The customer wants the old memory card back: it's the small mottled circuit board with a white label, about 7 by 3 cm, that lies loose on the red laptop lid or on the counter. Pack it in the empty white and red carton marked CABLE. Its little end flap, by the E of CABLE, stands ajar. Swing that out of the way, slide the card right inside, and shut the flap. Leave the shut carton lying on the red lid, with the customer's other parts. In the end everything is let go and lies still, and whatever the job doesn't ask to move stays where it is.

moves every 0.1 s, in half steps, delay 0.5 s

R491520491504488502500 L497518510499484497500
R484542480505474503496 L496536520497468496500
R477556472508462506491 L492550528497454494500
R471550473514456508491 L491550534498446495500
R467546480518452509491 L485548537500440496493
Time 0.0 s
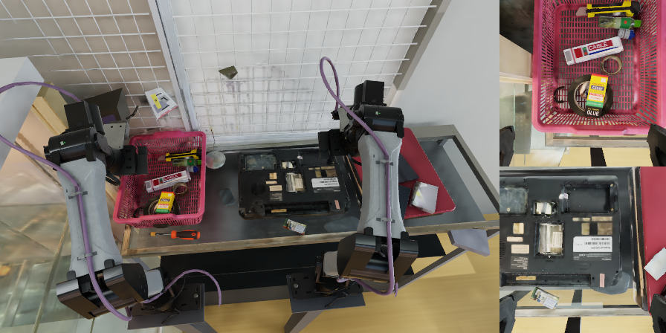C556 R554661366498590545600499507090 L414658353493588547599502510090

R465546481518450509494 L482548538500438496493
R464548483518448509491 L480550537502438496494
R462548482518448509493 L481550535502438496500
R461548479518448509491 L482550533500438496500
R462546477519448510494 L482550533499438497500
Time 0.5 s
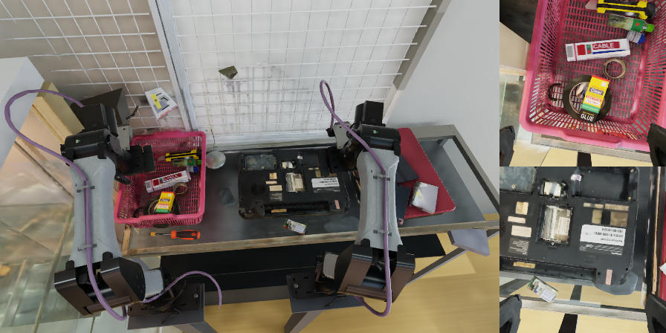C556 R551673360488589543597502524081 L414667357487590542595499531087

R462546477519448510492 L483552532499436497495
R460548477519448510494 L485552528499436497495
R460548474518446512491 L486552526499438497495
R461548472518448512493 L484550525499438497500
R462548473518448512491 L485548528498438499500
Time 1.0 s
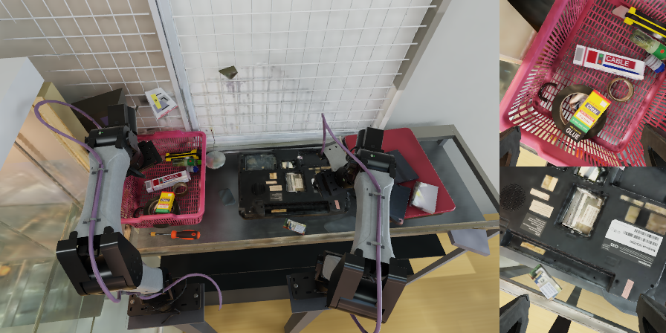C556 R546686354471586542587505549070 L413678364477591533579497562081

R461550472518448512493 L486544531500438500500
R461550472516448513491 L487538532500440500495
R461550470516450513494 L488538527500440500495
R461550468515450515492 L487540525500440500495
R462552466517450516493 L489544521496440498500
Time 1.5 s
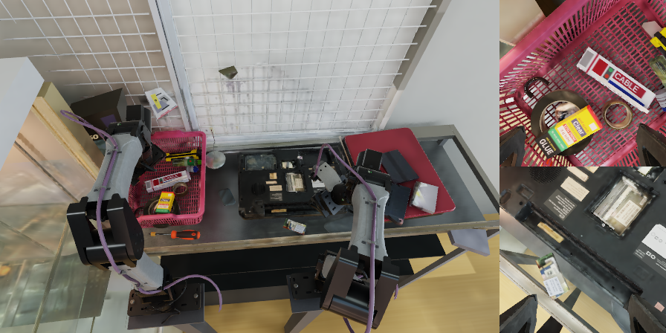C556 R542699349456582537570505572059 L411691369470593520552498585075

R471530478513464514495 L491546518494440499500
R479508489512478511500 L491546518492440498500
R486490497511488508500 L490544510491444500495
R487490495506494510500 L491538504491448500495
R486490492502498510500 L493532496489456499500
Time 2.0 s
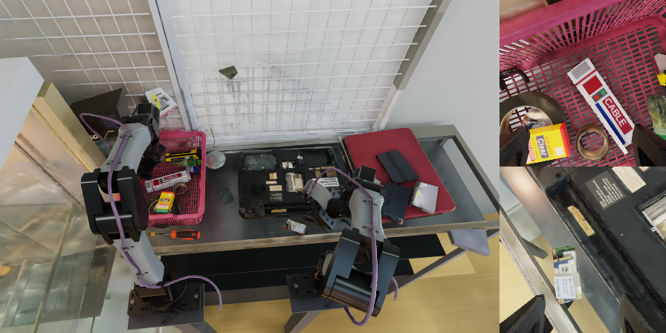C556 R537710343444578528548503588049 L410699377468594511523496597068

R484490491499498511500 L495518488491470500500
R487492491497500510500 L496514486489474499500
R488496489496500507500 L497514485489478499500
R492498489495500504500 L497518489488478498500
R496500491 L496522486486480497500
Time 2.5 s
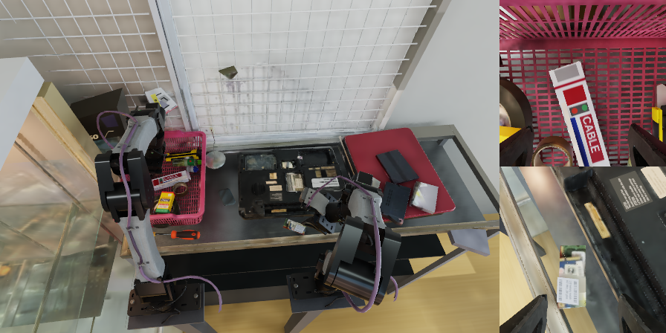C556 R536714342440576525537498593047 L409709384469595501491496599063

R498500495 L497520485486480497500
L497518485488480498500
L498514483488482498500
L497510480488488498500
L496506478488492498500
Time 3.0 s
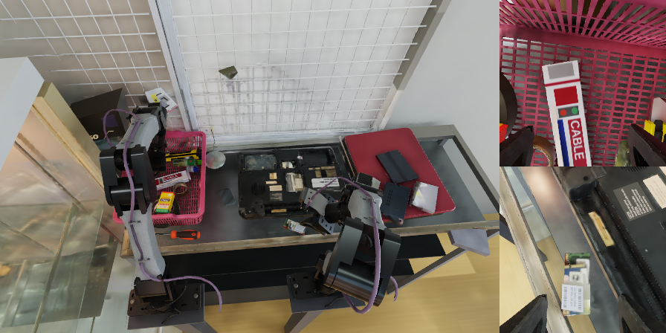C556 R534713342437574525536499593047 L409712387470595497477496597063

L497504476488494498500
L497502476488496498500
L499502477487496500500
L500502479487498500500
L500504484491498500500
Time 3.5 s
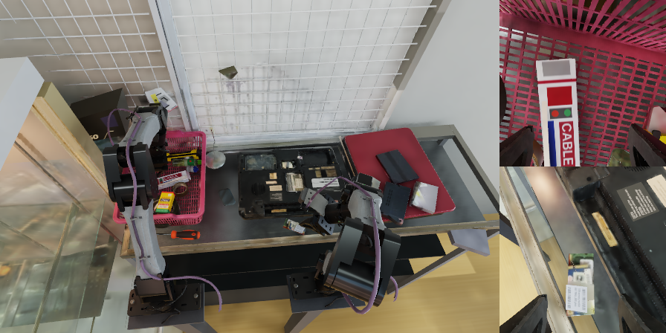C556 R534713341437574524536501593047 L409715388471596494469496595063

L499502488494498499500
L499500493
hold
hold
hold
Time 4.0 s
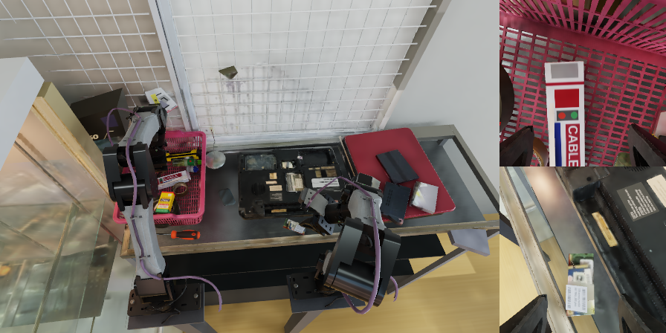C556 R534713341437574524536501593047 L409715386472595489467501594063

hold
R493528501 L507522495502500501495
R487550500500502500500 L514542487502500501495
R488550501 L515542485
R494550508 L508536498506500501500
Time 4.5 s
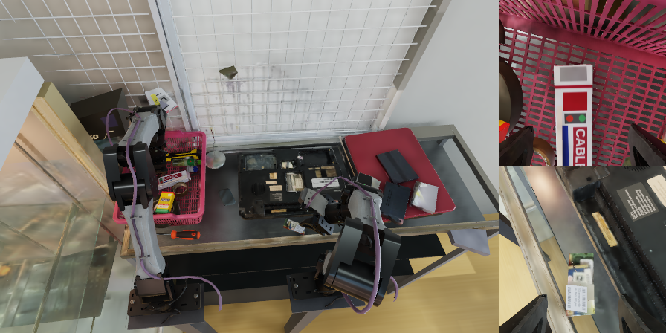C556 R534713341437574524536501593047 L409715385472595488466502594063

R499544518505504498500 L504528514512502502500
R497546514 L504530514511502501500
R498532512 L506520510508502502500
R501526514 L505516512508502502500
R501524514 L503518506
R498526508 L504520502
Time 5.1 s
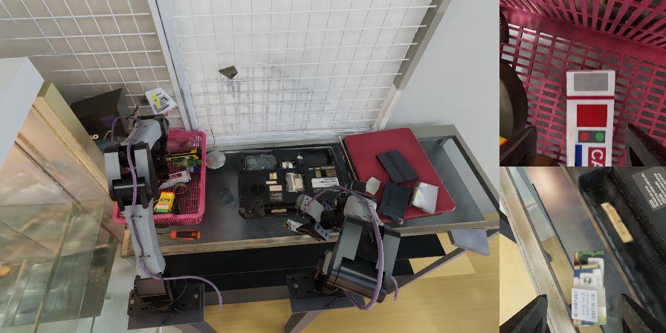C556 R532720339437574523537502593047 L409723381473595484465506593059

R499524506 L504520502
R499516506 L503514504
R499516506 L504518502
R498518504 L503522499
R497522501 L502526496
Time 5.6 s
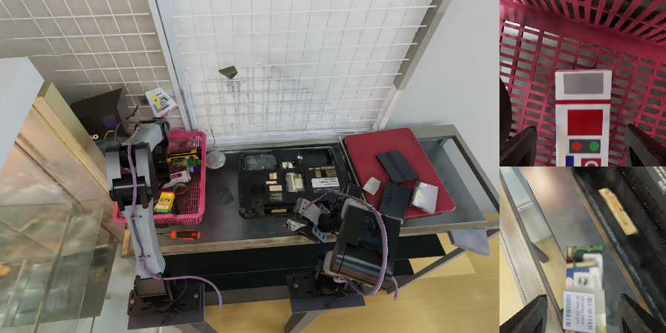C556 R531727340437574525538501593047 L409727382472595487465502594059

R497518501 L502522496
R498512504 L503516499
R498506504 L503512499
R497504501 L503510499
R498504499 L503510499
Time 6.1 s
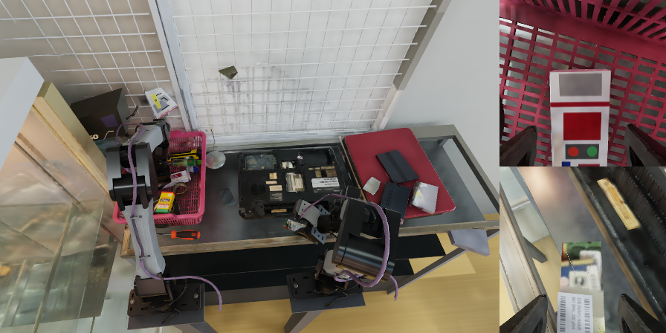C556 R532730341437574525538500593047 L409729383472595488465501594059

R496504498 L502510496
R496504498 L502508496
R498504499 L501506498
hold
hold
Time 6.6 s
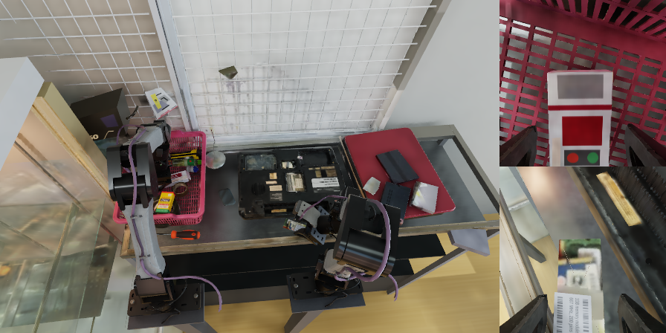C556 R532731341438574526538499593047 L409730383472595489465501594059

hold
hold
hold
hold
R500500500500500500474 L498500499499500502470
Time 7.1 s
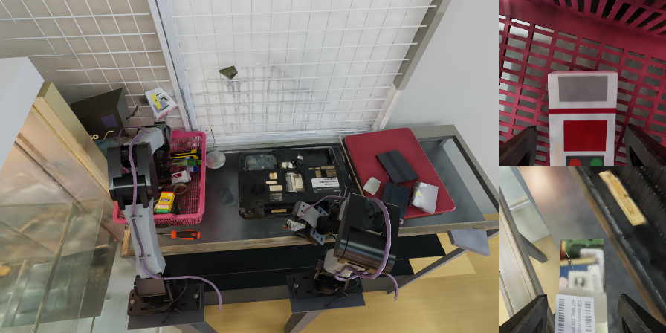C556 R531731341437574525538500593047 L409731382472595489465501594059

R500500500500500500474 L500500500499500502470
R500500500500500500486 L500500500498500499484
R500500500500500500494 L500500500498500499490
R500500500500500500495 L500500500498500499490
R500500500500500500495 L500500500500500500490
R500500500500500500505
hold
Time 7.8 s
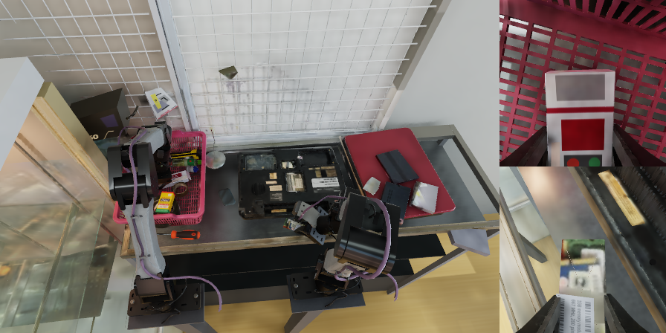C556 R531731341437574526538500593027 L409731382472595489465501594039

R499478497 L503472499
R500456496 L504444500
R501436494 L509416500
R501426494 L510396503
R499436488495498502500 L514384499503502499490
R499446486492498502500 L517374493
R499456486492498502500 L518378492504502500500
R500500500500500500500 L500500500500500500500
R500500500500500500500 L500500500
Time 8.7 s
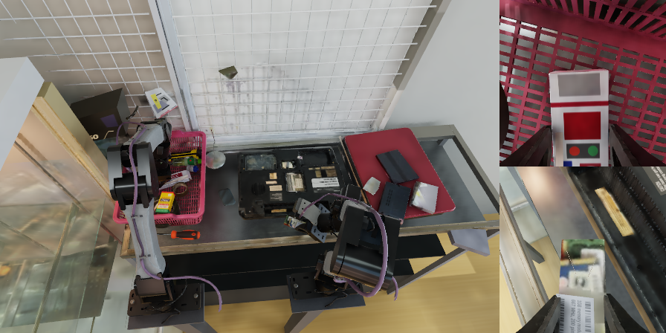C556 R532724342438573528538496593027 L410725383472595487466503594029

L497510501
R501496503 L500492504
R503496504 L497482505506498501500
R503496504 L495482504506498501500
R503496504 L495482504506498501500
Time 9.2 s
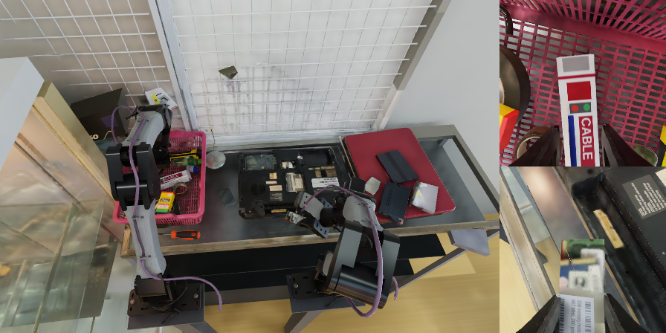C556 R531719341437574526538500593027 L412716384471595485468505595028

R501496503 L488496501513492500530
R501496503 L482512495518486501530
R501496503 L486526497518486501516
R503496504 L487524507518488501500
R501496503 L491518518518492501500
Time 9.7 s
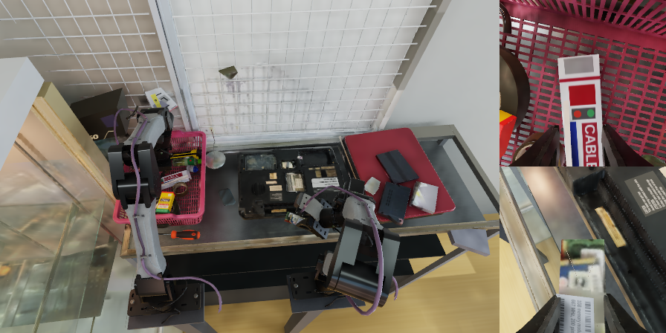C556 R531719341437574526538500593027 L412717384471595484468506595028

R501496503 L495506518516494500500
R501496503 L495506513513496500500
L497508510512496499500
L497512505509496500500
L497508505507496499500
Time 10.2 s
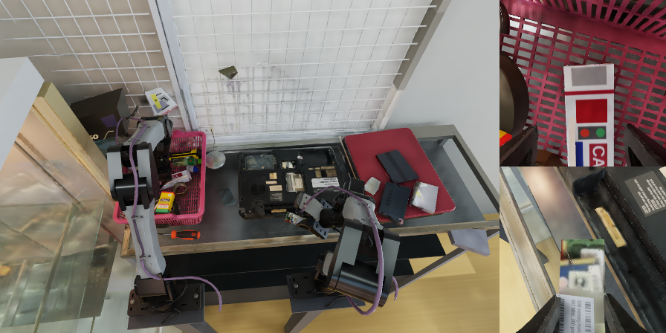C556 R531719341437574526538500593027 L411724381471595485465504593057

L496510507507496499500
L495514504505496498500
L496518503505496498500
L497516501
L496512498
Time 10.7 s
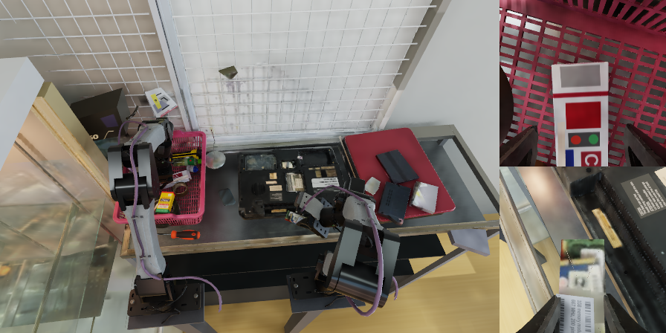C556 R532718341438574526538499593027 L411726383471595488464501593057

L496510498
L496510498
L496508498
L496508498
L499506497
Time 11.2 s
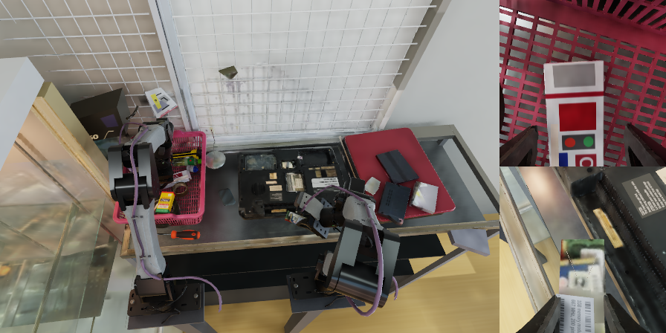C556 R532718341438574526538499593027 L411727383471595490464499593057

L501504498
hold
L504498502
hold
hold
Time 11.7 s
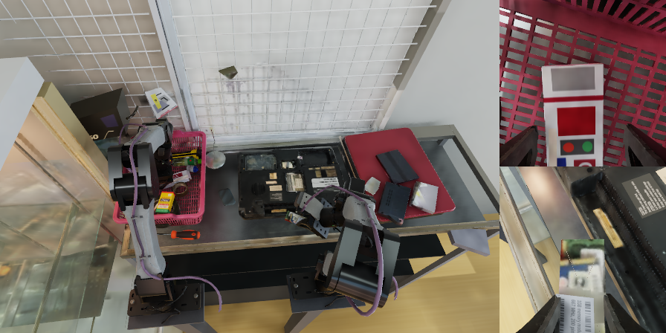C556 R532718341438574526538499593027 L410728383471595490464499593057

hold
hold
L501502498497500501500
L503508495495500502500
L502512492493500501500
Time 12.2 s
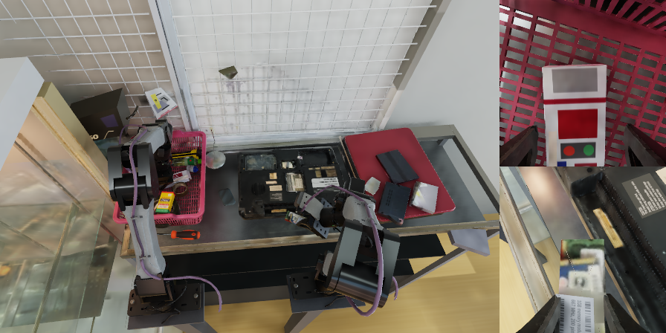C556 R532718341438574526538499593027 L410729383472595490463499593057

L502512492493502501500
L502514492493502501500
L501514494493502501500
L501514494493502501500
L501512494493502501460
L501510494493502501460
L501510494495502502462
L501510494495502502462
L501510494495502502462
L498510495
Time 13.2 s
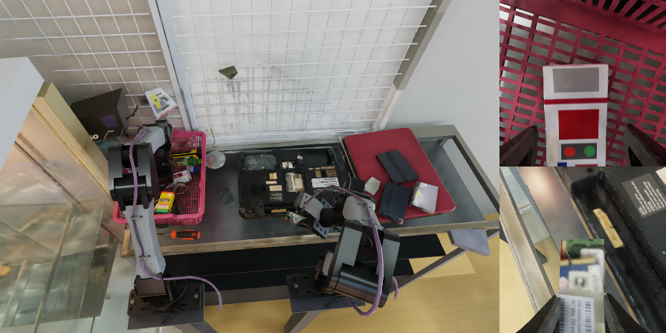C556 R532718341438574526538499593027 L410729383472595490462499593039

L498508495
L498508495
L498508495
L498508495
L497508494
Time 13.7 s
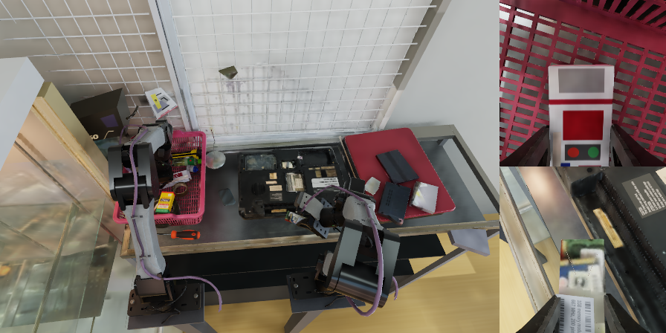C556 R532718341438574526538499593027 L410730383472595489462500593039

L497508494
L498508495
L498508495497500501514
L498508495497500501510
L498508495497500501509
hold
L497490501
L497490501
L500492500
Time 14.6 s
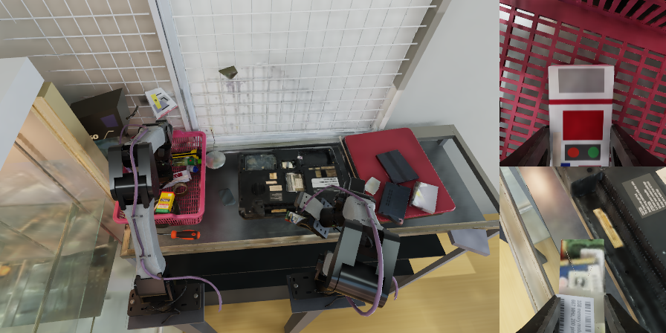C556 R532718341438574526538499593027 L410730383472595488462501593044

L500492500
L500492500502500501460
L500492500503500499460
L502492501503500499462
L501492503503500499462
L502492505503500499462
L502492505
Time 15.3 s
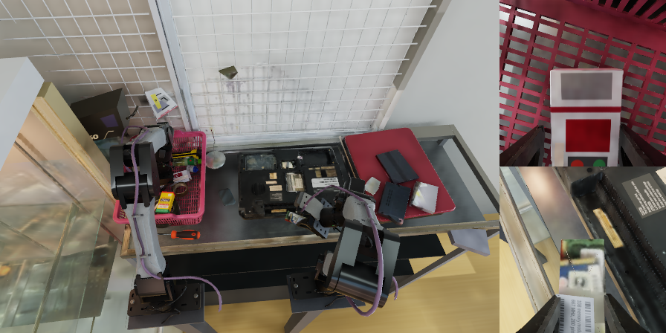C556 R532718341438574526538499593027 L410732382471595486462502593039

L502492505
L502492505
L502492505
L502492505
L500494504
L500494504
L500496504
L501498503
L501498503
L500498504
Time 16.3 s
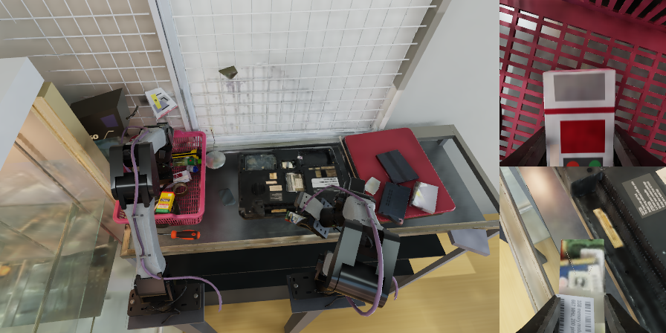C556 R532718341438574526538499593027 L410731382472595487462502593039

L498498504
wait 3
R502492501 L502480501
R503482504 L504458502
R504474505 L504440502
R504472505 L504432497
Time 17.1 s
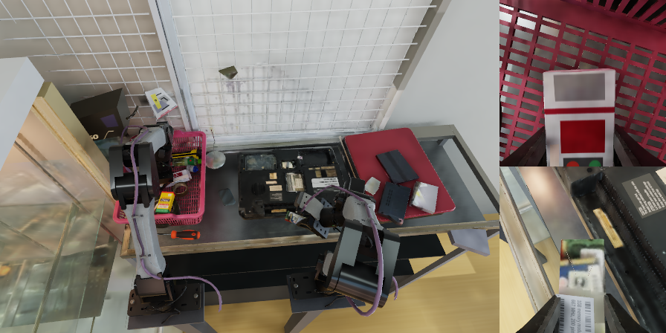C556 R532718341438574526538499593027 L410731382472595487462501593039

R504474500 L509426491
R504474500 L515422485494502499490
R504482497 L513446484494502499490
R503484499 L518442483494504499490
R504486502496500498500 L523438483491504500490
R505486503 L523440487493504501490
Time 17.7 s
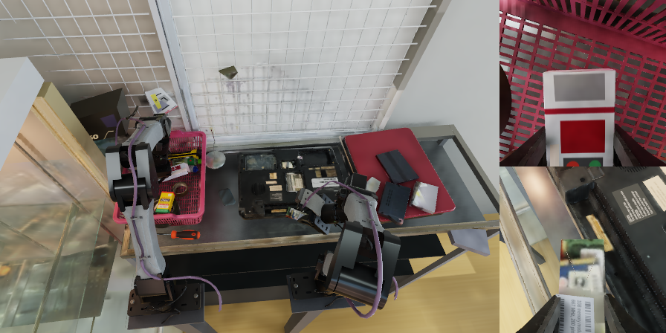C556 R532714343438574527538498593027 L410720384471595490462499593039

R507486508496502495500 L541442488494510499490
R506490510494504494500 L554450479492514498490
R505494507493504496500 L544466481492512498490
R504496509491504495500 L559478484493518496490
R506496510489504494500 L569488485494522494490
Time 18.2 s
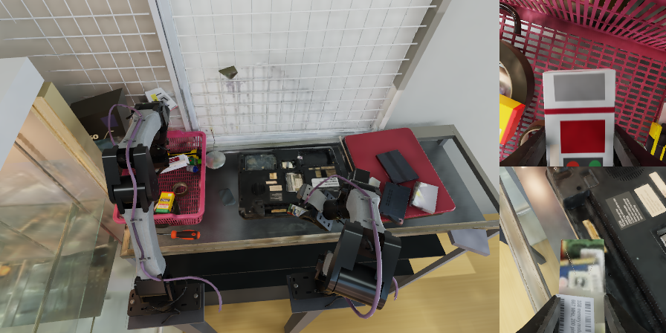C556 R533710345438574527538498592027 L413706385471595491465498594039

R505494512491504495500 L572496489497524494490
R507494513491506495500 L583500490497528494490
R508496511491506495500 L585506489495530493490
R506496510489506494500 L584512488495530493490
R507496513492506494500 L588516488495530493490
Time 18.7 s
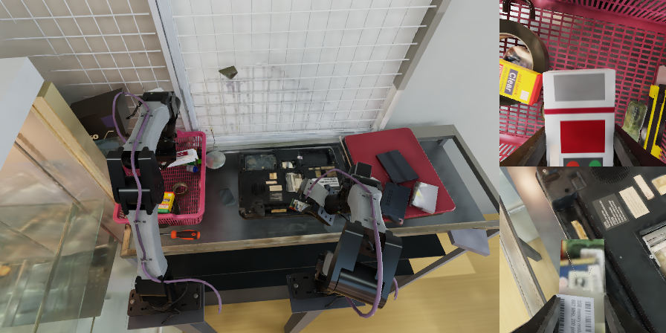C556 R535708347441576527539497592027 L423698383472596492474500597039

R506496514492506494500 L588516488495530493490
R507496513491506495500 L585512493498530492490
R508496515491504495500 L587512494498530492490
R508494515492504494500 L590512498500530491490
R506496514492504494500 L589512500500530491490
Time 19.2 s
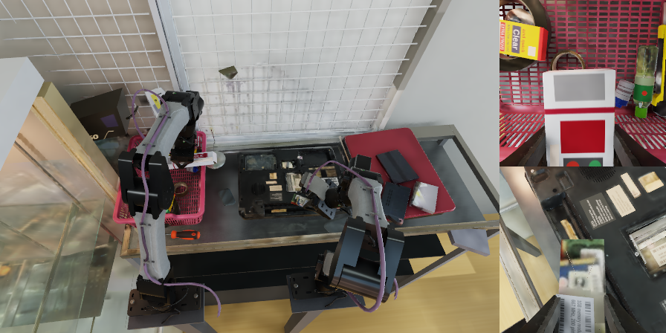C556 R536706350444578527541497591027 L439697382475597497492501600039

R505496512492506494500 L591516503500528491490
R505496512490506493500 L592520506498528490490
R503498511490506493500 L583530506498524492490
R501498512493506496500 L584546504491522491490
R499500511494504499500 L586558501490520490490
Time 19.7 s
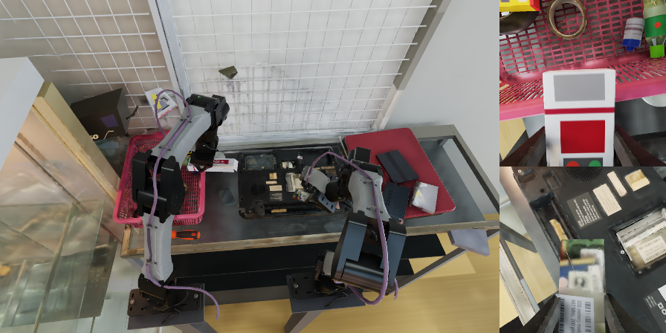C556 R537704354448581527543498590027 L456697379479598500512503599039

R497500510496504500500 L575556504490518490490
R494500511 L577554500490518490490
R491500509 L576552502490516488490
R493500510499502502500 L575552504492516489490
R494500511 L555550502492512494490
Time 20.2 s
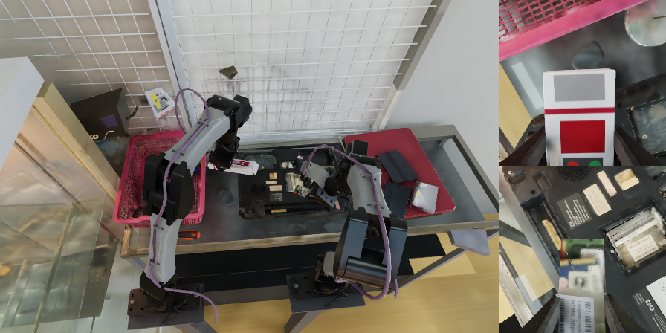C556 R538702356451583526545499589027 L475696379487599505530499595039

R496500512 L548546503492510494490
R495498513 L541544504494508494490
R492498514 L541544504493508496490
R494498515 L539546503493508496490
R495500513 L535546503492508498490
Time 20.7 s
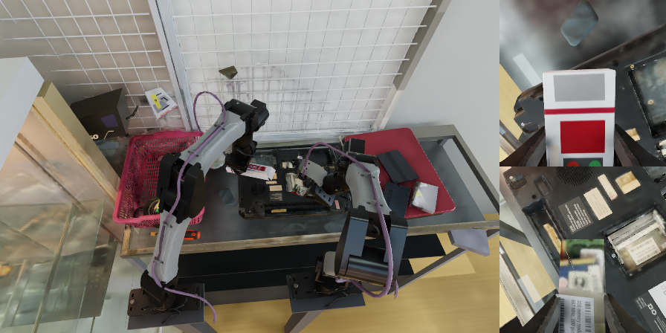C556 R537702357451584524545501589027 L487700377494600503539500592039

R496500512 L529544502492506498490
R496500512504500502500 L528542503494506499490
R496500512 L527542501494506499490
R496500512 L528544499494506499490
R495500509 L522542501493506501490
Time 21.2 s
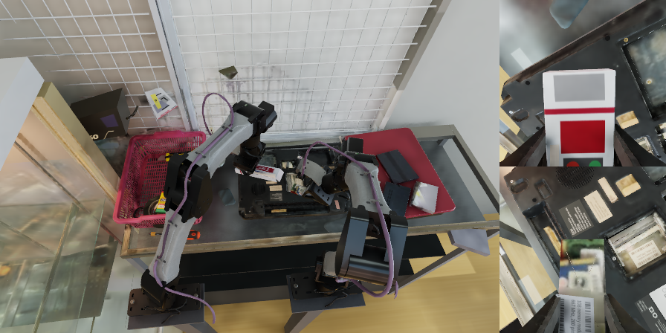C556 R536702357450583524546501589027 L493702377498600502543499590039

R496500507 L518542505493504501490
R497498505 L513540505495502502490
L508540502492502502490
L507538499494502503490
L507538499494502503490
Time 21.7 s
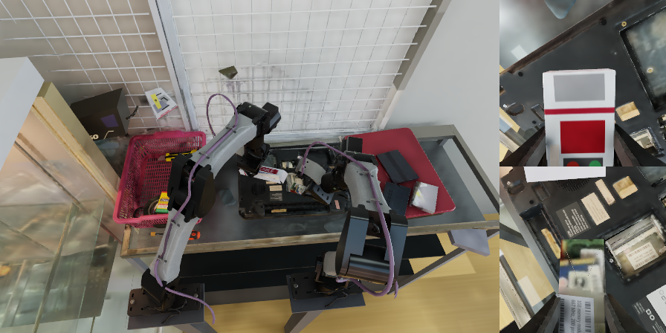C556 R535702358450583525546500589027 L496703377500600501545499589039

L505534498494502503490
L504524500
L504512502
hold
hold
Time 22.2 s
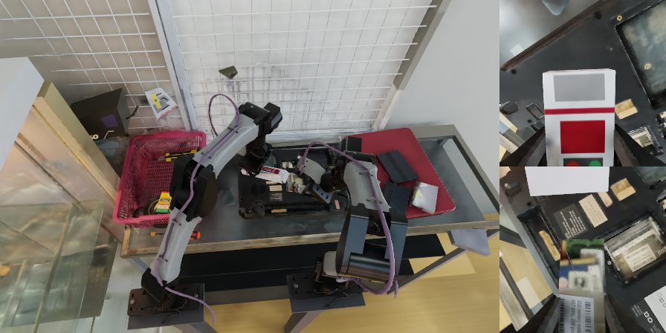C556 R535702359450583526546500589027 L497704378500600501546499589039

hold
hold
R491498500498498499500
R487498500498494499500
R487498500496494498500
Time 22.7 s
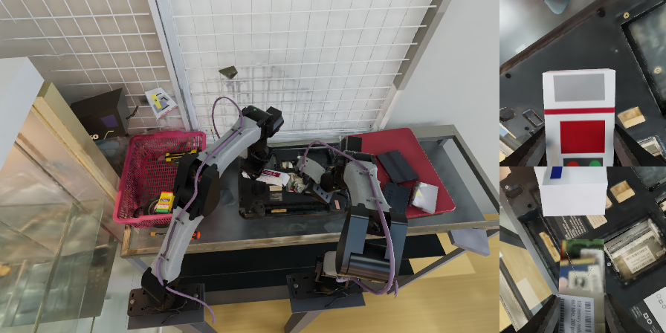C556 R535702359450583526546500589027 L498708378499600499546502589039

R490496502
R491494500
R494490499
R497490496
R500496496
R504500493
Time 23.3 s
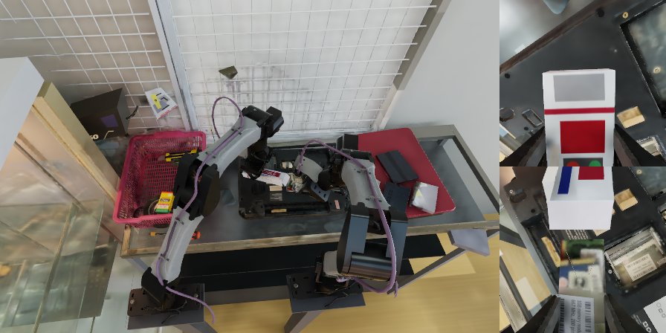C556 R533701360449582524542500591027 L498708378499600499546502589039

R504504493
R504504493
R506504494
R506504494
R505504496
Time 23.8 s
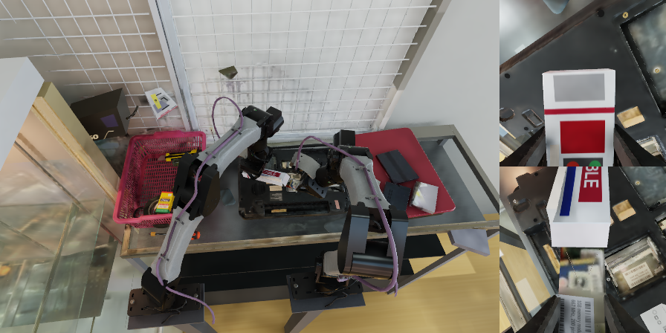C556 R531698361448582524542500591027 L498708378499600499546502589039

R505502496
R504502497
hold
hold
hold
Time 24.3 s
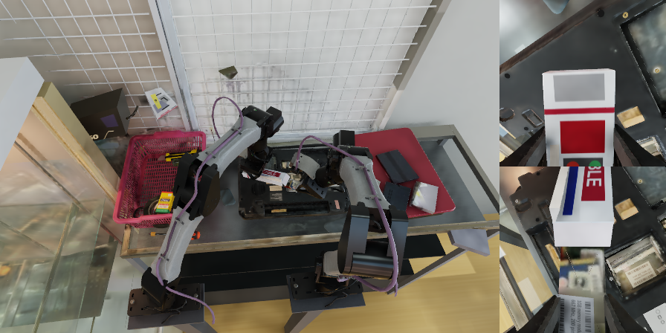C556 R531699360449583523543501590027 L498708378499600499546502589039

hold
R498492499503506499500
R496486498504510497500
R494478499504510497500
R495476502501506498500
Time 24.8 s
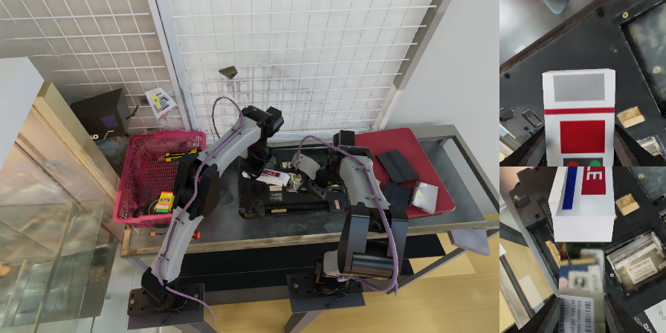C556 R531699360450583523543501590027 L498708378499600499546502589039

R493474505
R491466509
R491472509
R494484503
R496494500
hold
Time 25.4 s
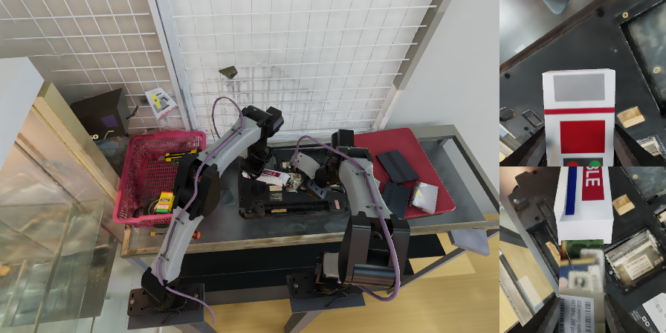C556 R531695360453584526547499588027 L498708378499600499546502589039

hold
R498500504
R500504504
R501510503
R502514501
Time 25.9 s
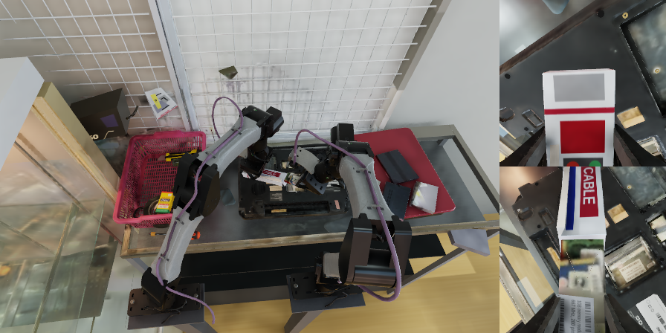C556 R530692360452584526547499588027 L498708378499600499546502589039

R504520500
R505524498
R505524498
R504518500
R504514502
R504512500
R503512499
R503510499
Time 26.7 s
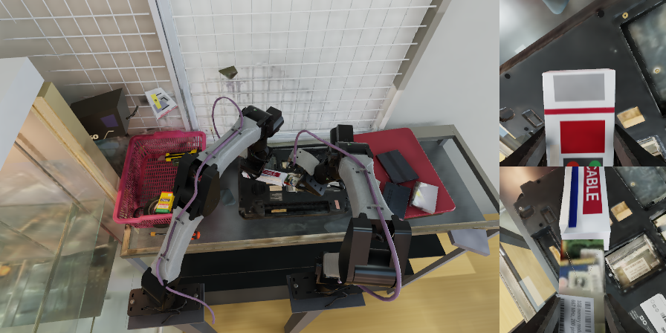C556 R530693360452584525547501588027 L498708378499600499546502589039

R500506500
hold
hold
hold
hold
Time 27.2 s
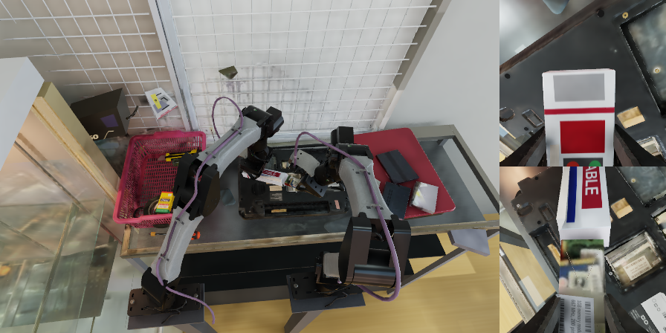C556 R531694360453584525547500588027 L498708378499600499546502589039

hold
R506500497
R514502494500502500500
R518514492498502495500
R517524489496500491500
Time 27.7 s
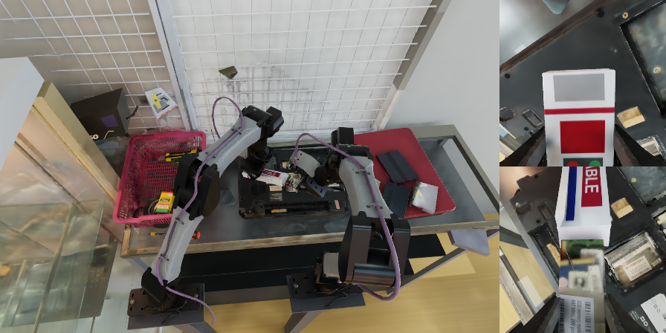C556 R531695360452584525547500588027 L498708378499600499546502589039

R511520492498500492500
R510516498497500489500
R508516502497502485500
R502514505495502484500
R496510507495502484500
R494506508494502486500
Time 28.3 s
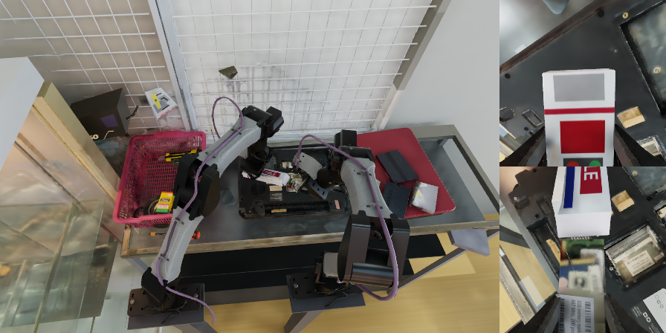C556 R532697359452584525547501588027 L498708378499600499546502589039

R497500510495504488500
R500492513498506490500
R501484514502506492500
R501480514502506492500
R502484513501504494500
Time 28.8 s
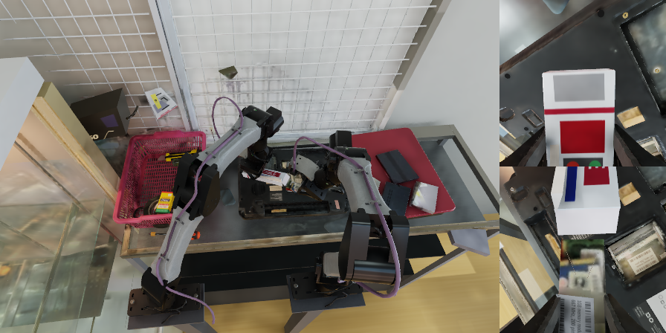C556 R532700359456587522546501589027 L498708378499600499546502589039

R504486509501504494500
R504492505499504493500
R504492502498504495500
R504492502498504495500
R503492504498504495500
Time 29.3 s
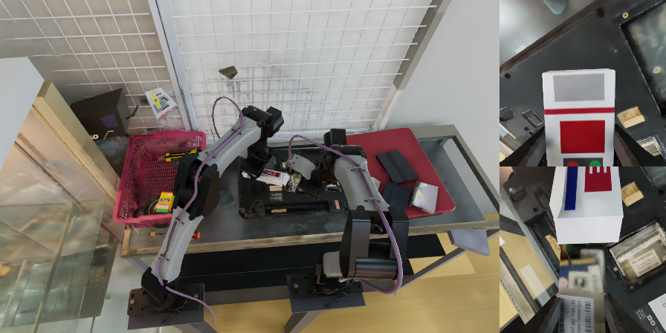C556 R530699360458588521546500589027 L498708378499600499546502589039

R503494504
R504496502
hold
hold
hold
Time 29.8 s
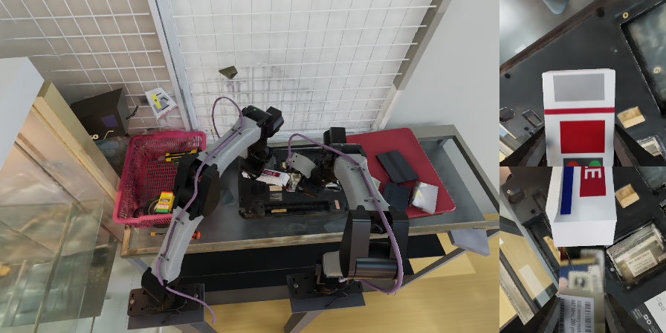C556 R530698360459589522547500588027 L498708378499600499546502589039

hold
hold
R497494501503498499500
R496492500
R495486502
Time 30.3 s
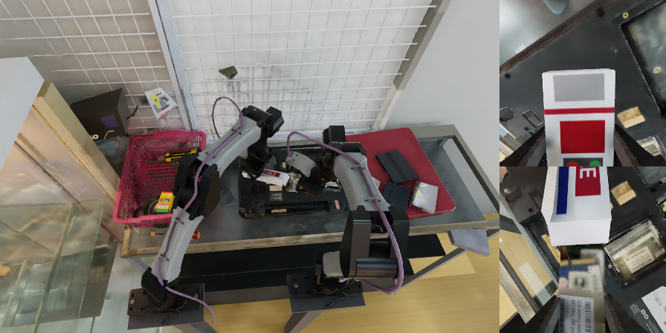C556 R531698360461590521548500588027 L498708378499600499546502589039

R495482502
R495480502
R494482499
R493482501
R492480502
R492480502
R492482502
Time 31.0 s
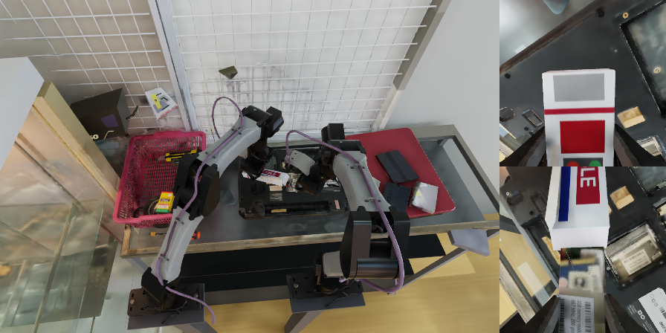C556 R530696361462590521547499588027 L498708378499600499546502589039

R493486501
R492490502
R494494503
R495496502
R495496502
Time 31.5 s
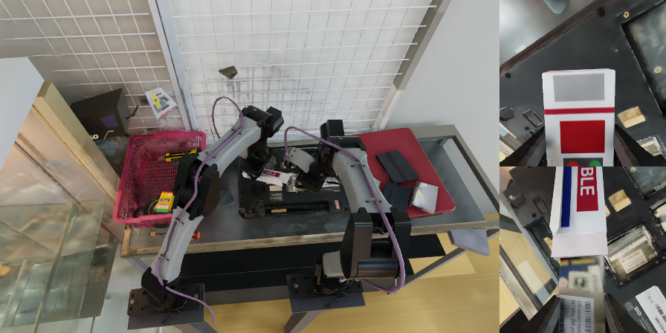C556 R530693361462590521547499588027 L498708378499600498546502589039

R495496502
R495496502
R495496502
R495496502
R495496502
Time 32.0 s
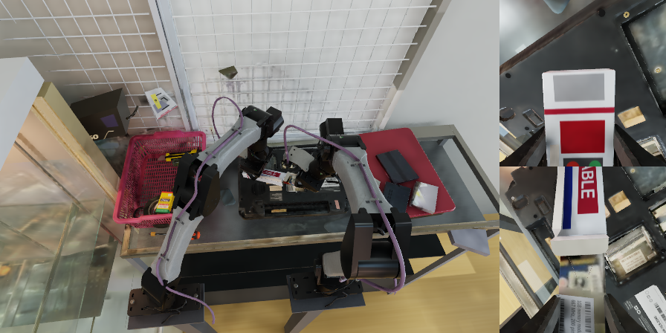C556 R530692361462590521547499588027 L498708378499600498546502589039

R496496503
R497498501
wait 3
R503504499
R504508497
R505512498502500501500
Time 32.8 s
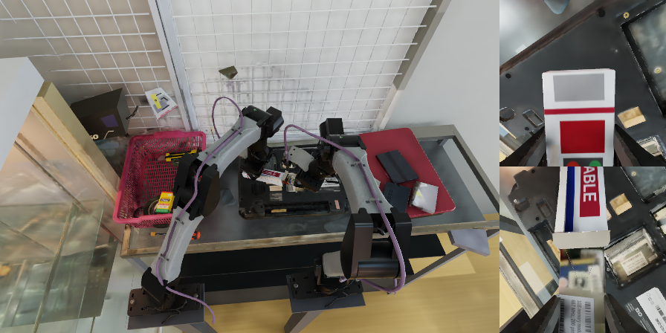C556 R529692361461590521547500588027 L498708378499600499546502589039

R506518497503500504500
R505518496
R505514496
R505510498
R505508498
R505508498
R505508498
R505508498
R504506497
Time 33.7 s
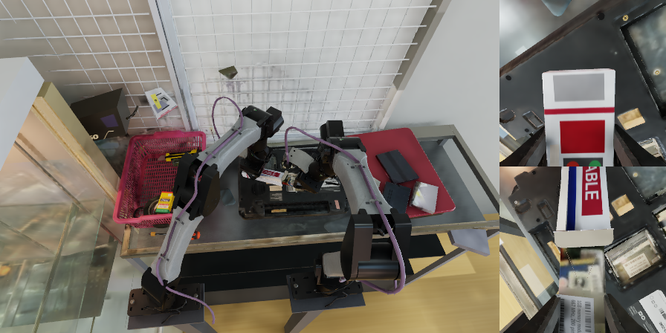C556 R529693361460589522547500588027 L498708378498600499546502589039

R503504499
hold
R504500497
R504500497
R504502497
hold
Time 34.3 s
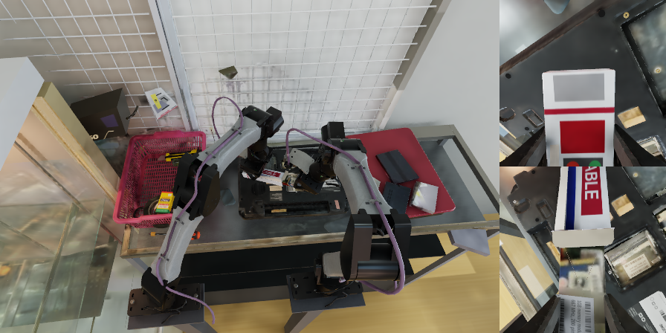C556 R529694361459588522547499588027 L498708377499600498546502589039

hold
R499502502
R495504504
R492506507498500495500
R489506508497502494500
R485508510496502491500
R485506515494504490500
R487504516495504493500
R486502517495504493500
R486500517497504494500
R486500517497504494500
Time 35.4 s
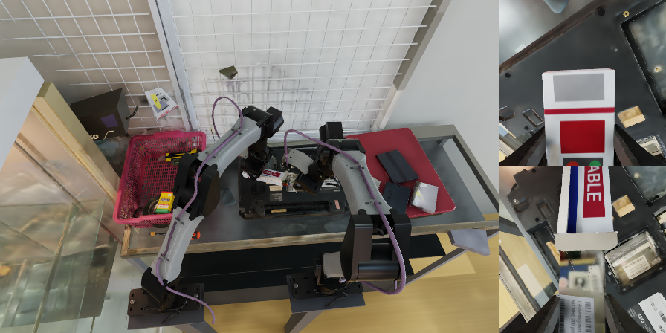C556 R528695361461589522546498589027 L498708378499600499547502588039

R486500517497504494500
R486502517497504494500
R483502518497504494500
R487502516498504495500
R492500514500504496500
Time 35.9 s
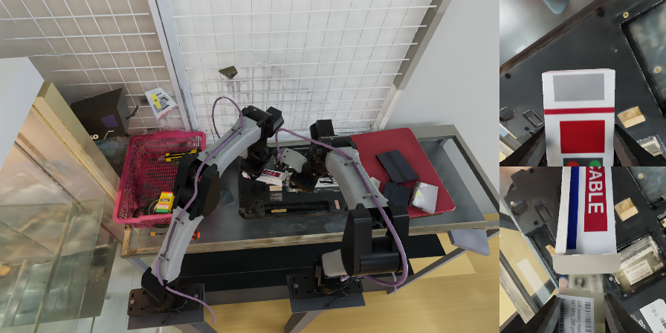C556 R525696362463591520545499589027 L498708378499600499547502588039

R496500512
R499498511
R497500510
R498500508
R498500508
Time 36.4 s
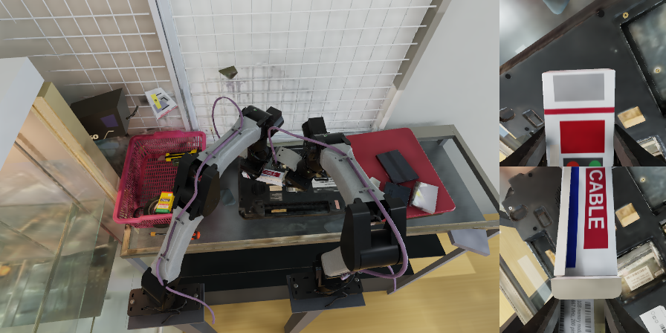C556 R523696363466592518545499589027 L498708378499600499547502588039

R499500506
hold
hold
hold
hold
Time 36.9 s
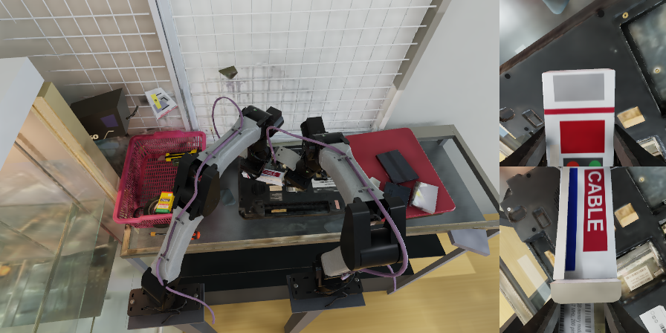C556 R523696364467592518546499589027 L498708378499600499546502589038

R500500500500500500517
R500500500500500500517
R500498500500500500513
hold
hold
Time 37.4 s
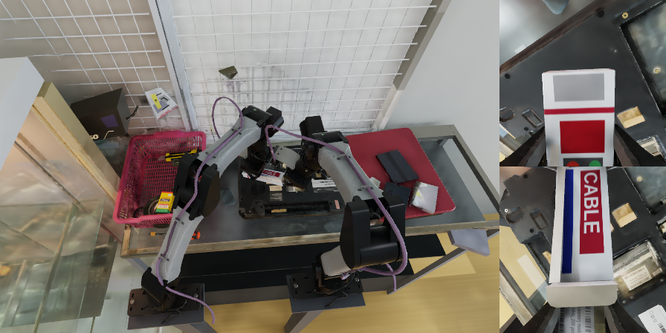C556 R523696364467593519547499588027 L498708378499600499546502589038

hold
R505498496
R510496494
R524492485503500506500
R535490478507498513500
R531490476507498513500
R523494469506494514500
R516496470506492514500
R516500470503492515500
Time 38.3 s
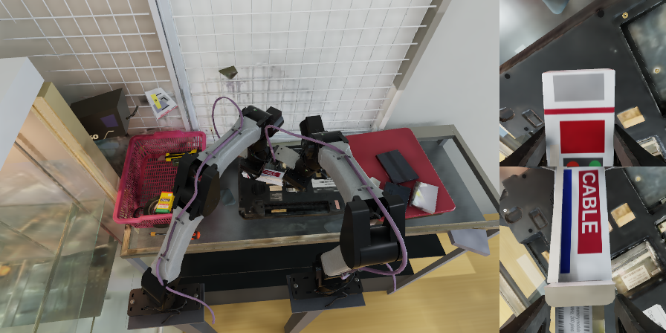C556 R523696365468593519547498588042 L498708378499600499546502589038

R515498472503492515500
R508498472504490514500
R503500472502492513500
R500502475505492516464
R501504478508492523464
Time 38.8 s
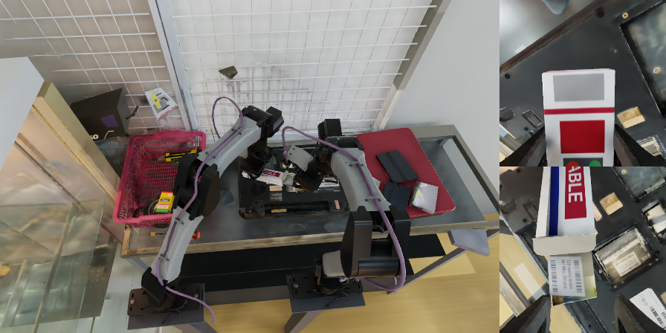C556 R531694363463589525550497586042 L498708378499600499546502589038

R496508482507494520481
R488506489508492518500
R483500493509492514500
R487498495507494508500
R489498494505494507500
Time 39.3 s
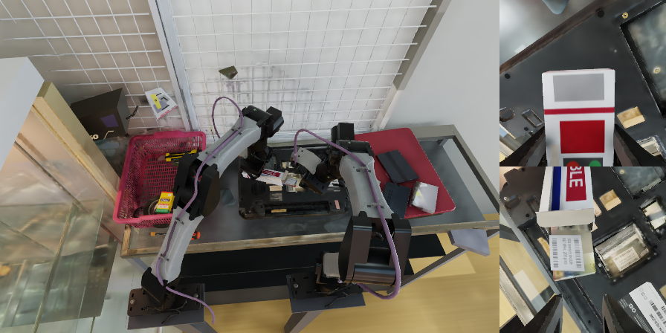C556 R534694361456586527550498587005 L498708378499600499546502589038

R491500491503496506500
R493500492503496506500
R493500492503496506500
R493500492
R497500494
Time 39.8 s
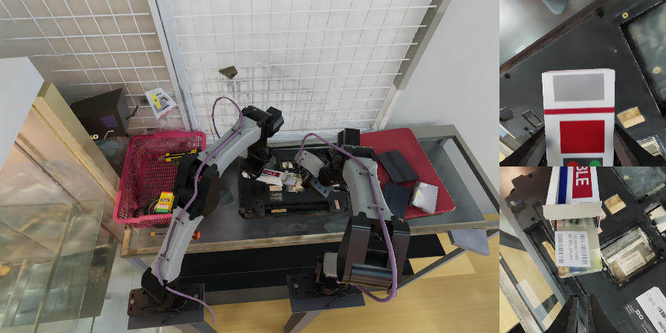C556 R533695360452583528549499587005 L498708378499600499546502589038

R499500497
hold
hold
hold
R494506506
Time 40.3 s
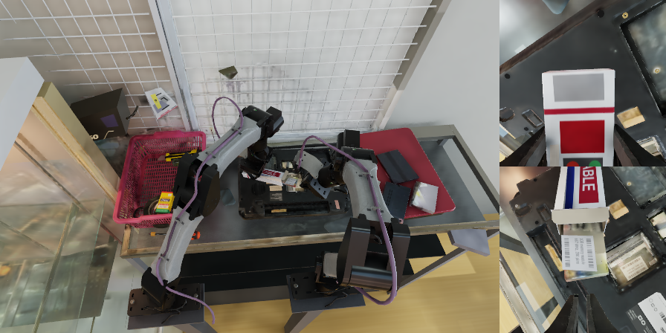C556 R532694359449581528547499588005 L498708378499600499546502589039

R487510511
R480512516
R474512518
R469514520
R468516521495506497500
R467516523495506497500
R469518524496508495500
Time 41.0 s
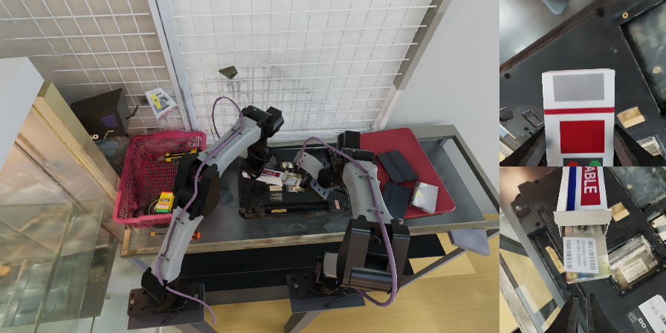C556 R531695360448581529546498589005 L498708378499600499546502589039

R475516525496508495500
R478516524496510495500
R489514521497510496500
R493512517498508495500
R500508513500506496500
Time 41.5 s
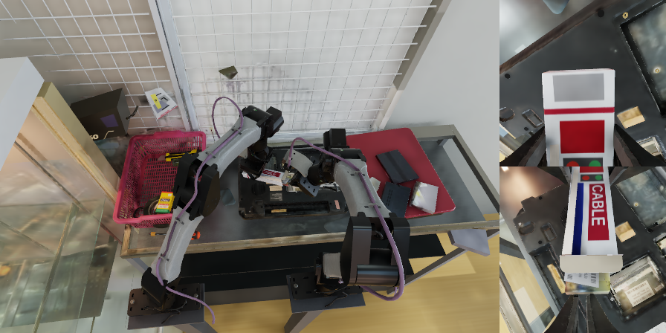C556 R524696362447580528544498590005 L498708378499600499546502589039

R499506511500504496500
R508500506
R515498501
R521494495
R519494494
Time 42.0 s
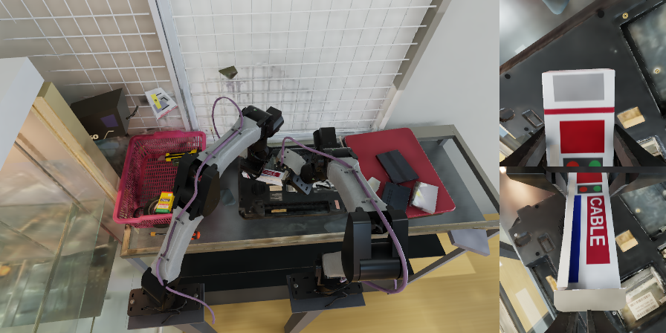C556 R521697364448581528546499589005 L498708378499600499546502589039

R524484490
R526472485
R520472488
R509474491
R500482496
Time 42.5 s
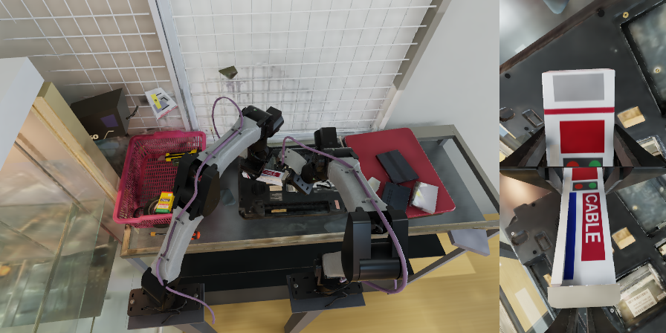C556 R522698365449581528548499588005 L498708378499600499546502589039

R501484498
R500484500
R500484500
R501486503
R500492500
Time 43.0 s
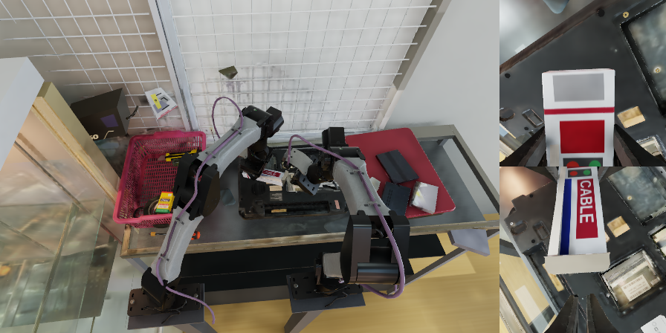C556 R526696363450582529548499588005 L498708378499600499546502589039

R500496500
hold
hold
hold
hold
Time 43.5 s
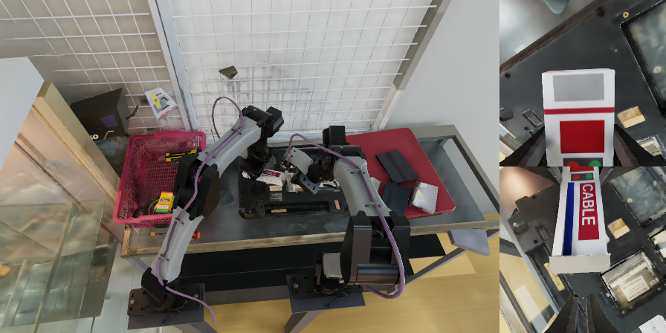C556 R526694363450581529547498588005 L498708378499600499546502589039

R495484502503500504500
R488468505503500506500
R479458509506500510500
R473458513505500512500
R466478513501502512500
R457492516499502511500
R456508519498502508500
R460516524499504506500
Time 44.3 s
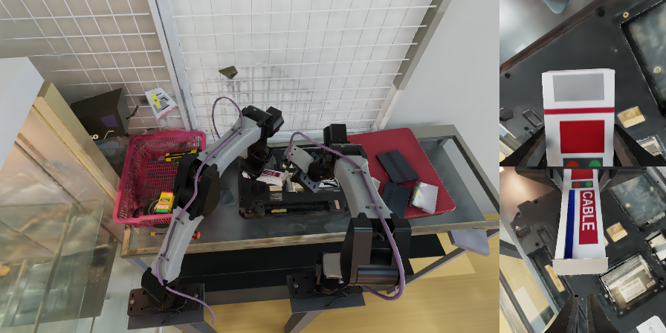C556 R525690364448580530547497588005 L498708378499600499546502589039

R473524522498504504500
R486528517496506503500
R501530507496506500500
R510530498494504499500
R517530493494504499500
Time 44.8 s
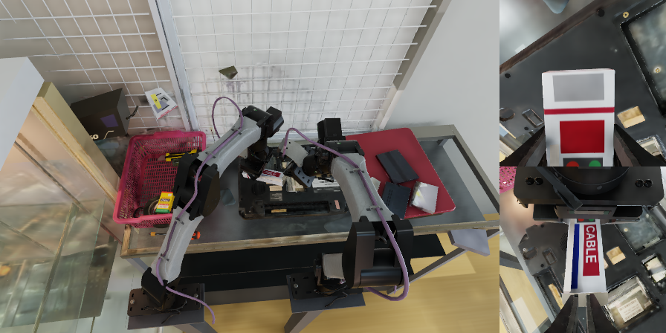C556 R519687366444576531545497589005 L498708378499600499546502589039

R521530491
R520528488
R517526484
R513524484496498498500
R513526484496498495500
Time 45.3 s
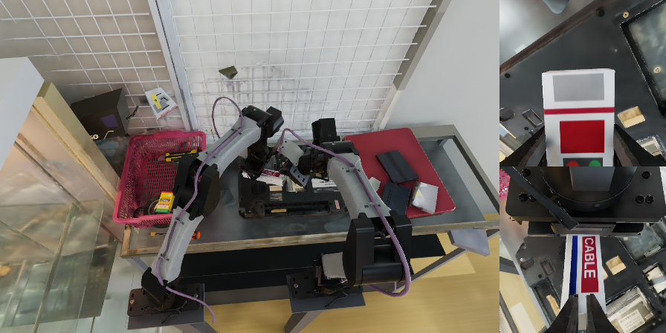C556 R517688367443575532546497589005 L498708378499600499546502589039

R510528485494498494500
R510532485492498494500
R509536487492500494500
R511538488491500491500
R510540490491502491500
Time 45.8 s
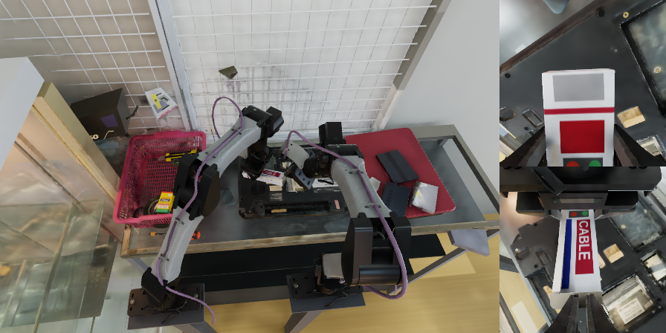C556 R521690367444576533548497588005 L498708378499600499546502589039

R510540494492502489500
R505540496490502488500
R500540500490502488500
R495538504491502491500
R492536507495502493500
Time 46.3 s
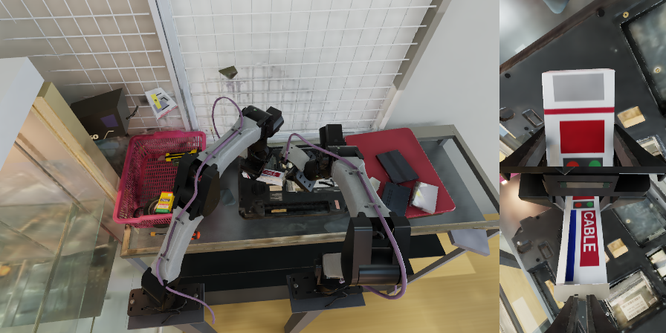C556 R521692365444577531546498589005 L498708378499600499546502589039

R494530506494504494500
R498528504496504495500
R501528503494504494500
R501526503496504495500
R500526500493504496500
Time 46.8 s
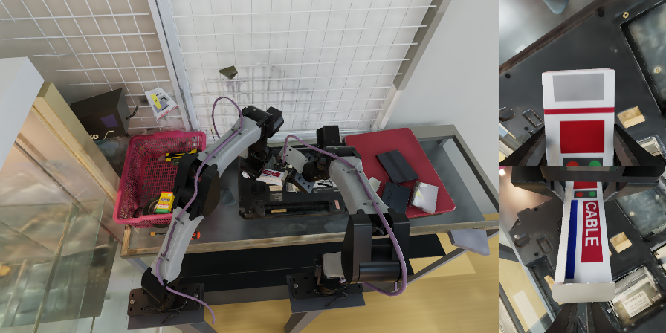C556 R521695365447580529546498589005 L498708378499600499546502589039

R500524500495504497500
R500522500495504497500
R500514500 L504500497
R502504501
hold
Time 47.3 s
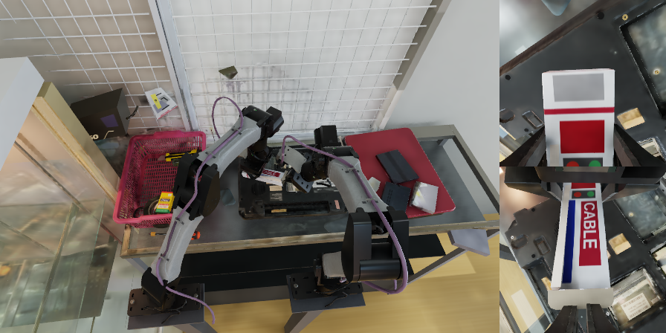C556 R521696366448580529546497589005 L498708378498600499546502589039

hold
hold
hold
R513490493
R525480486502498501500
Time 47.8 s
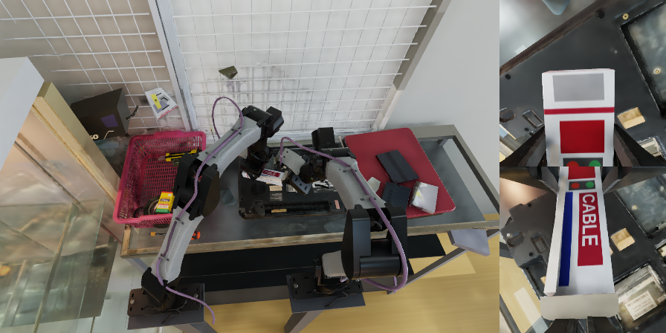C556 R521699366450582529547499588005 L498708378499600499546502589039

R525460484
R519438485504496505500
R493424496507494508500
R476424503509494509500
R463450505504494509500
R459470505502494510500
R462482507502498510500
R471490512502500508500
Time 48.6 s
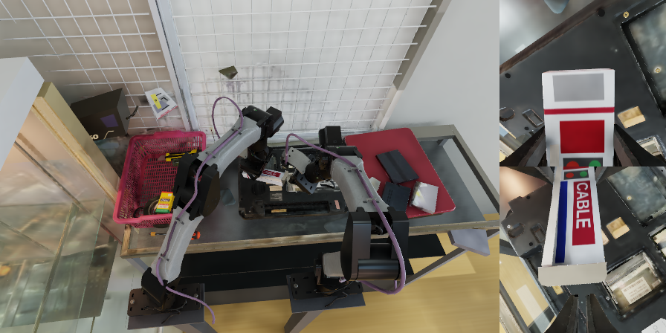C556 R525695365451582529549499587005 L498708378499600498546502589039

R475492516503500506500
R478496515
R481500515
R484500512
R490502510
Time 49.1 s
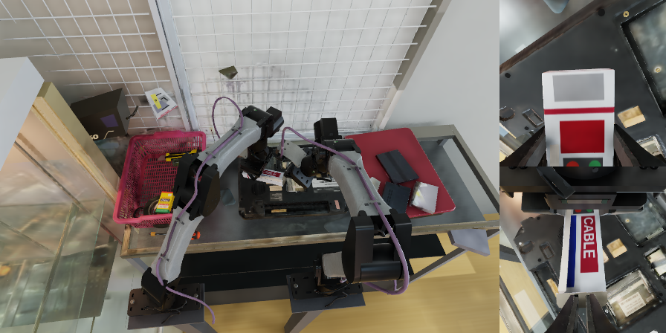C556 R519689366448580530547498588005 L498708378499600498546502589039

R494506508
R497506505
R497506501
R499504502
hold
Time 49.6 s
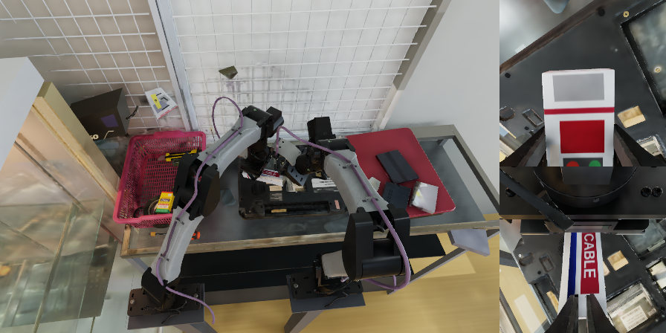C556 R516690368446579530547498588005 L498708378499600499546502589039

hold
hold
hold
hold
hold
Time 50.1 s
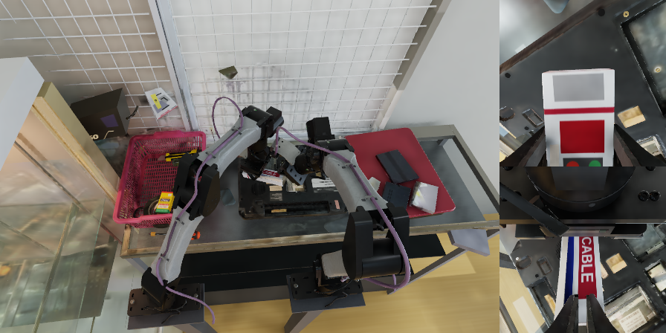C556 R516690369446578531547498588005 L498708378499600498546502589039

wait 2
R499504497
R500506496
R503508495
R506504497
R509500496
R512498495
R514500491
R519500490
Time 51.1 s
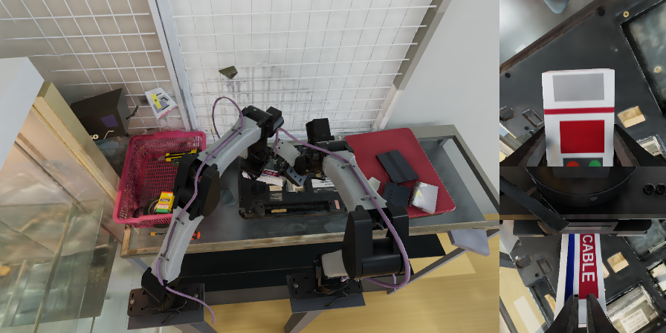C556 R516692368446579530547499588005 L498708378499600498546502589039

R522500489
R521500486
R519498485
R518496483
R516496483
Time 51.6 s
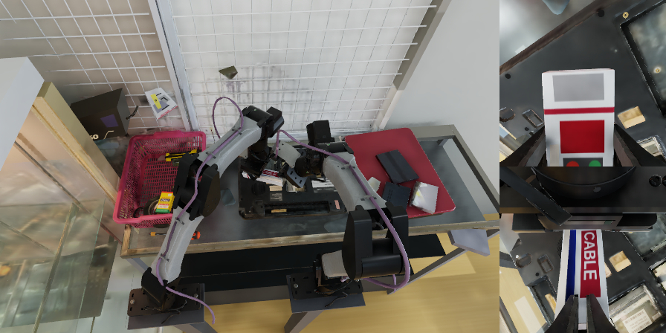C556 R516693368445578530547499588005 L498708378498600499547502588039

R514498483
R514502483500498500500
R511504483498498499500
R510506485497498496500
R508506489
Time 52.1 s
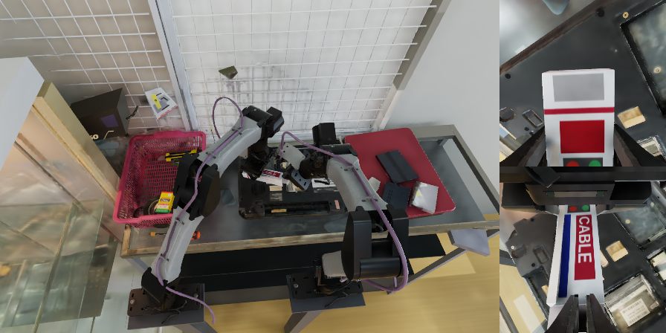C556 R520694367447579531548498588005 L498708378499600499547502588039

R507508490498498495500
R508512493497498494500
R505512496497498494500
R501514498
R496514500
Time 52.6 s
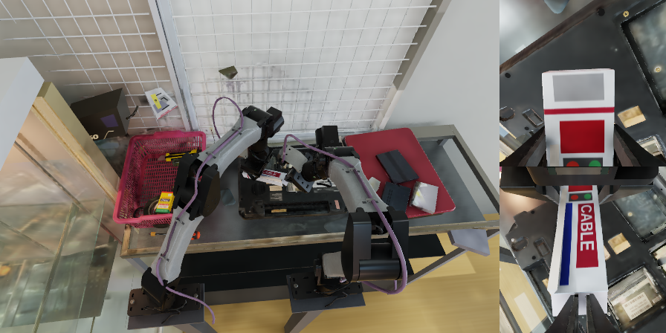C556 R521696366447579530547499588005 L498708377499600499547502588039

R492512502
R494508503
R496504503
hold
hold
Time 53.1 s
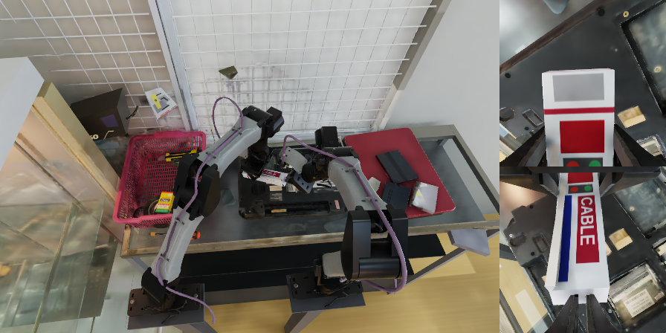C556 R521698365449581528547499588005 L498708377499600499547502588039

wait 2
R513496493
R529490484
R536496479499500497513 L501510498503500506490
R537504472497500496513 L500522500509500516490
R532510470496496495524 L496532503514500525490
R531516471494496494517 L494534508520500531490
R533518472493496492524 L488538514521498534490
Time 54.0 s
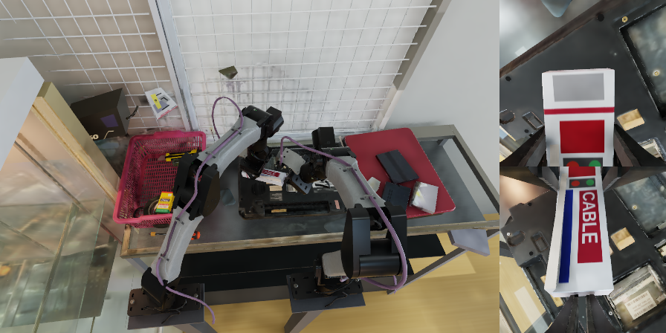C556 R522699366450582528547499588005 L498708378499600499546502589039

R533522472493496492517 L482544517521498536490
R533524472492498489524 L481544519521496534490
R531522476492498489517 L479544518517496532490
R527518478493498492510 L479538518514498528490
R521512482494498494500 L482534517513498523490
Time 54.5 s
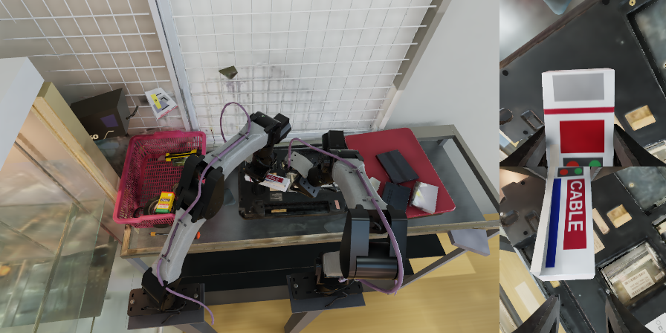C556 R528701363452583527548499587034 L500711375492600502548502588039

R515508485496498495500 L481532515509498516490
R510506485495498497500 L483530514509498514490
R509504487 L484530512507498513490
R508504486 L486528513508498511490
R508502486 L486528513506500510490
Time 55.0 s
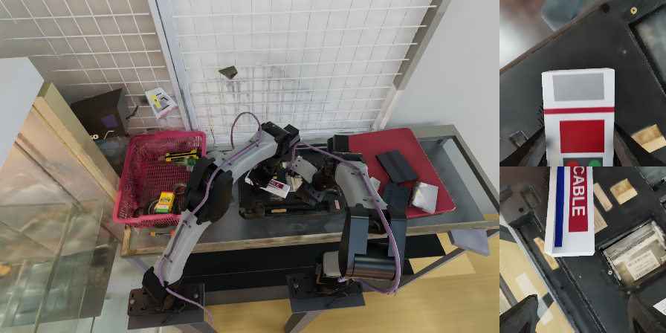C556 R532705361456586525548499588060 L500716376479597510548502588039

R506502489 L487524511505500512490
R504500493 L489516512506500510490
R502500496 L487514511503500511490
L487514511503500511490
L487514511503500511490
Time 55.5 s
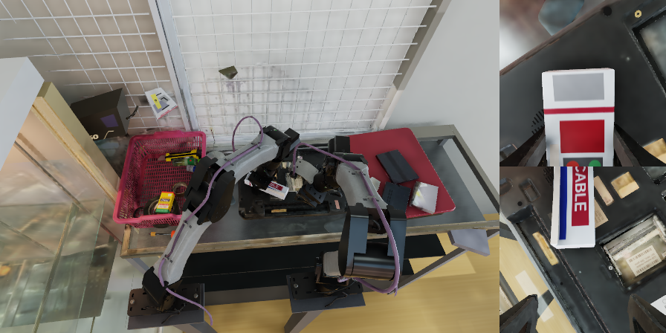C556 R533705360456587524548499588060 L499720376476597511547501588039

L488508510504500509490
L494500508504500505490
L495498504
L498500504
hold
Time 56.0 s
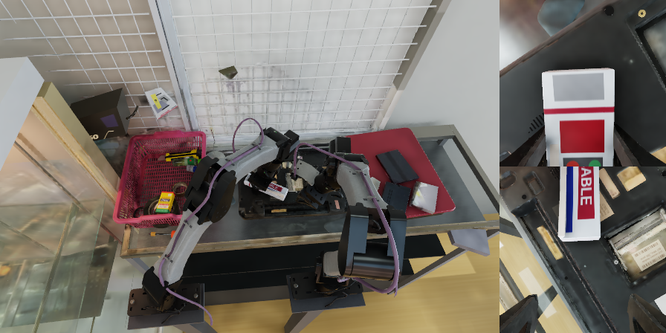C556 R533706359457587522547501588060 L498722376474596511547502588039

hold
hold
L502502501
L500504500
L501504498500500500517
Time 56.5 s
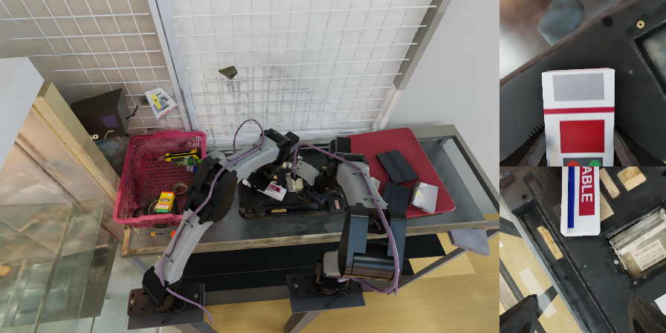C556 R533706359457587522547501588060 L498722377472595513547502588039

L501504498500500500517
L499504497499500502515
L496504498
L496504498
L497502496
L497478496
L496454498
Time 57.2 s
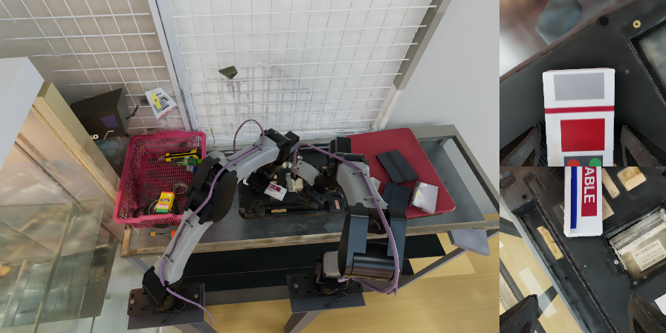C556 R533706359457587522547501588060 L498722378472595514547501588054

L477434497498498499500
L454426493498496499500
R492500507 L431428485497494501510
R483500511 L416414487500492500510
R478502511 L425414492502494496505
R463504519499500497500 L428418491504496497506
R453506525497502494500 L427428488501496498506
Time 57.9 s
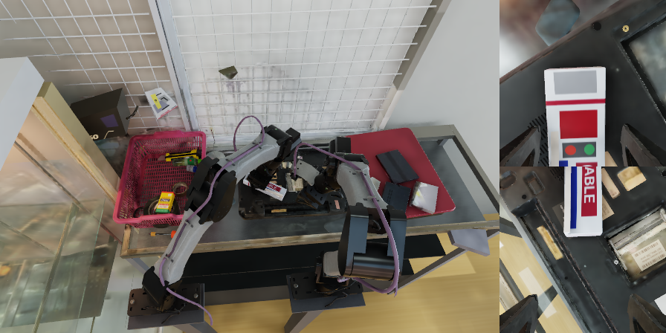C556 R533706359457587522547501588060 L497719378472595513547502588054

R454506527497502494500 L432438486
R451508533496506491500 L427434488501498498506
R449508536496508491500 L423430486501498498506
R448508533496506491500 L431432485503498499500
R447508535497508489500 L428430486504498497506
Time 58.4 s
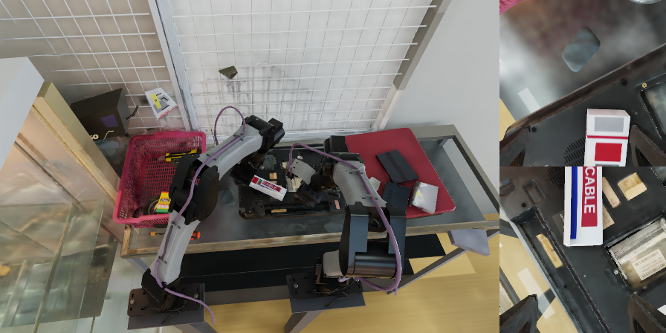C556 R528706360457588521546501589060 L483708377470595511540502591069

R446508537495508488500 L425430483501498498506
R451508533497508489500 L432438484501498498500
R451516533497508489500 L454450484
R454522527495508488500 L476466485
R463520523496506491500 L491476484
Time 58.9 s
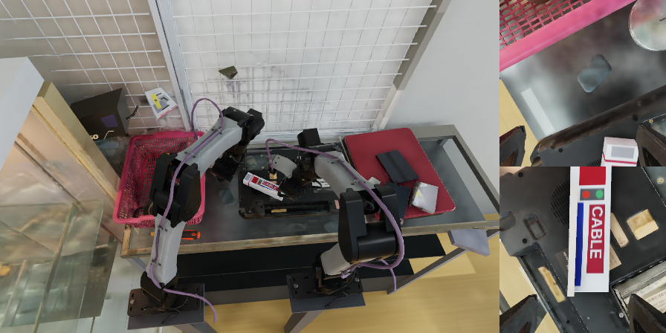C556 R519708365461590518545501589060 L471701377470595509536502593076

R474526518498506495500 L494478486
R485532510501506498500 L496478486
R486534509 L495476488
R487532502 L496478491
R490534497 L497484494
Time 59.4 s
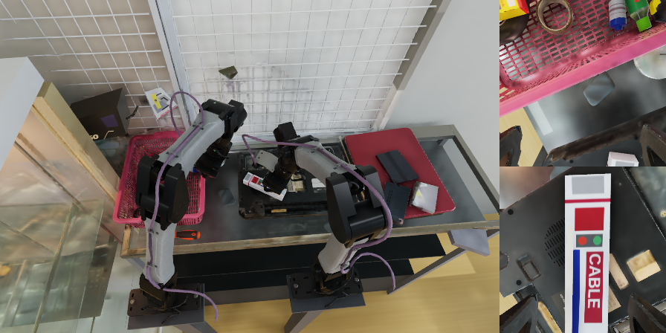C556 R507711372468594515546501589060 L461695376470595508532502595080

R494532494 L499494497
R495534493
R495532493 L500504500
R495532493 L500504500
R496532491 L502504501
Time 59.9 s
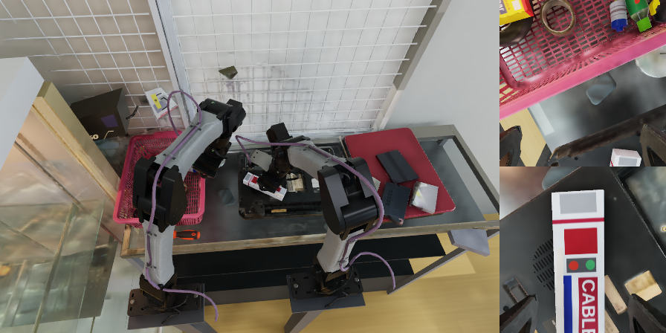C556 R506714374469593517548500588060 L460691375471595510534501594080

R497532489
R497528489
R496522491
R496518491
R497516489
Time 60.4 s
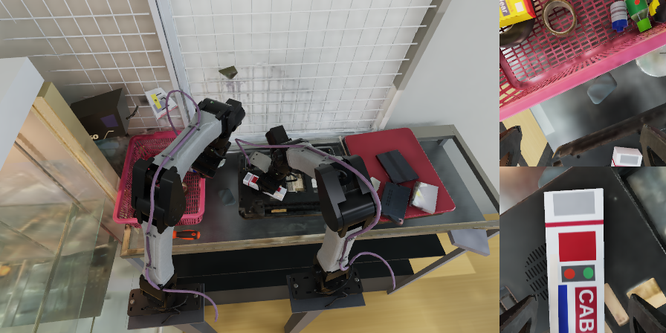C556 R505718375469593517548500588060 L460691375471595510534501594080

R498516487
R498516487
R497514489
R499510493
R501504498
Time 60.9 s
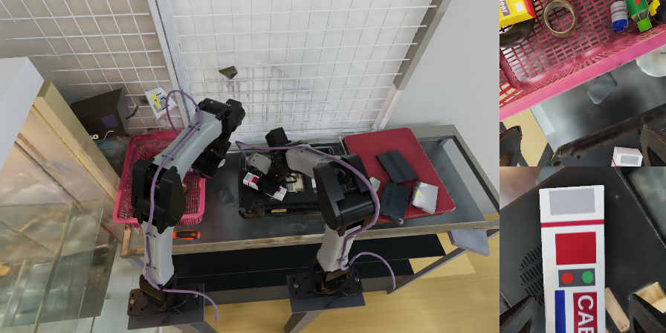C556 R505719375469593518548500588060 L460691375471595510534501594080

hold
hold
hold
R500500500500500500460
R500500500500500500460
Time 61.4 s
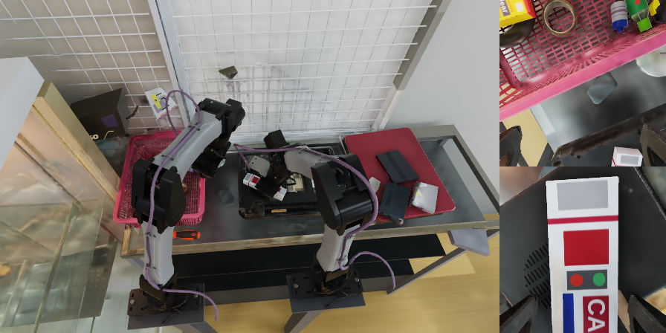C556 R505721373470594516548501588060 L460691375471595510534501594080

R500500500500500500460
R500500500500500500462
R500500500500500500462
R500500500500500500462
hold
hold
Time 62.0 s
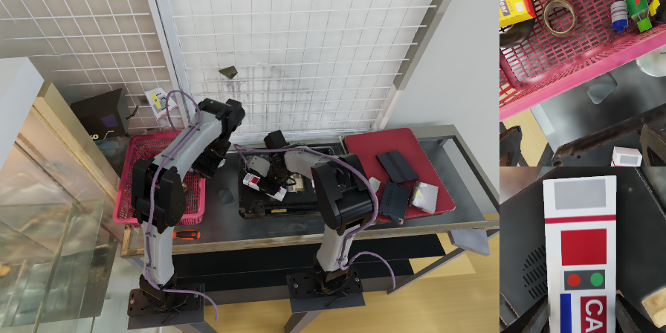C556 R505721374470594516548500588039 L460691375471595510534501594080

R502478501
R506458501
R511440506
R513422509
R536416517504508502490
R558418522506516501490
R559434518504516502490
R562442515502518501490
R566444517504518502490
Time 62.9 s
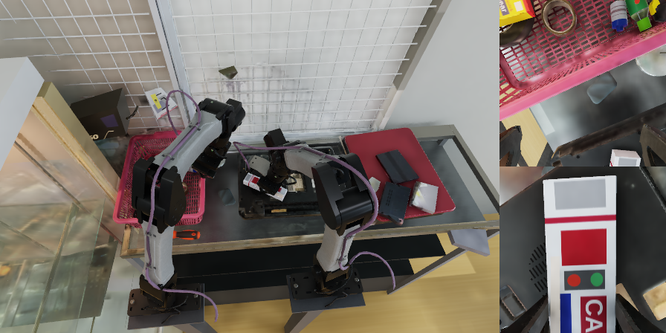C556 R505719373471595514548502587039 L460692375471595509534501594080

R567444520504520500490
R574444524506522501490
R575448525508522502490
R577454525506522501490
R579460526506524501490
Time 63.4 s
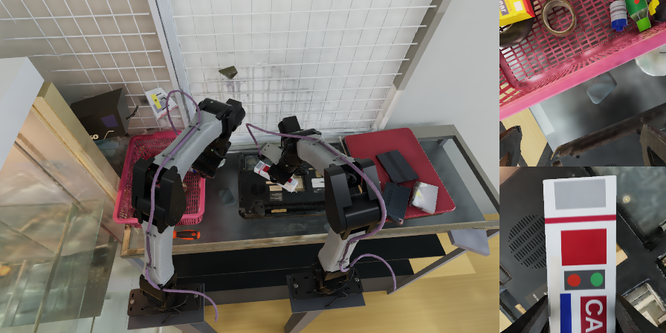C556 R517709378473595518560502580039 L460692375471595510534501594080

R578462528509522500490
R581470530507524499490
R586476530504526500490
R587478533504526500490
R587484533503526499490
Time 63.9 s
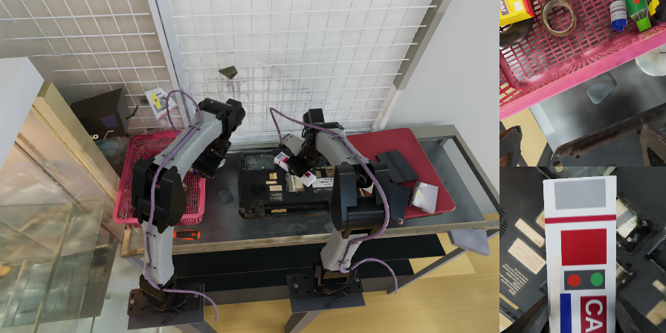C556 R533705382477595522574502567039 L460692375471595510534501594080

R588486531503526499490
R587484533503528499490
R589484532503528499490
R589484532503530499490
R590486530503530499490
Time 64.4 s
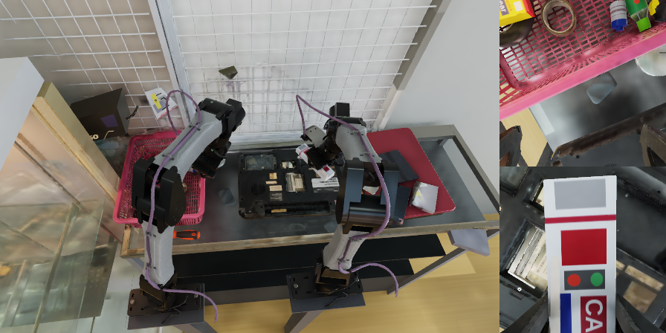C556 R550703387482594528585501552039 L460692375471595510534501594080

R589486529503530499490
R589492529503528499490
R589496529503526499490
R574498524502522501490
R571504524503518499490
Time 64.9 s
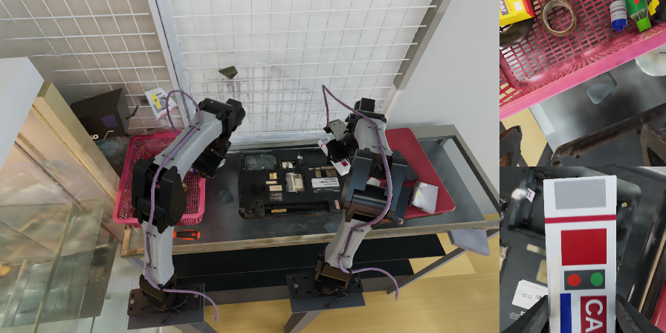C556 R566703393487594531593500537039 L461692375471595510534501594080

R565508523503514499490
R558506522503510499490
R552508521504508497490
R542508518505506498490
R536506517506504497490
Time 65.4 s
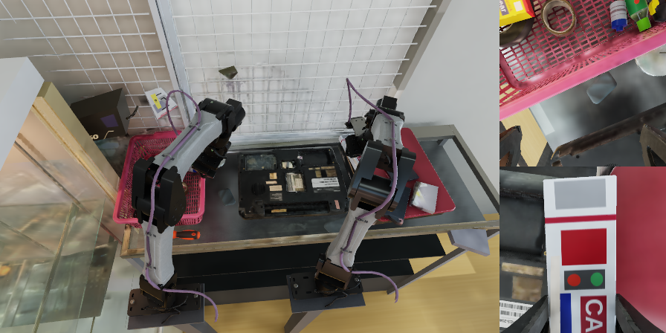C556 R583705398492594532598501519039 L461692375471595510534501594080

R530498516506502497490
R523498517506502497490
R517498516506500497490
R515502515506500497490
R514504512506500497490
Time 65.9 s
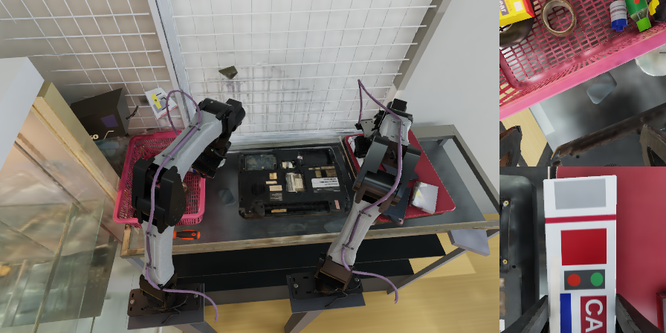C556 R591710400493595531599502514039 L461692375471595510534501594080

R511508508
R510514503
R508514502
R510508503
R508506502
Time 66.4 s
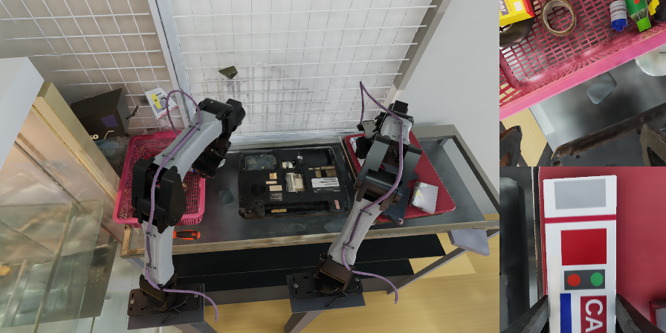C556 R592712401494594532599501513039 L461692375471595510534501594080

R507504499
R507504499
R508504498
R508504498
R505504498
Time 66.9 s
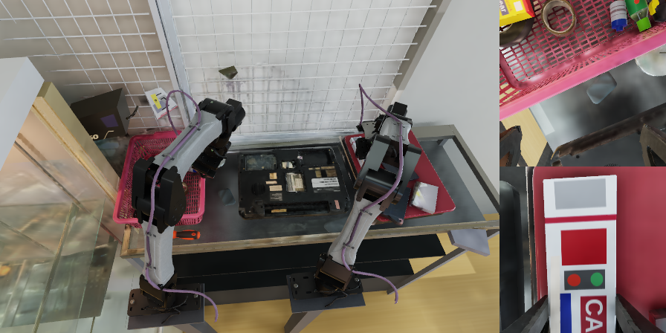C556 R592713402495594534599501513039 L461692375471595510534501594080

R505504498
R503504499
R501504498
R501504498
hold
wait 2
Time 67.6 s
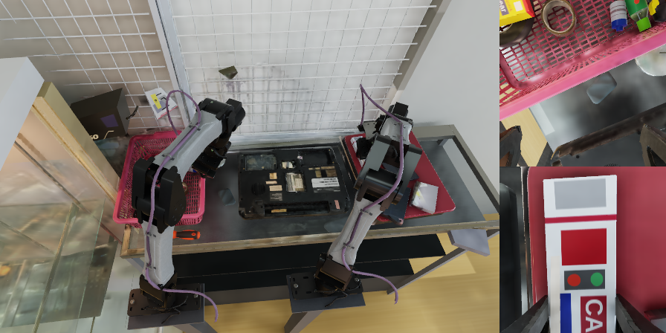C556 R593713402495594534599501513039 L461692375471595510534501594080

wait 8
R501502498500500500514
R501500498500500500514
R501480498498500499513
R498454499
R499434486500500500507
R497418476503500499507
R499412452504500500514
R498398436507500499512
R495400441511500497507
R491408436510498498512
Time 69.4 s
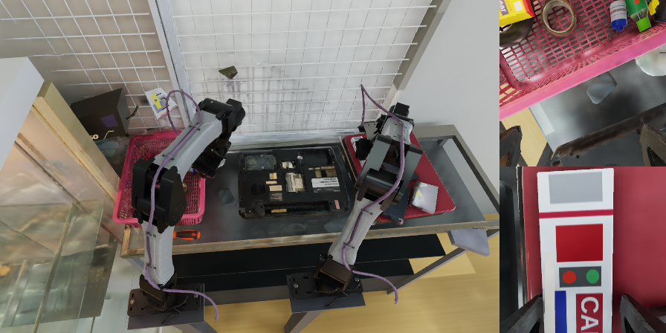C556 R594713401495595532599501513052 L461692375471595510534501594080

R485422440509498500512
R484430441508498502507
R483438459508498502500
R482440470510496503512
R480444473510496503512
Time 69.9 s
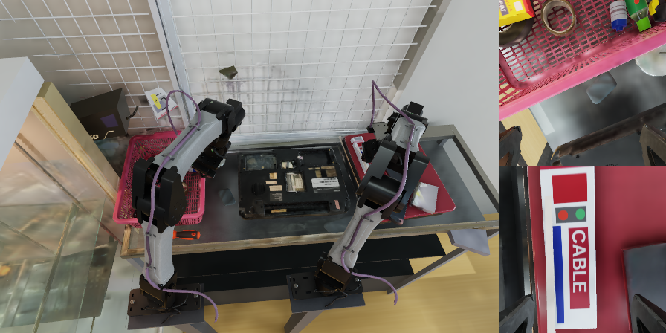C556 R597703390497595531599500512069 L461692375471595510534501594080

R481446472510496503507
R480444473511498501500
R482444479511498501500
R480448482511498501500
R482450483511498501500
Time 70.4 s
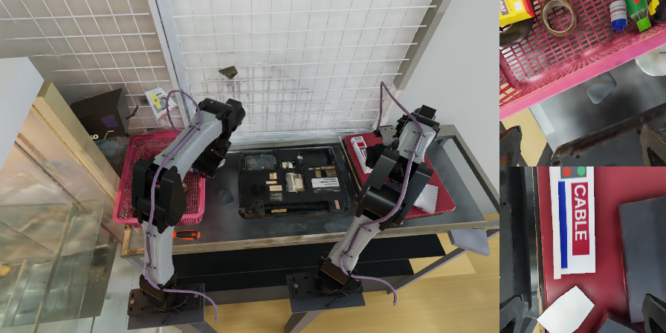C556 R598699381496595530599500512084 L461692375471595510534501594080

R482450483511498501500
R482450483511498501500
R481454490511498501500
R479458493509498500500
R479460498509498500500
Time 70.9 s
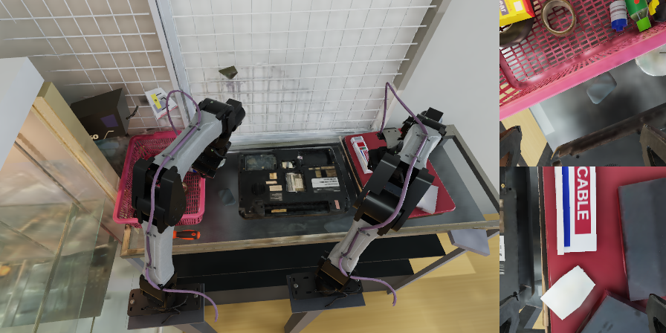C556 R598696377496595530599500512085 L461692375471595510534501594080

R480460499511498501500
R479460500511498501500
R481460501511500501500
R484464500509500500500
R487476502506500501500
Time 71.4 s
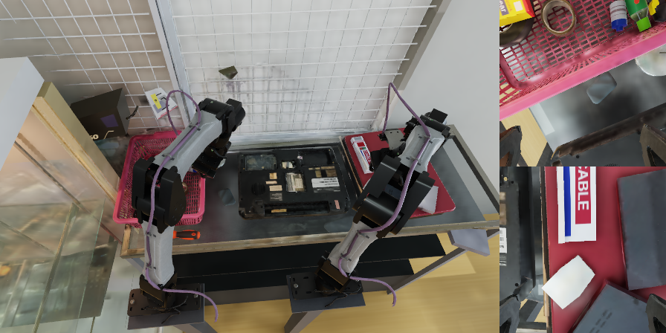C556 R598694375496595530599501512085 L461692375471595510534501594080

R494490503
R500498504
R502500505
R503500504
R503500504
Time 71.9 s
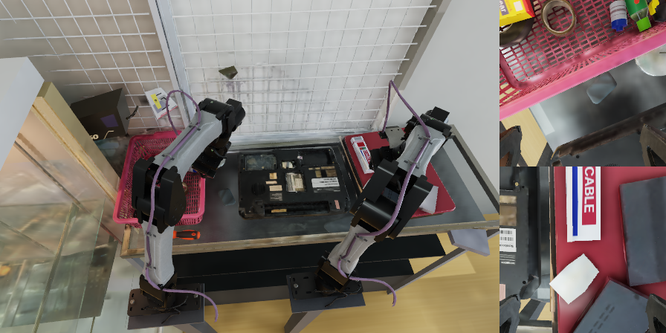C556 R596690374496594534599500513085 L461692375471595510534501594080

R503500504
R503500504
R503500504
R503500504
hold
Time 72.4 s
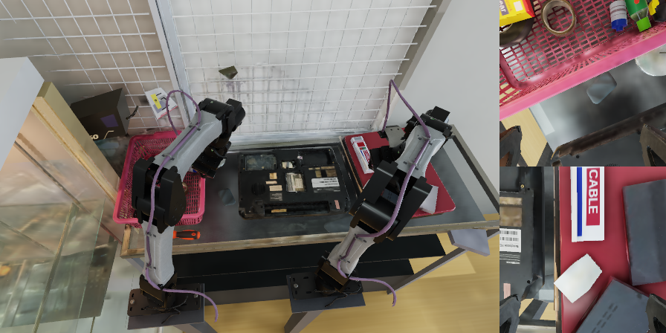C556 R596689374495594534599501513085 L461692375471595510534501594080

hold
hold
hold
R500504500
R500504500
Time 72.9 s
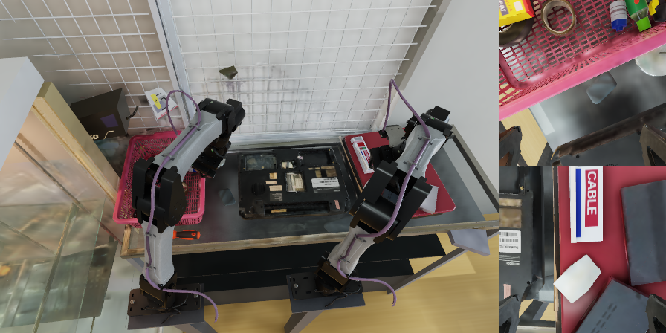C556 R596689374495594535599501513085 L461692375471595510534501594080

hold
hold
hold
hold
hold
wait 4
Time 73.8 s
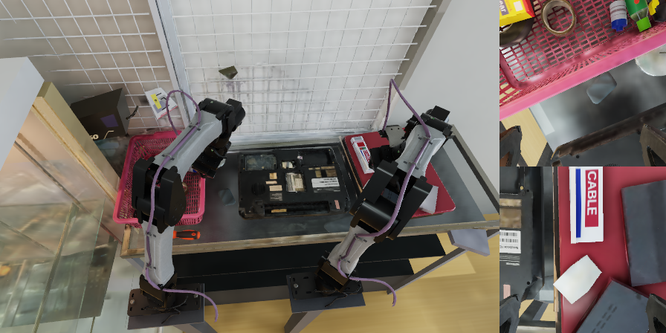C556 R596689374495594534599501513085 L461692375471595510534501594080

hold
hold
hold
hold
hold
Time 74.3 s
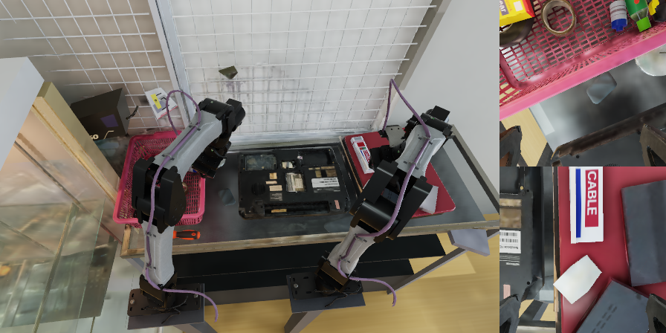C556 R596689374495594534599501513085 L461692375471595510534501594080

hold
hold
hold
hold
hold
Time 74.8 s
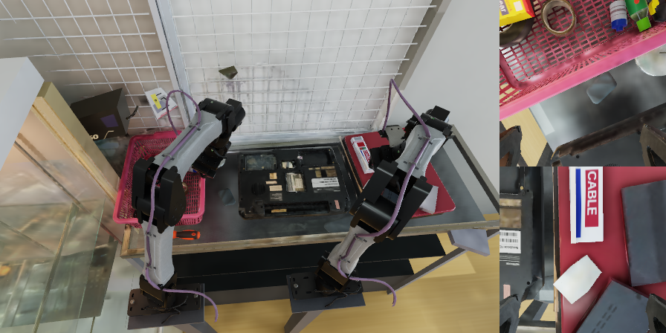C556 R596689374495594534599501513085 L461692375471595510534501594080

done
